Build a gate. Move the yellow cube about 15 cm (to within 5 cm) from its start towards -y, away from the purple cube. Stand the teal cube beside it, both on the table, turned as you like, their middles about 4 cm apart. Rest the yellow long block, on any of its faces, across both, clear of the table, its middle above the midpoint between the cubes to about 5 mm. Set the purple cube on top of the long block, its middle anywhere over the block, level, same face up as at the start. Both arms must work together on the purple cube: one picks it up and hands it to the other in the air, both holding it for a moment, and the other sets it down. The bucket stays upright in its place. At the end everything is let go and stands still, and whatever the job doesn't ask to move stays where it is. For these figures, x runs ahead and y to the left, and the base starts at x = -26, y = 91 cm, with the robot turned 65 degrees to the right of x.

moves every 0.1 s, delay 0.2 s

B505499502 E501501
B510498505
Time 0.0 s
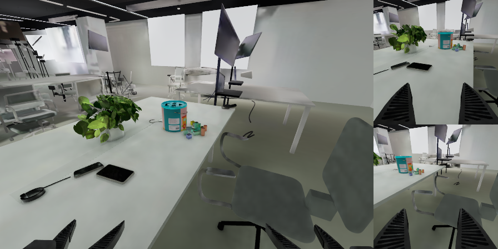C525 R572604314500536593600502499119e548537160 L443604316499535594600502500119e446534160 E500524

B515497508
B519496509
B523496510
B520496507
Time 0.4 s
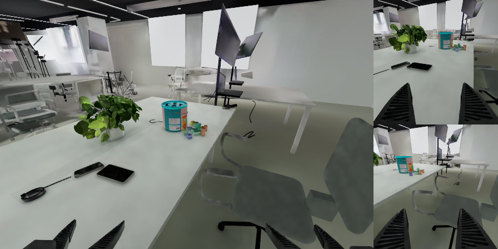C525 R572604315500536593600502500119e549537161 L443604316499535594600502500119e446534160 E500524

B521496507
B522496508
B523496509
B520496507
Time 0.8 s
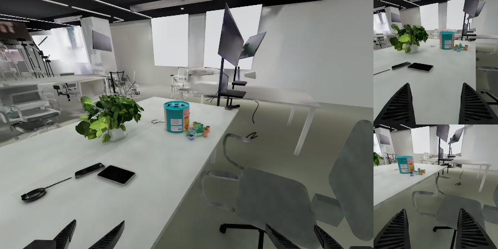C525 R568604312500536593600502499119e545536159 L439603314499535594600502500119e442534158 E500524

B521496507
B522495508
B523495509
B521496507
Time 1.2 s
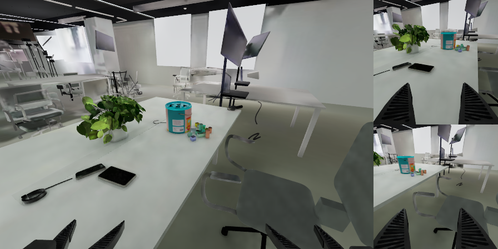C525 R570604317500536593600502499119e546536164 L441603319499535594600502500119e444534163 E500524

B521495507
B522495508
B523495509
B520496507
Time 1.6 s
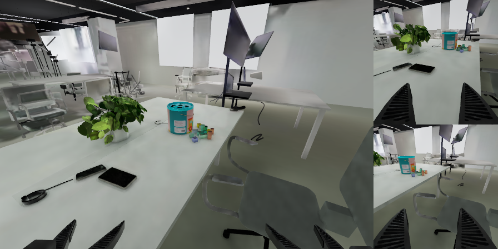C525 R570607317499536593600502500119e548539163 L441606317498535594600502501119e446537161 E500524

B521496507
B522495508
B523495509
B521495507
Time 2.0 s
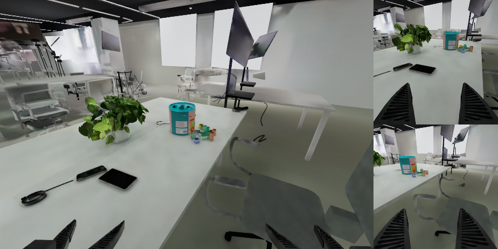C525 R570604316500536593600502499119e547536163 L441603318499535594600502500119e444534162 E500524

B521495507
B522495508
B523495509
B520496507
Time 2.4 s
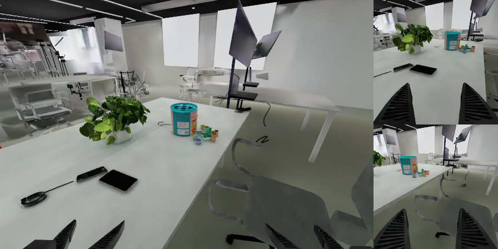C524 R573605318500536593600502500119e550537165 L444604320499535594600502500119e447535164 E500524

B521496507
B521496508
B523495509
B520495507
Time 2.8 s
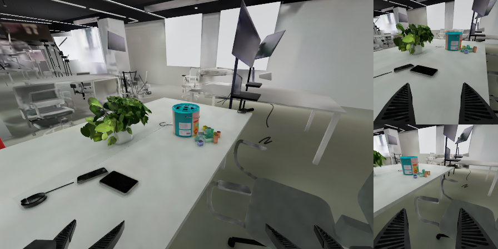C525 R570605316499536593600502500119e548537162 L441604316499535594600502501119e445535161 E500524

B521495507
B522495508
B523495509
B521496507
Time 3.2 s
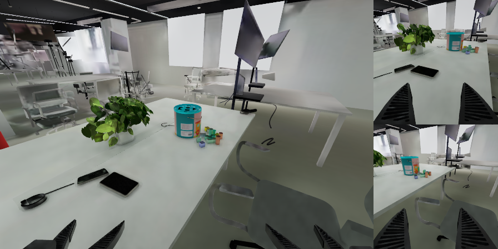C524 R575603319500536593600502500119e553535165 L446602320499535594600502501119e450533164 E500524

B521495507
B522495508
B523495509
B520495507
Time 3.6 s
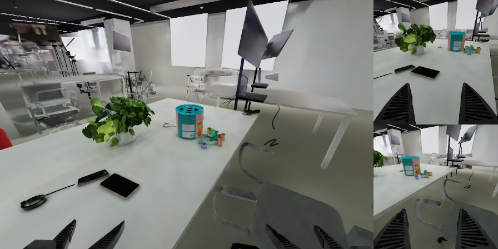C524 R572605313499536593600502500119e550537160 L443604314499535594600502501119e447535158 E500524

B521495507
B521495508
B523495509
B520495507
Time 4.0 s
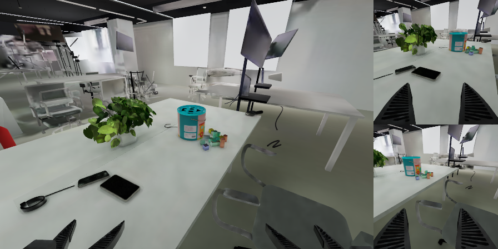C525 R571604316499536593600502501119e550536162 L442603316498535594600502501119e447534160 E500524

B521495507
B522495508
B523494509
B521495507
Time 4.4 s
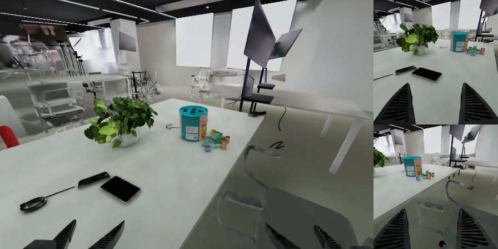C525 R569610316498536593600502501119e549542162 L440609316497535594600502502119e447540160 E500524

B522495507
B522495508
B523494509
B520495507
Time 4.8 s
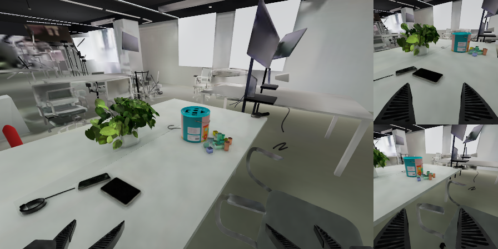C524 R572603315499536593600502500119e550536161 L442603316498535594600502501119e447533160 E500524

B521495507
B521495508
B523494509
B520495507
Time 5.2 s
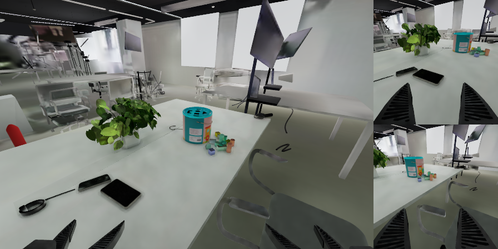C524 R569600311500536593600502499119e546533157 L440600312499535594600502500119e443530156 E500524

B521495507
B521495508
B523495509
B520495507
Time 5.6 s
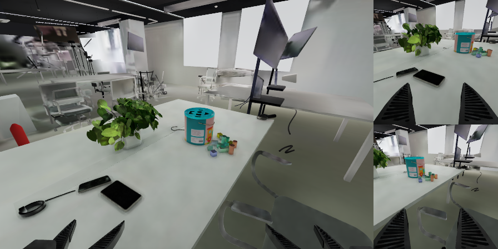C525 R571605314499536593600502500119e550537161 L442604315498535594600502501119e447535159 E500524

B521495507
B521495508
B523495509
B520495507
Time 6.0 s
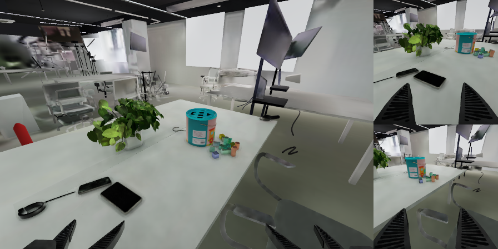C524 R569604314500536593600502499119e546536161 L440603316499535594600502500119e443534160 E500524

B521495507
B522496508
B523496509
B520496507
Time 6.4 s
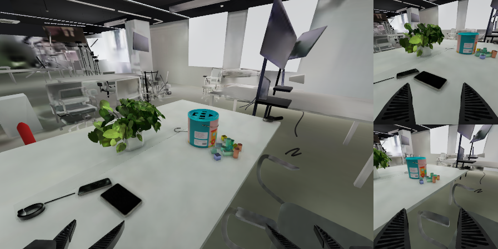C524 R574600313499536593600502500119e552532159 L445599313498535594600502501119e450530158 E500524

B521496507
B522496508
B524496509
B521497507
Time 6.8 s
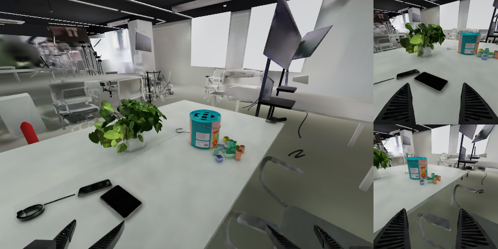C524 R569603317501536593600502498119e545535164 L440602320500535594600502499119e442533164 E500524

B522497507
B522497508
B523496509
B521497507
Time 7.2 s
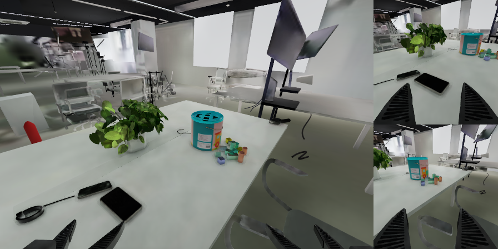C524 R570605315500536593600502499119e547537161 L441604316499535594600502500119e445535161 E500524

B522497507
B522497508
B523496509
B520497507
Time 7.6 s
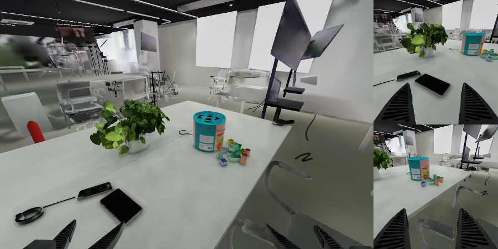C525 R568603320499536593600502500119e546535166 L439602321499535594600502501119e444533165 E500524

B521496507
B522496508
B523496509
B521497507
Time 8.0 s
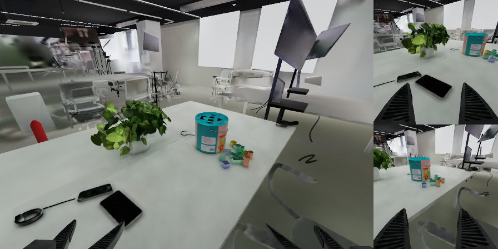C525 R572604314499536593600502500119e550537161 L443604315498535594600502501119e447534159 E500524

B522497507
B522497508
B524496509
B521497507
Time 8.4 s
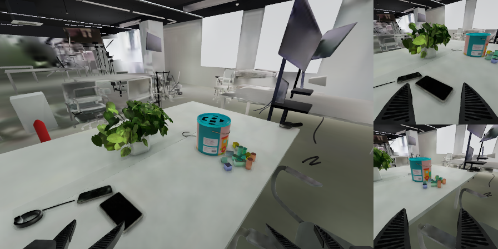C525 R570603318500536593600502499119e547535164 L441602319499535594600502500119e445533164 E500524

B522496507
B522496508
B523496509
B520496507
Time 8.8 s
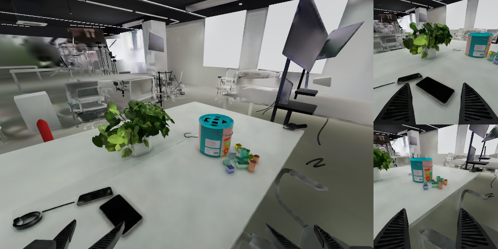C524 R570605314499536593600502500119e548537160 L441604315498535594600502501119e445535159 E500524

B521496507
B522496508
B524496509
B521497507
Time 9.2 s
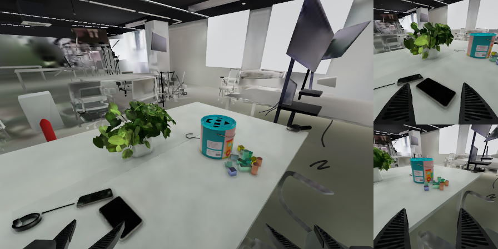C525 R570604315500536593600502499119e547536161 L441603316499535594600502500119e445534161 E500524

B522496507
B522496508
B523496509
B520496507
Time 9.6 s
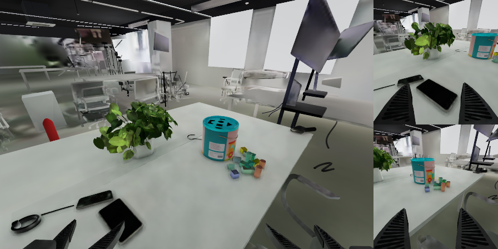C525 R574606314499536593600502500119e552538160 L445605314498535594600502501119e450536158 E500524

B521496507
B522496508
B524496509
B521496507
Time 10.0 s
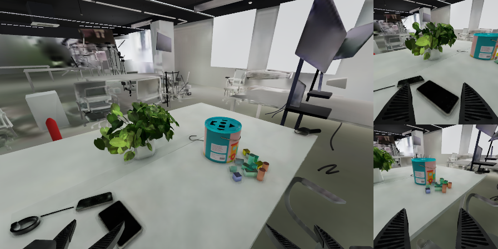C524 R571606315500536593600502500119e548539161 L442606316499535594600502500119e446536160 E500524

B522496507
B522496508
B524496509
B521497507
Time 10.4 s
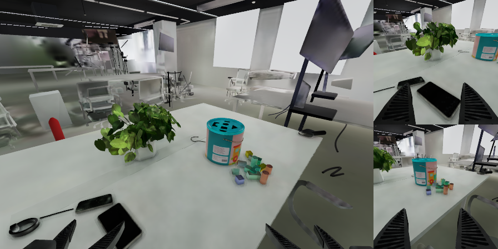C525 R569606314500536593600502499119e546538160 L440605316499535594600502500119e444536160 E500524

B522496507
B522496508
B523495509
B520496507
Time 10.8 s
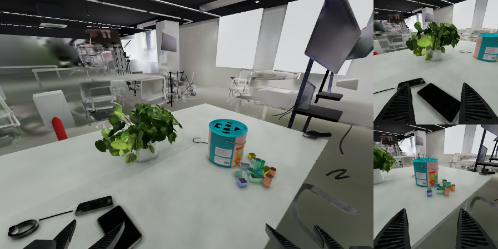C526 R570605312499536593600502500119e549538159 L441605313498535594600502501119e447535157 E500524

B521496507
B522496508
B523496509
B521496507
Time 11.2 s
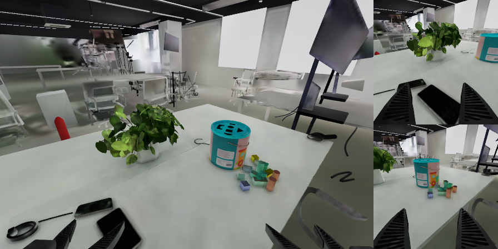C524 R573605317499536593600502501119e552538163 L444604317498535594600502502119e450535161 E500524

B522496507
B522496508
B524495509
B520496507
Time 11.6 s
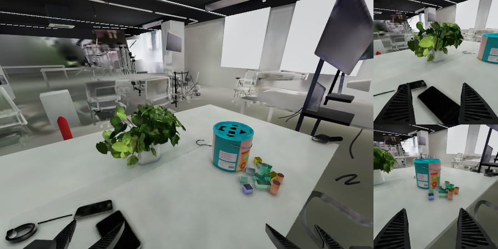C525 R573608313499536593600502500119e551540159 L444607314498535594600502501119e449538158 E500524

B521496507
B522496508
B523495509
B520496507
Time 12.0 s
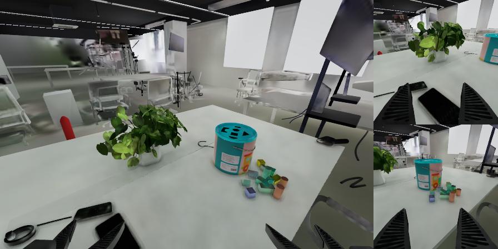C526 R569602311500536593600502500119e546534157 L440601312499535594600502500119e444532156 E500524

B521495507
B522495508
B524495509
B521495507
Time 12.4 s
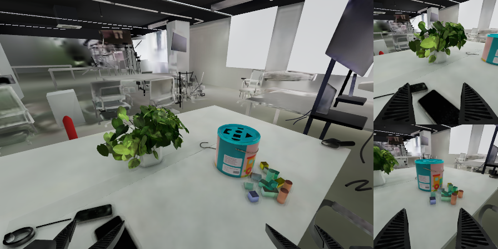C524 R568605314500536593600502499119e544537160 L439604316500535594600502500119e442535160 E500524

B522495507
B522495508
B523495509
B520496507
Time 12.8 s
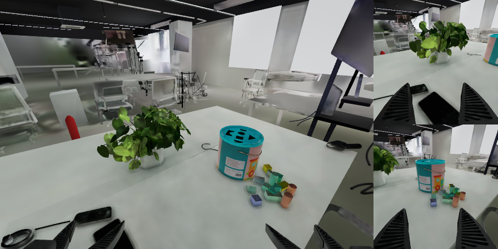C524 R570603315500536593600502500119e548536161 L441603316499535594600502501119e445533160 E500524

B521496507
B522496508
B524495509
B521496507
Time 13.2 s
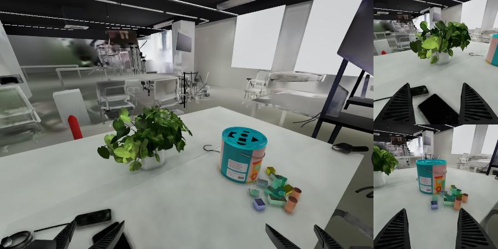C525 R570605316499536593600502500119e548537162 L441604316499535594600502501119e445535161 E500524

B522495507
B522495508
B523495509
B520495507
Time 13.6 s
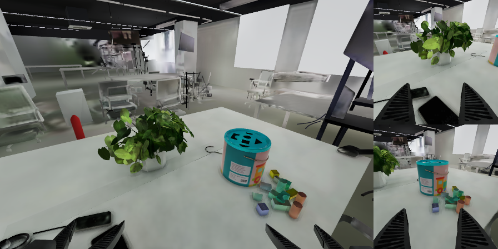C525 R571604316499536593600502500119e549536162 L442603316498535594600502501119e447534161 E500524

B521495507
B522495508
B524495509
B521495507
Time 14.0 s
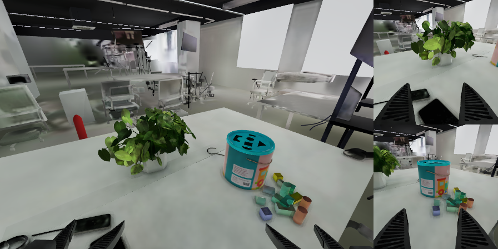C524 R570603315499536593600502500119e548535162 L440602316498535594600502501119e445533160 E500524

B522495507
B522495508
B518496506
B515496504
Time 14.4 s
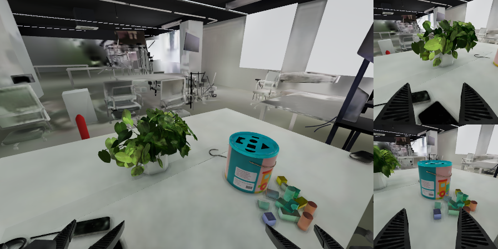C524 R569604315499536593600502500119e547536161 L440603316498535594600502501119e445534160 E500524

B512497502
B509497501
B507498501
B506498501
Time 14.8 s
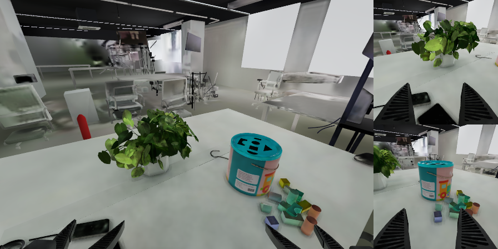C525 R571605312501536593600502499119e547539159 L442604315500535594600502500119e444535159 E500524

B506498501
B506498501
R505500508499497499500 B506498500
R510500516497495499500 B506498500
R512498524496493499490 B506498500
R512498528496492499490e543577516 B506498500
R514497533496491498487e561588532 B506498500
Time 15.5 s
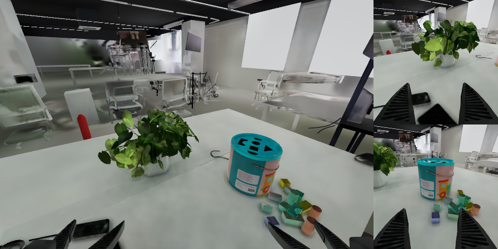C525 R575606317496541591600501504113e555552161 L442604314500535594600502499119e444535159 E500524

R514497536496489498492 B506498501
R517496542496488498486 B506498501
R522496547495487497490 B506498500
R526495553493486496484e599520593 B506498500
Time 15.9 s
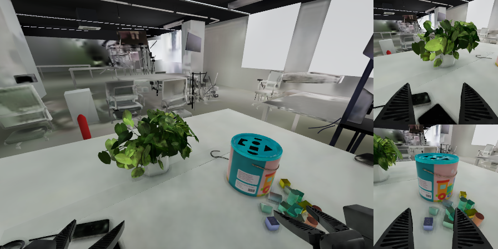C525 R581607327486548587599500516096e576578174 L442604314500535594600502499119e444535159 E500524

R530495555492485496489e594488589 B506498500
R533497556490487495483 B506498500
R532499555488490495489 B506497500
R530502553485496495487 B506498500
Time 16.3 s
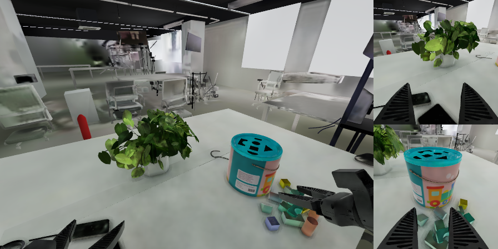C525 R594608349471560575593501536070e614583212 L442604314500535594600502499119e444535159 E500524

R531503550483502494493e536435582 B505498500
R527500540485506494494e523437566 B505498500
R523498530488508494500 B505498500
R517497522490509495500 B505498500
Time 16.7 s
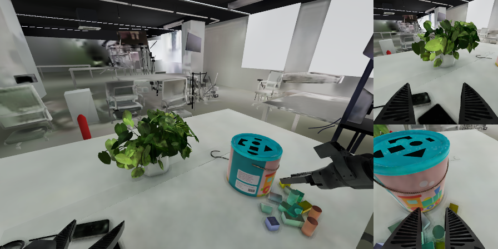C525 R604613366473577558593506535056e631566240 L442604314500535594600502500119e444535159 E500524

R517495520492510494500 B505498500
R515484522495510495500 B505498500
R510482523495510496500e490509550 B505498500
R506483523495511497500e489505551 B505498500
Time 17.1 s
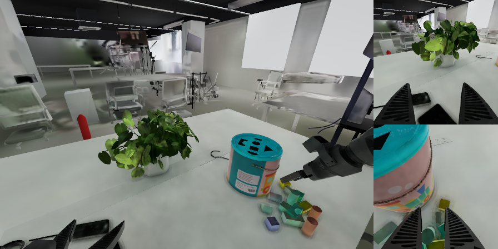C525 R609619369482586548597506525055e633554254 L442604315500535594600502499119e444535159 E500524

R501483524494510497500e488496549 B505498500
R502481524495510497500e489489545 B505498500
R505480524495510496500e488486542 B505498500
R506482525495511496500 B505498500
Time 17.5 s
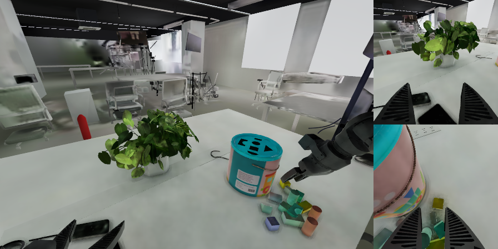C525 R612622372492592538599505509055e629555269 L442604315500535594600502499119e444535159 E500524

R505487523494511497500 B505498500
R501492515497506499500 B505498500
R498492509e498493507 B505498500
R499497502 B505498500
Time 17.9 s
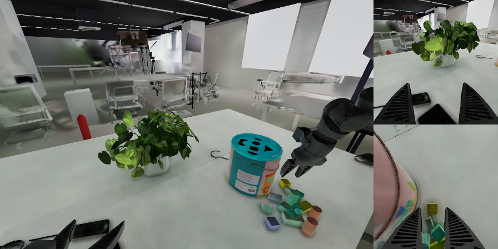C525 R614618378501595530600500496055e625552282 L442604315500535594600502500119e444535159 E500524

R501498502 B505498500
B505498500
B505498500
B505498500
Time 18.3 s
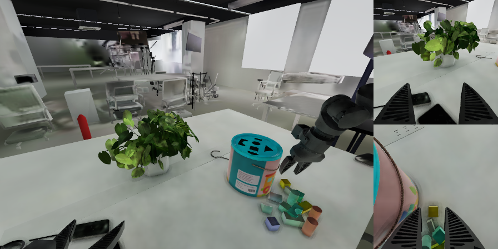C525 R614618379501595531600501496055e625551282 L442604315500535594600502499119e444535159 E500524

R500508498500502500489 B505498500
R500516496500504500489 B505498500
R500523496499503500500 B505498500
R500525496 B505498500
R498523498e505498492 B505498500
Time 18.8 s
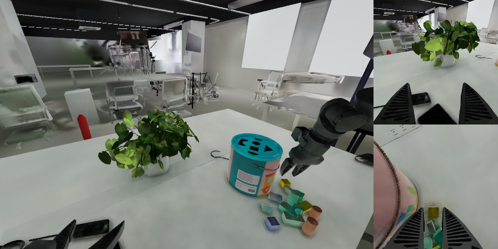C525 R614623378502595531600500492043e626552281 L442604315500535594600502499119e444535159 E500524

R498519499e505495492 B505498500
R501506505 B505498500
R500507503 B505498500
R499510499 B505498500
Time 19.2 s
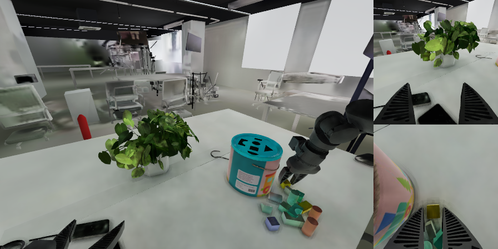C525 R614630378502595531600501492043e626553279 L442604315500535594600502499119e444535159 E500524

R499509498 B505498500
R499505499 B505498500
R499502499 B505498500
R499501499 B505498500
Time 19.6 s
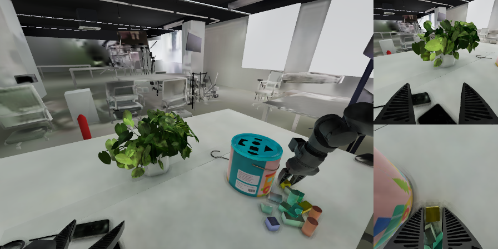C525 R614633378502595531600501492043e626553278 L442604315500535594600502499119e444535159 E500524

R499502499 B505498500
R499501499 B505498500
B505498500
B505498500
B505498500
R499500500500501500473 B505498500
R500500500500501500473 B505498500
R500500500501500500486 B505498500
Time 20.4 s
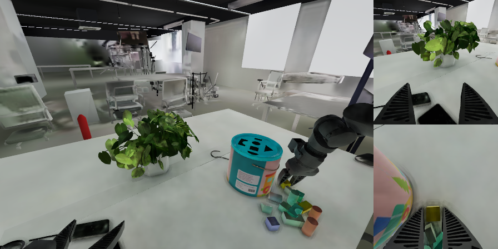C525 R614633378502595530600501492031e626554278 L442604315500535594600502499119e444535159 E500524

R500500500500500500486 B505498500
R501499500500500500486 B505498500
R501490499 B505498500
R500480499 B505498500
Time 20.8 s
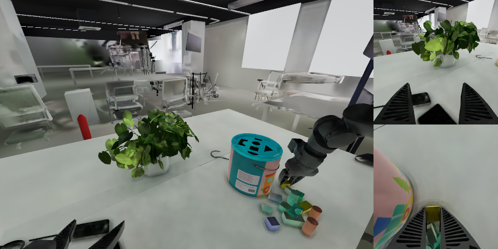C525 R614634378502595531600501492031e626553278 L442604315500535594600502499119e444535159 E500524

R512476507 B505498500
R525478514501498499490 B505498500
R530485518501497500490 B505498500
R528492517500497501490 B505498500
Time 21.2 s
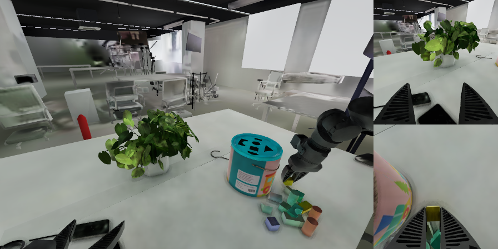C525 R618628379502595530600500492031e626551280 L442604315500535594600502499119e444535159 E500524

R525496515499497501490e494481515 B505498500
R524489520 B505498500
R522486522503498501490 B505498500
R520493516 B505498500
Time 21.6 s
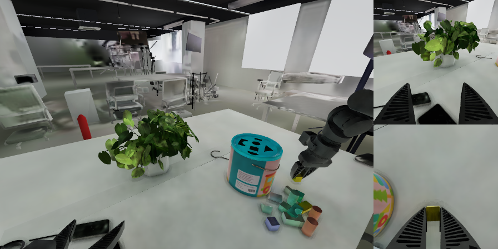C525 R632626385501595530600499497031e623547287 L442604315500535594600502499119e444535159 E500524

R518496515501498501490 B505498500
R517496516 B505498501
R510501513 B505498500
R504507509501499500490e498496503 B505498500
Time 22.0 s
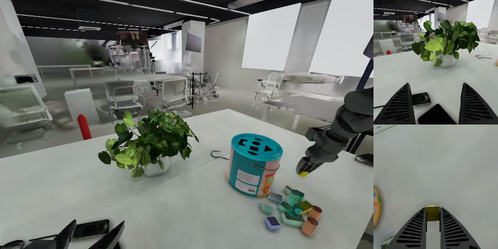C525 R640626389500596529600500499031e620544292 L442604315500535594600502499119e444535159 E500524

R502512503e500498499 B505498500
R500505507 B505498500
R499507505 B505498500
R501510501 B505498500
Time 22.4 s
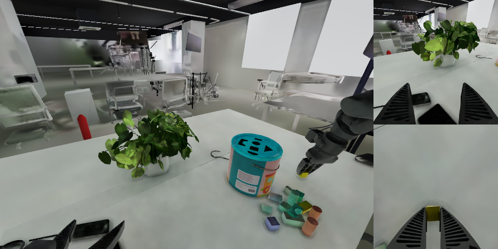C525 R642629391500595530600500500031e618543294 L442604315500535594600502499119e444535159 E500524

R500508500 B505498500
R500506500 B505498500
R500504500 B505498500
B505498500
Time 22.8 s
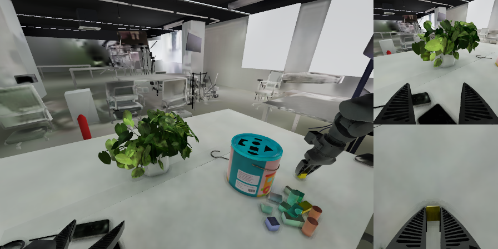C525 R642632391500595530600500500031e618544294 L442604315500535594600502499119e444535159 E500524

B505498500
B505498500
B505498500
B505498500
B505498500
R500499501501500500523 B505498500
R500499501501500500523 B505498500
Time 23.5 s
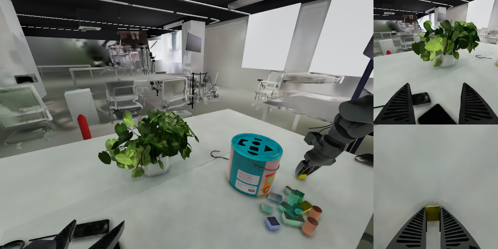C525 R642633391500595530600500500031e618544293 L442604315500535594600502499119e444535159 E500524

R500489501500500501518 B505498500
R499480501 B505498500
R494473490500494500500 B505498500
R487471479500488499500 B505498500
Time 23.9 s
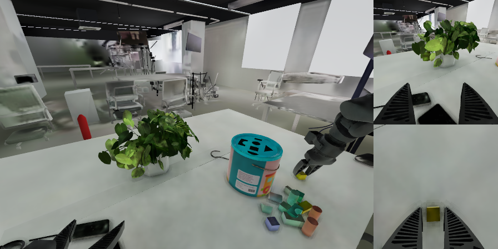C525 R642629392499595531600501500052e620543291 L442604315500535594600502499119e444535159 E500524

R481476466500481499500 B505498500
R476483459500477500500 B505498500
R472488456501474501500 B505498500
R470489457502473501500 B505498500
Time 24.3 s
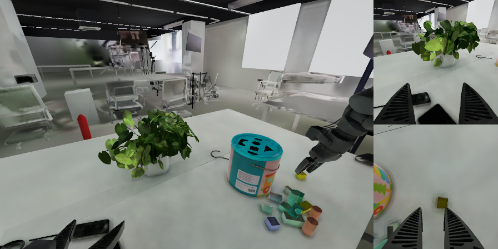C525 R635622382494596529598500521052e626539283 L442604315500535594600502499119e444535159 E500524

R473491462502476501500 B505498500
R477492467501480501500 B505498500
R483495475501485500500 B505498500
R486490488503489500500 B505498500
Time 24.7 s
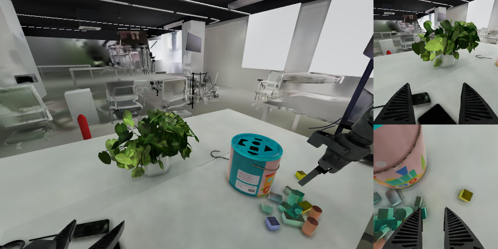C525 R622620363482596523582501557052e633538265 L442604315500535594600502499119e444535159 E500524

R492479505506493500500 B505498500
R495476513506497500500 B505498500
R498485510504499500500 B505498500
R498496502 B505498500
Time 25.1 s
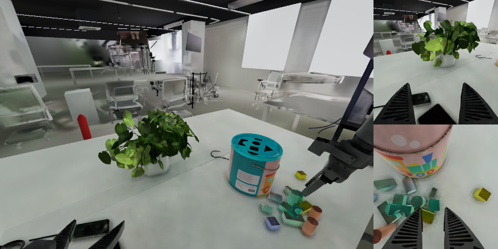C525 R619619359480595523577500564052e633536260 L442604315500535594600502499119e444535159 E500524

B505498500
B505498500
B505498500
B505498500
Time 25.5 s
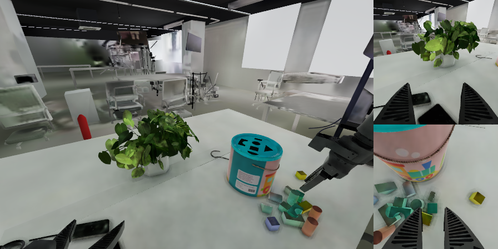C525 R619618360480595523576500564052e633535259 L442604315500535594600502499119e444535159 E500524

B505498500
R500507500500500500486 B505498500
R499513500500499500486 B505498500
R499517499499499501493 B505498500
R500518499 B505498500
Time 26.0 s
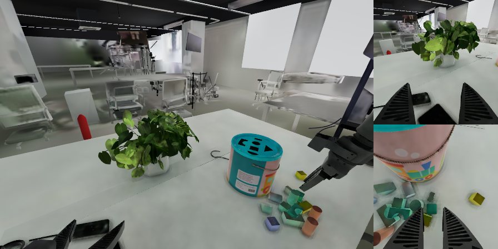C525 R619619360480595524576499565041e633535259 L442604315500535594600502499119e444535159 E500524

R500518498 B505498500
R500517497 B505498500
R500516498 B505498500
R500516498 B505498500
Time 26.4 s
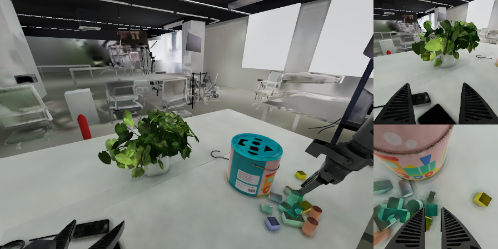C525 R619625360479595524576500565037e633536259 L442604315500535594600502499119e444535159 E500524

R500516498 B505498500
R500515498e500494501 B505498500
R500512498e500492501 B505498500
R501499507 B505498500
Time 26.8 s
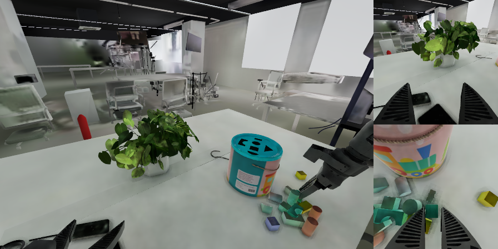C525 R618634358479595522576502565037e633537260 L442604315500535594600502499119e444535159 E500524

R500498505 B505498500
B505498500
B505498500
B505498500
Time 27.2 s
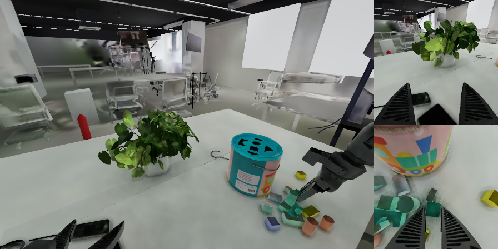C525 R618633360479595523576500565037e633535260 L442604315500535594600502499119e444535159 E500524

R500500500500500500479 B505498500
R500500500500500500479 B505498500
R500500500500500500485 B505498500
R500500500500500500485 B505498500
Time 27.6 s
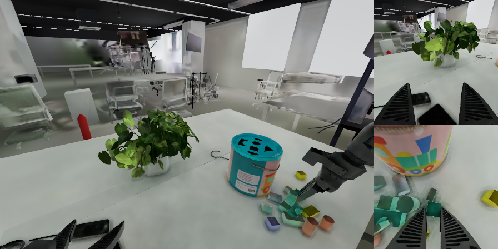C525 R618633360479595523576500565032e633535260 L442604315500535594600502499119e444535159 E500524

R500500500500500500485 B505498500
R500489500 B505498500
R500478499 B505498500
R501464500 B505498500
R500455501 B505498500
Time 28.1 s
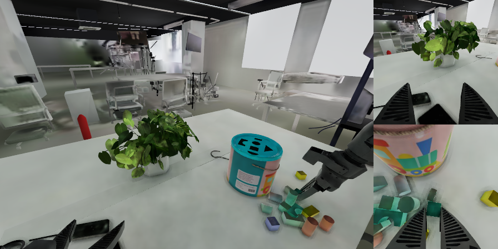C525 R618631360479595523576501566032e633535260 L442604315500535594600502499119e444535159 E500524

R502451504501502500490 B505498500
R505451506501504500490 B505498500
R517472518501515499490 B505498500
R529494527501525499490 B505498500
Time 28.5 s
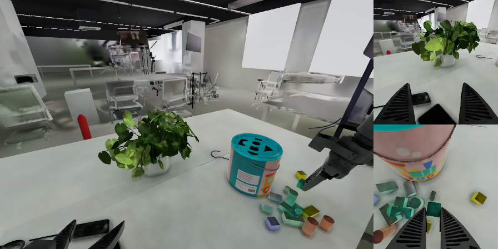C525 R619616359479595523577501564032e633532260 L442604315500535594600502499119e444535159 E500524

R535512522499528499490 B505498500
R533517519498526499490 B505498500
R531517518498524499490e493492524 B505498500
R529515517498522499490e492493523 B505498500
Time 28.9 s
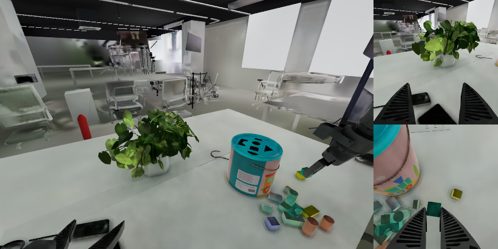C525 R629612370487594531593501536032e632528267 L442604315500535594600502499119e444535159 E500524

R526512518499519498490 B505498500
R520515516500516499490 B505498500
R512520507499509500490 B505498500
R506521504500504500490 B505498500
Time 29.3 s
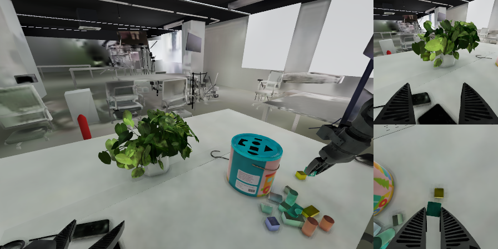C525 R640619378498595531600501504032e629527275 L442604315500535594600502499119e444535159 E500524

R501519503 B505498500
R500517502 B505498500
R499514501 B505498500
R499513501 B505498500
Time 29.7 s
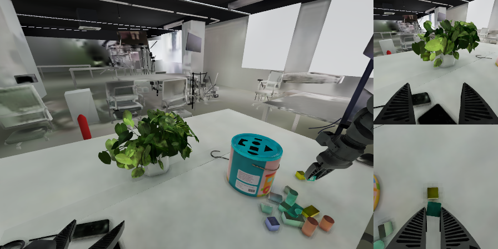C525 R642627379499595531600500500031e629529277 L442604315500535594600502499119e444535159 E500524

R499511501 B505498500
R500510500 B505498500
R500507500 B505498500
R500506500 B505498500
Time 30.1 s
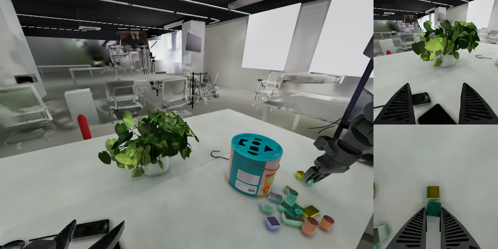C525 R642631379499595532600501500031e629531278 L442604315500535594600502499119e444535159 E500524

R500503500 B505498500
Re499496502 B505498500
Re499495502 B505498500
R500497502 B505498500
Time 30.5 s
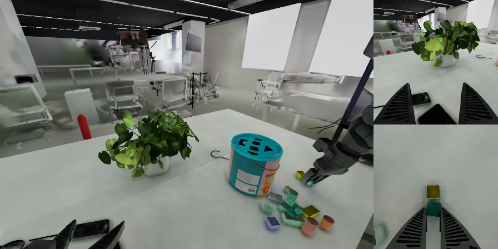C525 R642634379499595531600501500031e629532278 L442604315500535594600502499119e444535159 E500524

R499498502 B505498500
R498498502 B505498500
R498498501 B505498500
R499498501 B505498500
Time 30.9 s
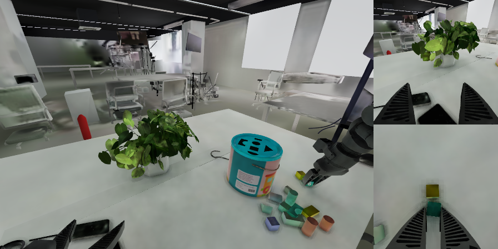C525 R642633379500595531600500500031e628531278 L442604315500535594600502499119e444535159 E500524

B505498500
B505498500
B505498500
B505498500
B505498500
B505498500
R500501500499500500523 B505498500
R500501500499500500523 B505498500
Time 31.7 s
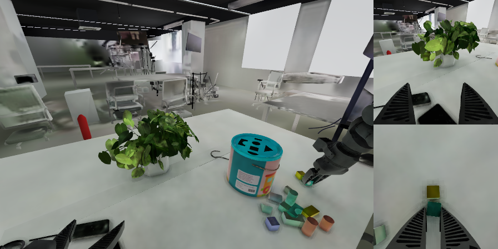C525 R642633379499595532600501500031e628530278 L442604315500535594600502499119e444535159 E500524

R500491498499500500518 B505498500
R500481498 B505498500
R496478493500488499500 B505498500
R492481487500477498500 B505498500
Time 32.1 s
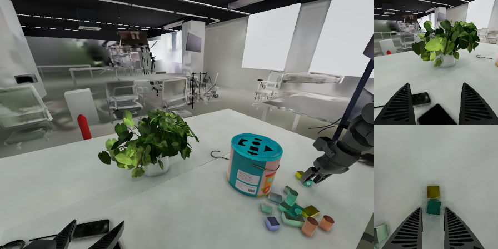C525 R642630379499595531600501500052e629529277 L442604315500535594600502499119e444535159 E500524

R487487484499472499500 B505498500
R486488487500470499500 B505498500
R486491486500470499500 B505498500
R485491486500470499500 B505498500
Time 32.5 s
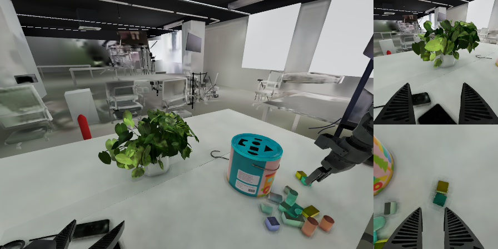C525 R638625371491596526593498537052e630526272 L442604315500535594600502499119e444535159 E500524

R486491486500470499500 B505498500
R487492486500470499500 B505498500
R488493485500470499500 B505498500
R488493483499470498500 B505498500
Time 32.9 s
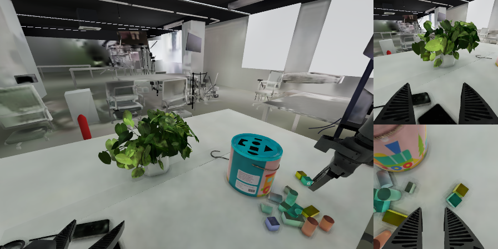C525 R633623364483597519569497572052e632525267 L442604315500535594600502499119e444535159 E500524

R490494483499470498500 B505498500
R490494483499469498500 B505498500
R491495481499469498500 B505498500
R491496481499470498500 B505498500
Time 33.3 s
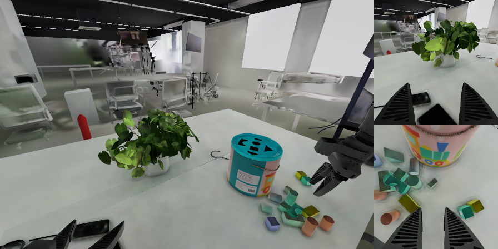C525 R628621358479597511537497593052e632525265 L442604315500535594600502499119e444535159 E500524

R492496481499470498500 B505498500
R492497480498470498500 B505498500
R492497481498471497500 B505498500
R493497483499473497500 B505498500
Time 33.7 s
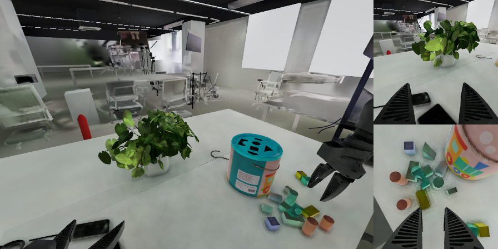C525 R624619350479598501495498600052e632524266 L442604315500535594600502499119e444535159 E500524

R496498490499484499500 B505498500
R499499497499495500500e498493504 B505498500
Re499494503 B505498500
R502499501 B505498500
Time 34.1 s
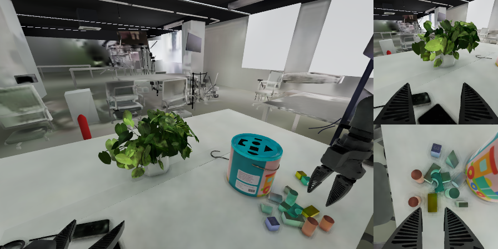C525 R621618345481598493467500594052e631523268 L442604315500535594600502499119e444535159 E500524

B505498500
B505498500
R501508501500499499491 B505498500
R501517500500498499491 B505498500
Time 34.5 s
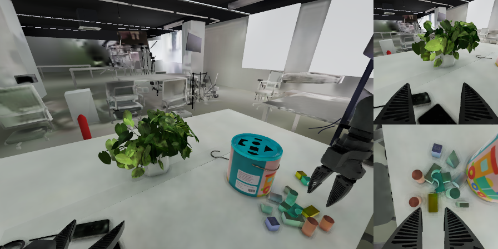C525 R621618345482598493467500594052e631522269 L442604315500535594600502499119e444535159 E500524

R501524498500498499496 B505498500
R501526498 B505498500
R500524497 B505498500
R500522497 B505498500
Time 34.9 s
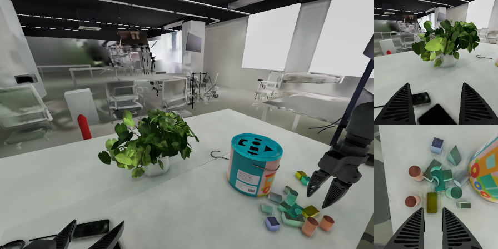C525 R621624345483598494465499594043e631523270 L442604315500535594600502499119e444535159 E500524

R501517498 B505498500
R501514499 B505498500
R501511500 B505498500
R501508499 B505498500
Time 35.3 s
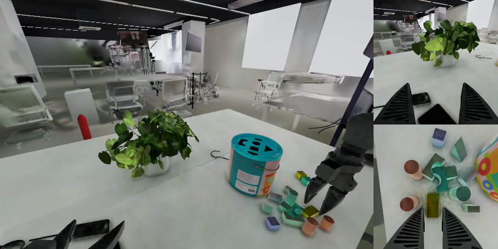C525 R621632345483598494465500594043e631525271 L442604315500535594600502499119e444535159 E500524

R501504499 B505498500
B505498500
B505498500
B505498500
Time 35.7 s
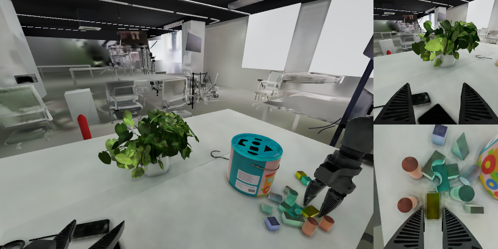C525 R622635345483598493465500594043e631526272 L442604315500535594600502499119e444535159 E500524

B505498500
B505498500
R500500500500500500473 B505498500
R500500500500500500473 B505498500
R500500500500500500488 B505498500
R500500500500500500489 B505498500
R500500500500500500489 B505498500
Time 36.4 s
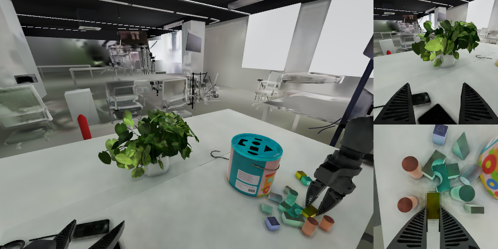C525 R622635345483598493465500594028e631526272 L442604315500535594600502499119e444535159 E500524

R500500500500500500489 B505498500
R500490500 B505498500
R500480500 B505498500
R502478509500512501490 B505498500
R504482516500525501490 B505498500
R508489517499530499490 B505498500
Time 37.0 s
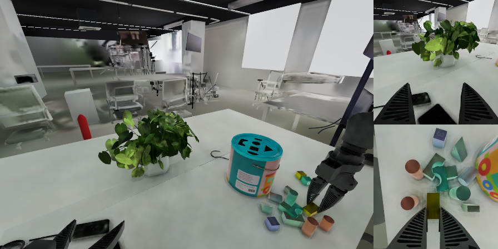C525 R621630346483598494467500594028e631525271 L442604315500535594600502499119e444535159 E500524

R507492517499530499490 B505498500
R507495518499531500490 B505498500
R507496518500531500490 B505498500
R507496518500531500490 B505498500
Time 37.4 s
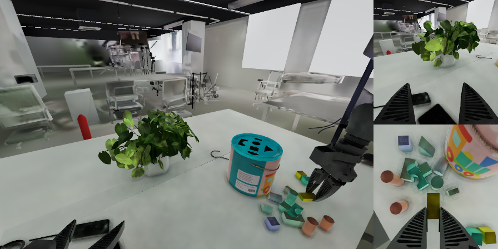C525 R624625354481598502512500599028e631522270 L442604315500535594600502499119e444535159 E500524

R506495519500530500490 B505498500
R507496519499530499490 B505498500
R507499516498530499490 B505498500
R508500515499531499490e495504514 B505498500
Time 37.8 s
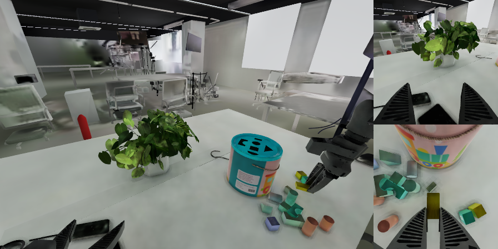C525 R626623362483598510548499588028e630521272 L442604315500535594600502499119e444535159 E500524

R509500515499531500490e494507515 B505498500
R509503511498531501490 B505498500
R510504512497530500490 B505498500
R509503512497530499490 B505498500
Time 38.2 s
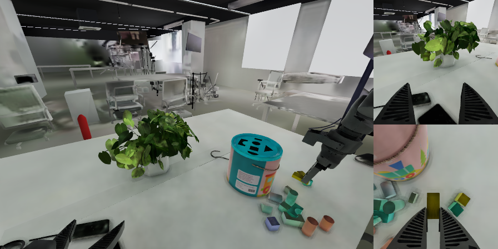C525 R629620372489598518584500555028e627522279 L442604315500535594600502499119e444535159 E500524

R509503512497530499490 B505498500
R509503509497528499490 B505498500
R508504509497526499490 B505498500
R505505502498515500490 B505498500
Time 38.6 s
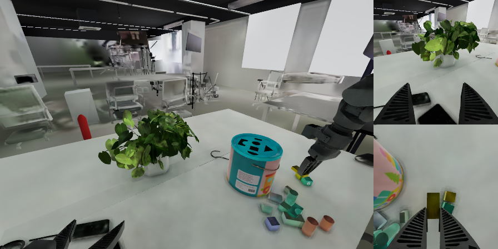C525 R632619380497598520599500516028e622524288 L442604315500535594600502499119e444535159 E500524

R502506496498504500490 B505498500
R500503495 B505498500
R499501496 B505498500
R499501496 B505498500
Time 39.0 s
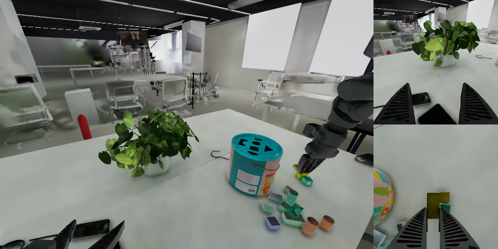C525 R633620382499598519600500504028e619526292 L442604315500535594600502499119e444535159 E500524

R499501497 B505498500
R499501498 B505498500
B505498500
B505498500
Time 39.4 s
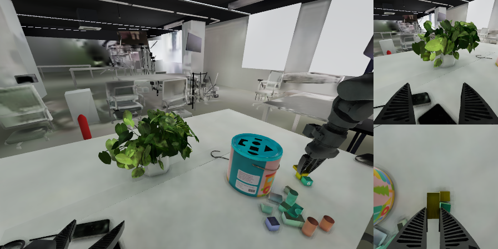C525 R633620381499598519600500504028e619526293 L442604315500535594600502499119e444535159 E500524

B505498500
B505498500
R509501500 B505498500
R517502502 B505498500
R521502505 B505498500
R520502506 B505498500
R514507505 B505498500
R508511504 B505498500
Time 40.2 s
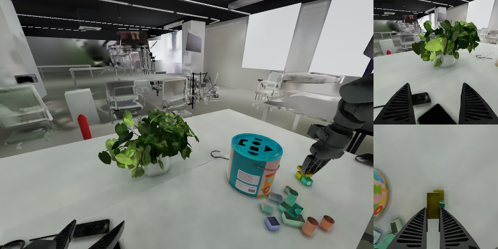C525 R639621381499598518600501503028e618526294 L442604315500535594600502499119e444535159 E500524

R504512502 B505498500
R502511501 B505498500
R501508502e501498499 B505498500
R500506502e500497499 B505498500
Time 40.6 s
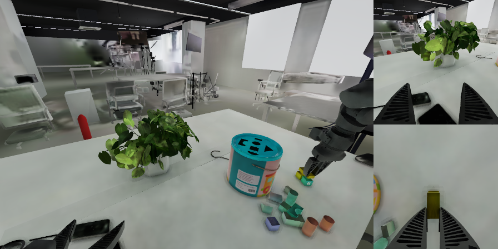C525 R642625381499598518600500503028e617528295 L442604315500535594600502499119e444535159 E500524

R501498507 B505498500
R500498504 B505498500
R501499503 B505498500
R501499503 B505498500
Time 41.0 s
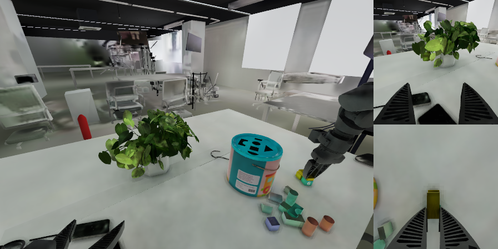C525 R642627381499598518600501503028e617528295 L442604315500535594600502499119e444535159 E500524

R501499503 B505498500
R501499503 B505498500
R501499502 B505498500
B505498500
B505498500
B505498500
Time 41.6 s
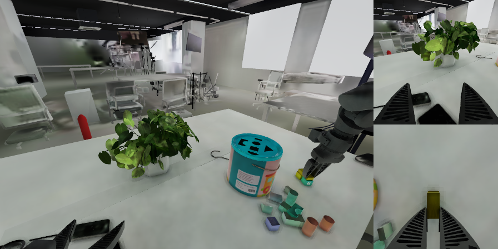C525 R642626382499598519600500504028e617528295 L442604315500535594600502499119e444535159 E500524

R500500500500499500526 B505498500
R500500500500499500526 B505498500
R500490500500500500519 B505498500
R500481500 B505498500
R493479483498493499500 B505498500
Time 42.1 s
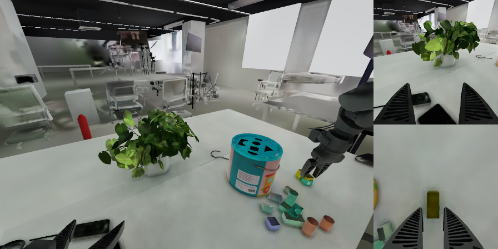C525 R642625382499598519600500504051e618527294 L442604315500535594600502499119e444535159 E500524

R487482466495486497500 B505498500
R482487455494482497500 B505498500
R478491451494480498500 B505498500
R476493449493479499500 B505498500
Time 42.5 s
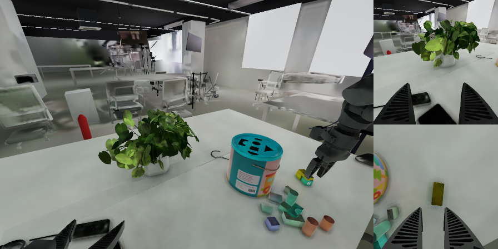C525 R639620371501599512598497521052e622520287 L442604315500535594600502499119e444535159 E500524

R475492451493479498500 B505498500
R476492452494479498500 B505498500
R476493452494479498500 B505498500
R478492459495481498500 B505498500
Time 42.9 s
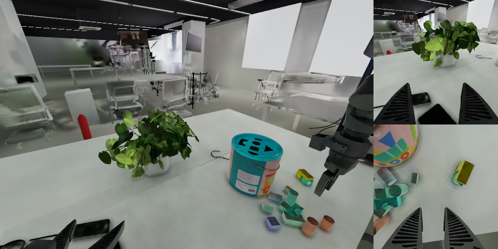C525 R630619349503600501587497549052e628514274 L442604315500535594600502499119e444535159 E500524

R480492466496483498500 B505498500
R485494475497487499500 B505498500
R488495482498490500500e504501487 B505498500
R494496492500495500500e503505492 B505498500
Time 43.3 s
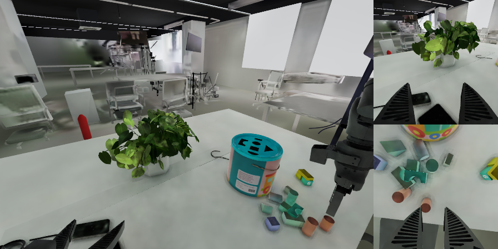C525 R624618334506600494575499566052e630511266 L442604315500535594600502499119e444535159 E500524

R496500496 B505498500
R500500499 B505498500
B505498500
B505498500
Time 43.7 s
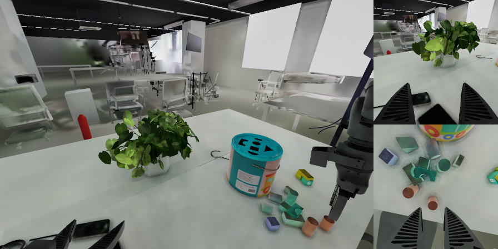C525 R621617331506600494570500571052e631511263 L442604315500535594600502499119e444535159 E500524

B505498500
B505498500
B505498500
B505498500
R500509499500500500493 B505498500
R501518498500500500493 B505498500
R500523497 B505498500
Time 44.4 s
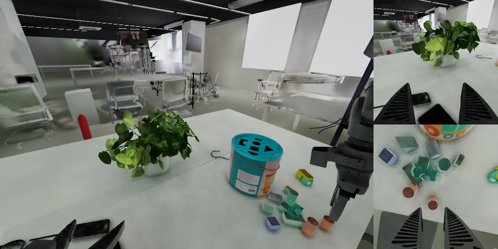C525 R622618331507600495570499571049e631512263 L442604315500535594600502499119e444535159 E500524

R498522498 B505498500
R497519499 B505498500
R497517500 B505498500
R498512501 B505498500
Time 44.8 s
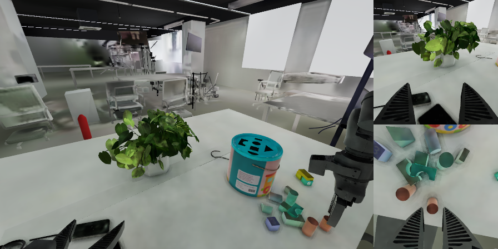C525 R622626330507600494571499571045e632516263 L442604315500535594600502499119e444535159 E500524

R498509501 B505498500
R498504502 B505498500
R498501502 B505498500
R498500503 B505498500
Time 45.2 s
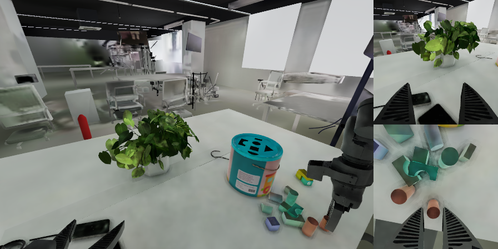C525 R622630330507600494571500571045e632518264 L442604315500535594600502499119e444535159 E500524

R498500503 B505498500
R498500503 B505498500
R498499503 B505498500
R499500502 B505498500
B505498500
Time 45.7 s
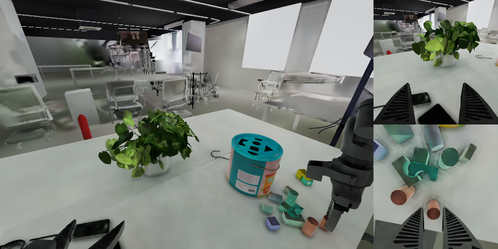C525 R622630330507600494570500571045e632518264 L442604315500535594600502499119e444535159 E500524

B505498500
B505498500
B505498500
R499500500500500500471 B505498500
R500500500500500500471 B505498500
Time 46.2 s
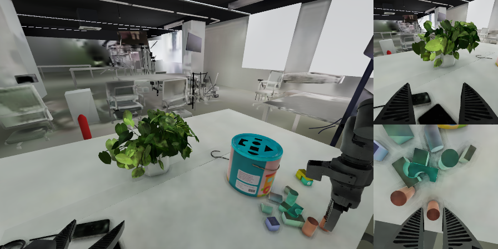C525 R622630330506600494570500571045e632518264 L442604315500535594600502499119e444535159 E500524

R500500499499500499488 B505498500
R500500499499500499488 B505498500
R502500499500500500488 B505498500
R501493500 B505498500
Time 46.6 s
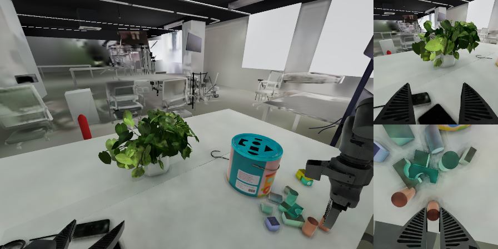C525 R621630331506600494570500571029e632518264 L442604315500535594600502499119e444535159 E500524

R499487502 B505498500
R497490510 B505498500
R497496515 B505498500
R495500515 B505498500
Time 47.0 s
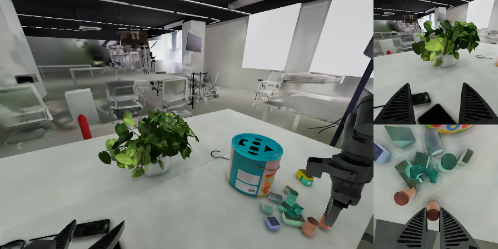C525 R621627332506600495570500571029e632517265 L442604315500535594600502499119e444535159 E500524

R495503513 B505498500
R496504510 B505498500
R497506509 B505498500
R497507506 B505498500
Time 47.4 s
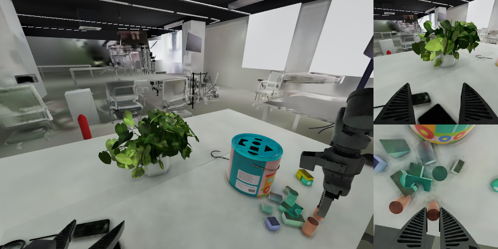C525 R620626338506600494570500571029e630515270 L442604315500535594600502499119e444535159 E500524

R498508502 B505498500
R498507500 B505498500
R498505501 B505498500
R498503501 B505498500
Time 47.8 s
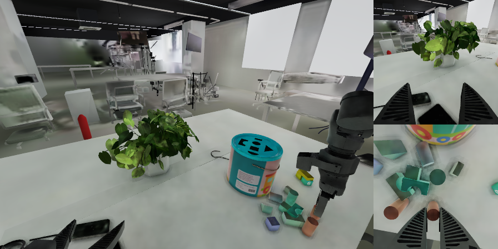C525 R620629339507600494570500571029e629516273 L442604315500535594600502499119e444535159 E500524

R498501501 B505498500
R498500501 B505498500
R498500501 B505498500
R498500501 B505498500
B505498500
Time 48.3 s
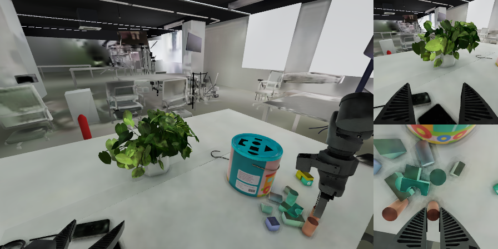C525 R619630339506600494570500571029e629516273 L442604315500535594600502499119e444535159 E500524

B505498500
B505498500
R500500500500500500520 L510500501500504500495 B505498500
R500500500500500500520 L521500503500507500495 B505498500
R500490500500500500516 L537501506500513500485 B505498500
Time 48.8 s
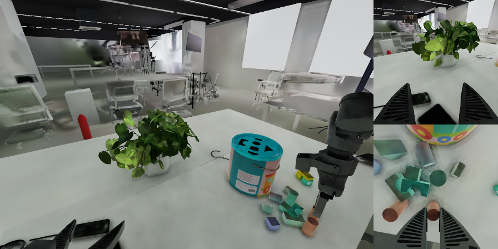C525 R619630340506600494570500571032e629516273 L443604315501535594600502498117e442536159 E500524

R500480500 L550502509499518500487e465518506 B505498500
R504470505500490499500 L559502510499521500479e458530510 B505498500
R508465509500480499500 L567500511499523499486 B505498500
R505464515500473500500 L568501512500524499481 B505498500
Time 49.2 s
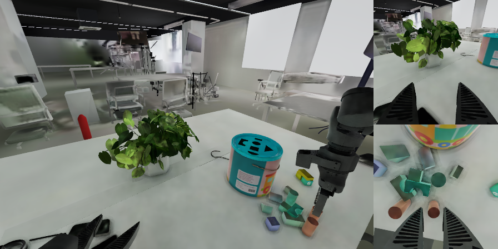C525 R619625340506600494568500573047e629514272 L458605317518536591598502480096e435541161 E500524

R506466517501470500500e501490489 L568501513501524500488 B505498500
R507469516501470500505e503497488 L566502513501524500484 B505498500
R505472513500471501505 L567503512500524500491 B505498500
R507472513500471500500 L566507513501523500490 B505498500
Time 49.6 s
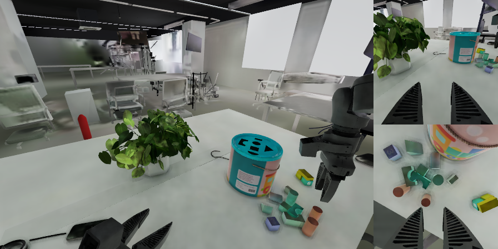C525 R621612345509600497536500593048e628507269 L484607320547537580586501449070e419562172 E500524

R508471513500470499500 L565508514502524500495 B505498500
R508476510500475499500 L562511514502524501494 B505498500
R507480509500480500500 L560513515502523501500 B505498500
R504488506500489500500 L559515516502522501500 B505498500
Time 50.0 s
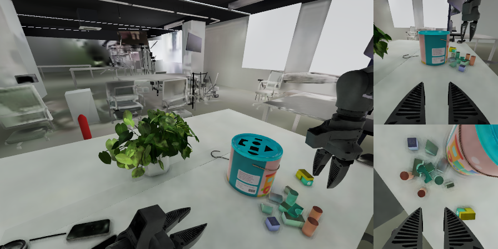C525 R624600351509600501491500600051e629505267 L515612323574537556561499421056e407589205 E500524

R503497501499497500500 L558517517502522501500 B505498500
R503501498 L554516517502521501500e505513590 B505498500
R502500498 L550512519502519501500 B505498500
L542508518503516500500 B505498500
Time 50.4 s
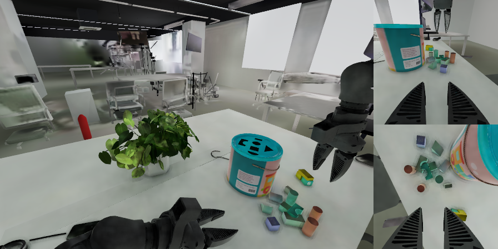C525 R624597352508600502482500598051e628505267 L537620324587537533536499407054e406599235 E500524

L536505516503513500500 B505498500
L527504513502510500500 B505498500
L520501511502507500500 B505498500
L510499507502503500500 B505498500
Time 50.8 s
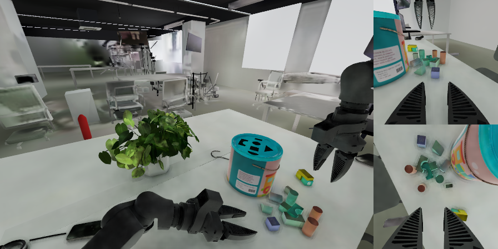C525 R625597352509600501482500598051e628505267 L555626328592538512513499401054e413601261 E500524

L504498504 B505498500
L501499501 B505498500
B505498500
B505498500
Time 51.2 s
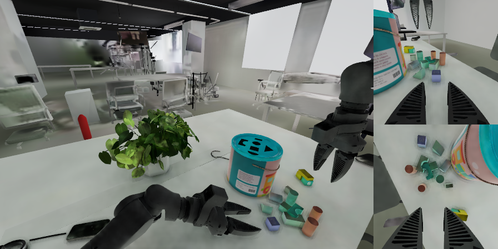C525 R625597352509600501482500598051e628505267 L557626330592538510511501401054e416601267 E500524

L509504501500501499489 B505498500
L517508502500500499489 B505498500
L522509503500500500495 B505498500
L524509504 B505498500
L522506505 B505498500
L520504505 B505498500
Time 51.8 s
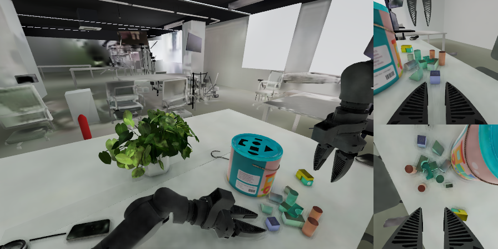C525 R625597352509600501482500598051e628505267 L565630330592538509510500400042e421603269 E500524

L516502504 B505498500
L514501504 B505498500
L510501503 B505498500
L508500503 B505498500
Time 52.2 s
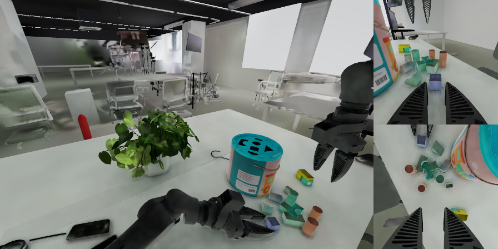C525 R625597352509600501482500598051e628505267 L572632330592538509510500401042e426604272 E500524

L504500502 B505498500
L501499502 B505498500
L500500501 B505498500
B505498500
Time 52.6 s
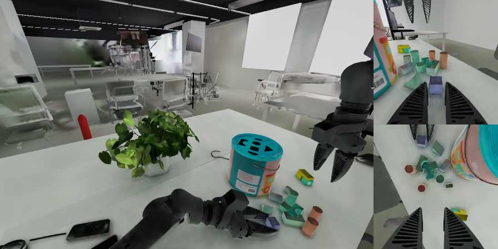C525 R625597352509600501482500598051e628505267 L574632331592537509510500401042e428604273 E500524

L500500501500500500473 B505498500
L500500501500500500473 B505498500
L500500501500500500487 B505498500
L500500500500500500487 B505498500
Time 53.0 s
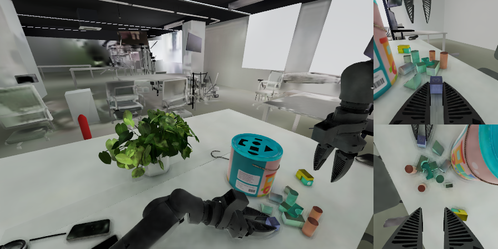C525 R625597352509600501482500598051e628505267 L574632331592537509510500401029e428604273 E500524

L500500500500500500487 B505498500
L500489500 B505498500
L500478500 B505498500
L507467504500499498490 B505498500
L514462506500499497490 B505498500
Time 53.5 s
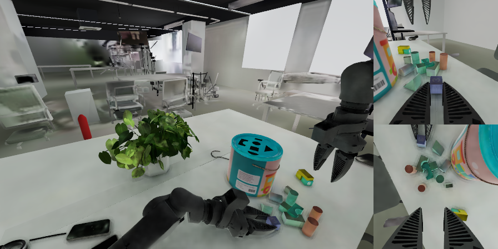C525 R625597352509600501482500598051e628505267 L574629331592538510510501401029e428604274 E500524

L531468514500498495490 B505498500
L543476520501497493490 B505498500
L552483521501497491490 B505498500
L554484524501497491490 B505498500
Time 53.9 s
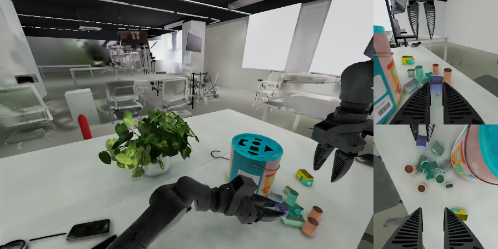C525 R625597352509600501482500598051e628505267 L582618335594533512513501401029e435603278 E500524

L555486525501497491490 B505498500
L555485525502497491490 B505498500
L549487521502497492490 B505498500
L543487518501498493490 B505498500
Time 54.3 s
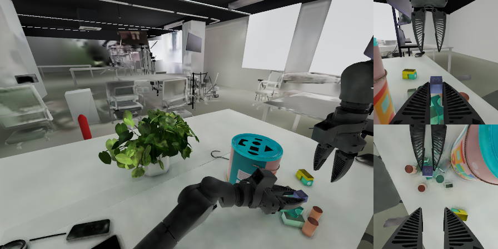C525 R625597352509600501482500598051e628505267 L603613344596522517517500402029e451602282 E500524

L533490513501499495490 B505498500
L525492510501499496490 B505498500
L513495505 B505498500
L504497501 B505498500
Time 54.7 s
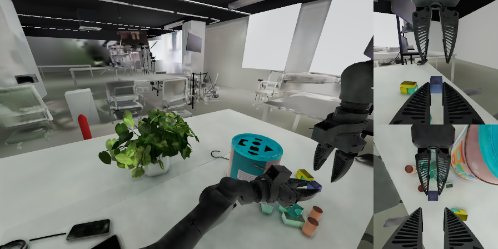C525 R625597352509600501482500598051e628505267 L620609351597512520520500402029e464598287 E500524

B505498500
B505498500
B505498500
B505498500
R501508501500499499494 B505498500
R502516502500497499494 B505498500
R502521501 B505498500
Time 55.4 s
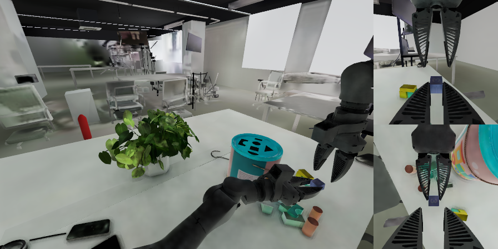C525 R625598352509600501481500598049e628506267 L621608351597512520521500402029e466597287 E500524

R501522500 B505498500
R500519500 B505498500
R500517499 B505498500
R501512499 B505498500
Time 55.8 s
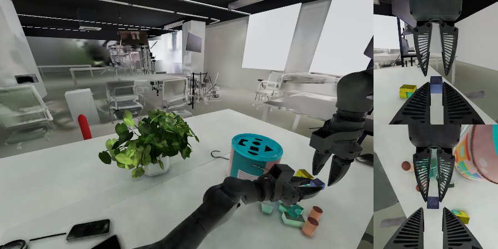C525 R626604353509600502479500598044e629507268 L621608352597512520521500402029e466597287 E500524

R501509500 B505498500
R500506501e502508500 B505498500
R500503501e502508500 B505498500
R498501500 B505498500
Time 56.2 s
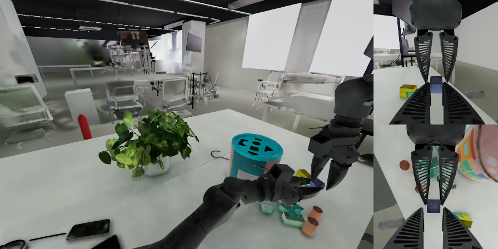C525 R626608352510600501479501598044e629509268 L621608352597512520521500402029e466597287 E500524

B505498500
B505498500
B505498500
B505498500
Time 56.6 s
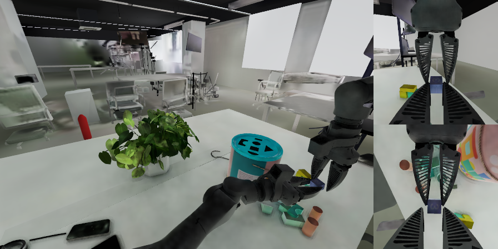C525 R626609352509600501479501598044e629510268 L621608352597512520521500402029e466597287 E500524

B505498500
B505498500
R500501500500500500472 B505498500
R500500500500500500471 B505498500
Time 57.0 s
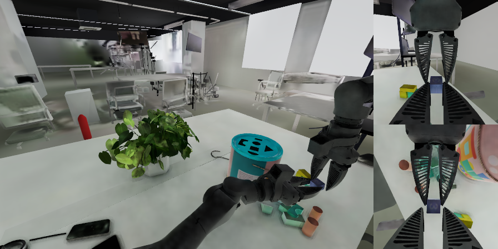C525 R626608352509600501479501598044e629510268 L621608352597512520521500402029e466597287 E500524

R500500500500500500487 B505498500
R500500500500500500487 B505498500
R500500500500500500487 B505498500
B505498500
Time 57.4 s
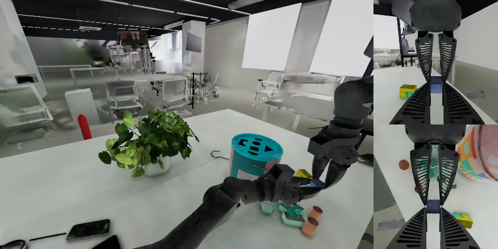C525 R626609353509600501479501598030e629510268 L621608351597512520520500402029e466597287 E500524

B505498500
B505498500
B505498500
L500500500500500500528 B505498500
L500500500500500500528 B505498500
R509500503 L491498498500500500519 B505498500
R518500505 L482497496 B505498500
R518502510501512502490 L467496493498496504500e471515487 B505498500
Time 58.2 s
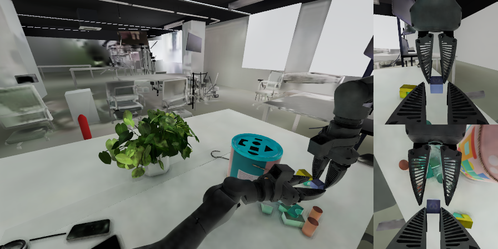C525 R627608353510600501479501598030e629511269 L620608351597511520521501402054e464598286 E500524

R514503515502523504490 L457494491497492507500e467518480 B505498500
R512505516503529504490 L457494488496489510500 B505498500
R509506516503529503490 L461496489495488511500 B505498500
R507505516503529503490 L471496492496490509500 B505498500
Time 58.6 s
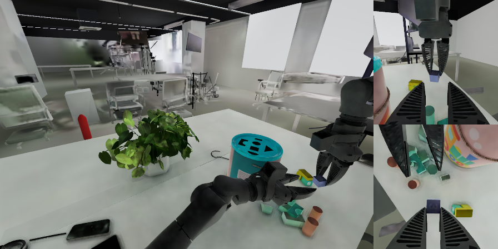C525 R632609357506600502500498600030e629512271 L607605350594519528528501404054e457602282 E500524

R508505516503529503490 L480497495497493506500 B505498500
R509505515503529503490 L491498496499496503500 B505498500
R509505515503529504490 L498498497 B505498500
R509505515502530504490 L501500497 B505498500
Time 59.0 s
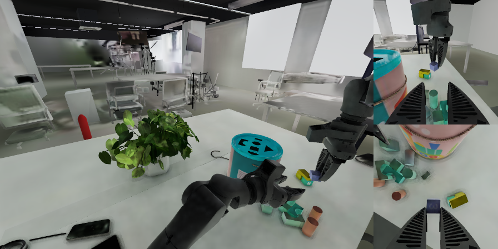C525 R635610365501600506545494589030e627514277 L596604348587531539541501409054e455605277 E500524

R509506515502530503490 B505498500
R509507514502529503490 B505498500
R509507514502529503490 B505498500
R510507514502529503490 B505498500
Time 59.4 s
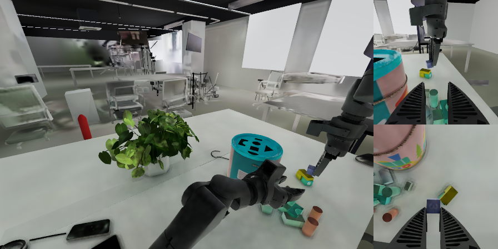C525 R637611371498600510575495566030e624516283 L596604347587531539541501409054e455606276 E500524

R509507513502529503490 B505498500
R510508513502530503490 B505498500
R510509513502530503490 B505498500
R508515507500521502490 B505498500
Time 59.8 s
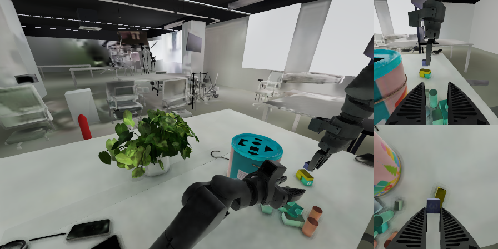C525 R639611379498599516595497531030e620520290 L596604347587531539541501409054e455606276 E500524

R506519501499512501490 B505498500
R503518501500505500490 B505498500
R502516499 B505498500
R501513499 B505498500
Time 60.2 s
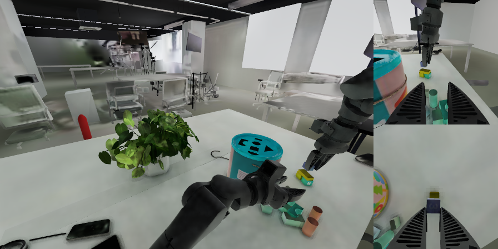C525 R642616382499598518600500505030e616526296 L596604347587531539541501409054e455606276 E500524

R500510501 B505498500
R500507502 B505498500
R500506502 B505498500
R500503503 B505498500
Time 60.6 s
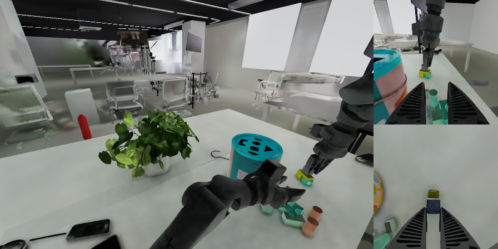C525 R642621381499599517600500504030e617528296 L596604347587531539541501409054e455606276 E500524

R500501503 B505498500
R499500503 B505498500
R499500503 B505498500
R499500502 B505498500
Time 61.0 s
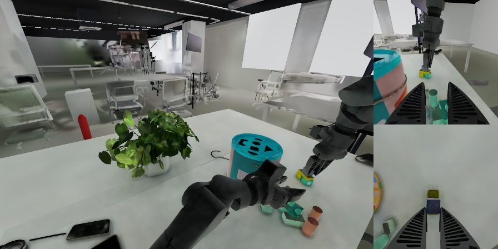C525 R642622381499599517600500504030e617529296 L596604347587531539541501409054e455606276 E500524

B505498500
B505498500
R500499502500500500531 B505498500
R500499501500500500531 B505498500
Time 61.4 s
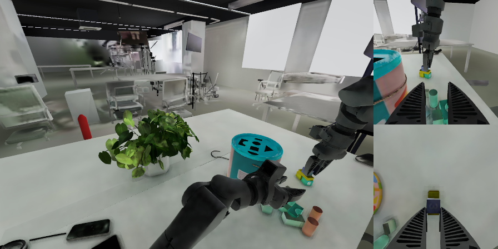C525 R642622381499598517600500504030e617529296 L596604347587531539541501409054e455606276 E500524

R501492500500500500522 B505498500
R502484499 B505498500
R494475495 B505498500
R486469492 B505498500
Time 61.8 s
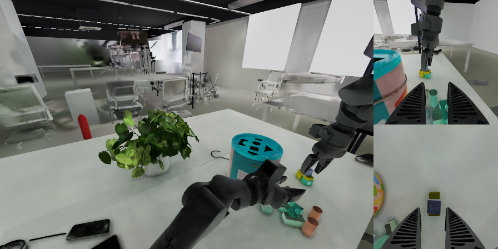C525 R642620382499598518600500505059e617528296 L596604347587531539541501409054e455606276 E500524

R478472490 B505498500
R475478490 B505498500
R481486489e505482490 B505498500
R487491491e503482492 B505498500
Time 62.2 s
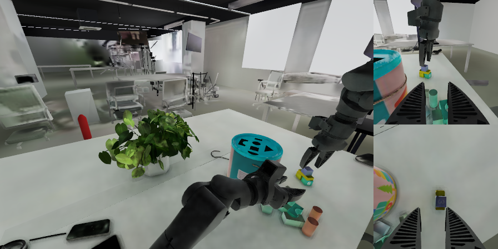C525 R635610380499598518600500505059e618522293 L596604347587531539541501409054e455606276 E500524

R496489501 B505498500
R498494502 B505498500
B505498500
B505498500
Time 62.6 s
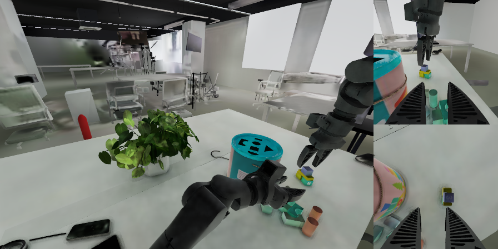C525 R630607377499598518600500505059e620517290 L596604347587531539541501409054e455606276 E500524

B505498500
B505498500
B505498500
B505498500
B505498500
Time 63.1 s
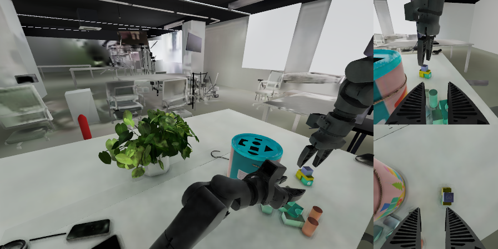C525 R630607377499598518600500505059e620517290 L596604347587531539541501409054e455606276 E500524

B505498500
B505498500
B505498500
B505498500
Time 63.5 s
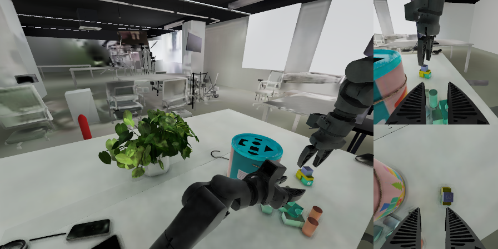C525 R630607377499598518600500504059e620517290 L596604347587531539541501409054e455606276 E500524

B505498500
B505498500
B505498500
B505498500
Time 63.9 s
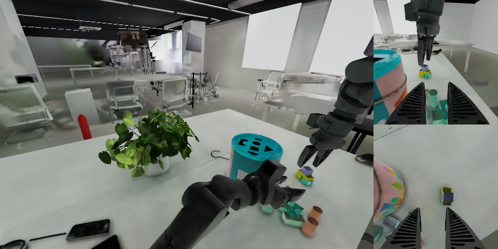C525 R630607377499598518600500504059e620517290 L596604347587531539541501409054e455606276 E500524

B505498500
B505498500
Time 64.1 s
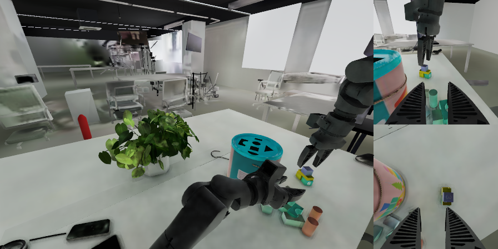C525 R630607377499598518600500504059e620517290 L596604347587531539541501409054e455606276 E500524

done
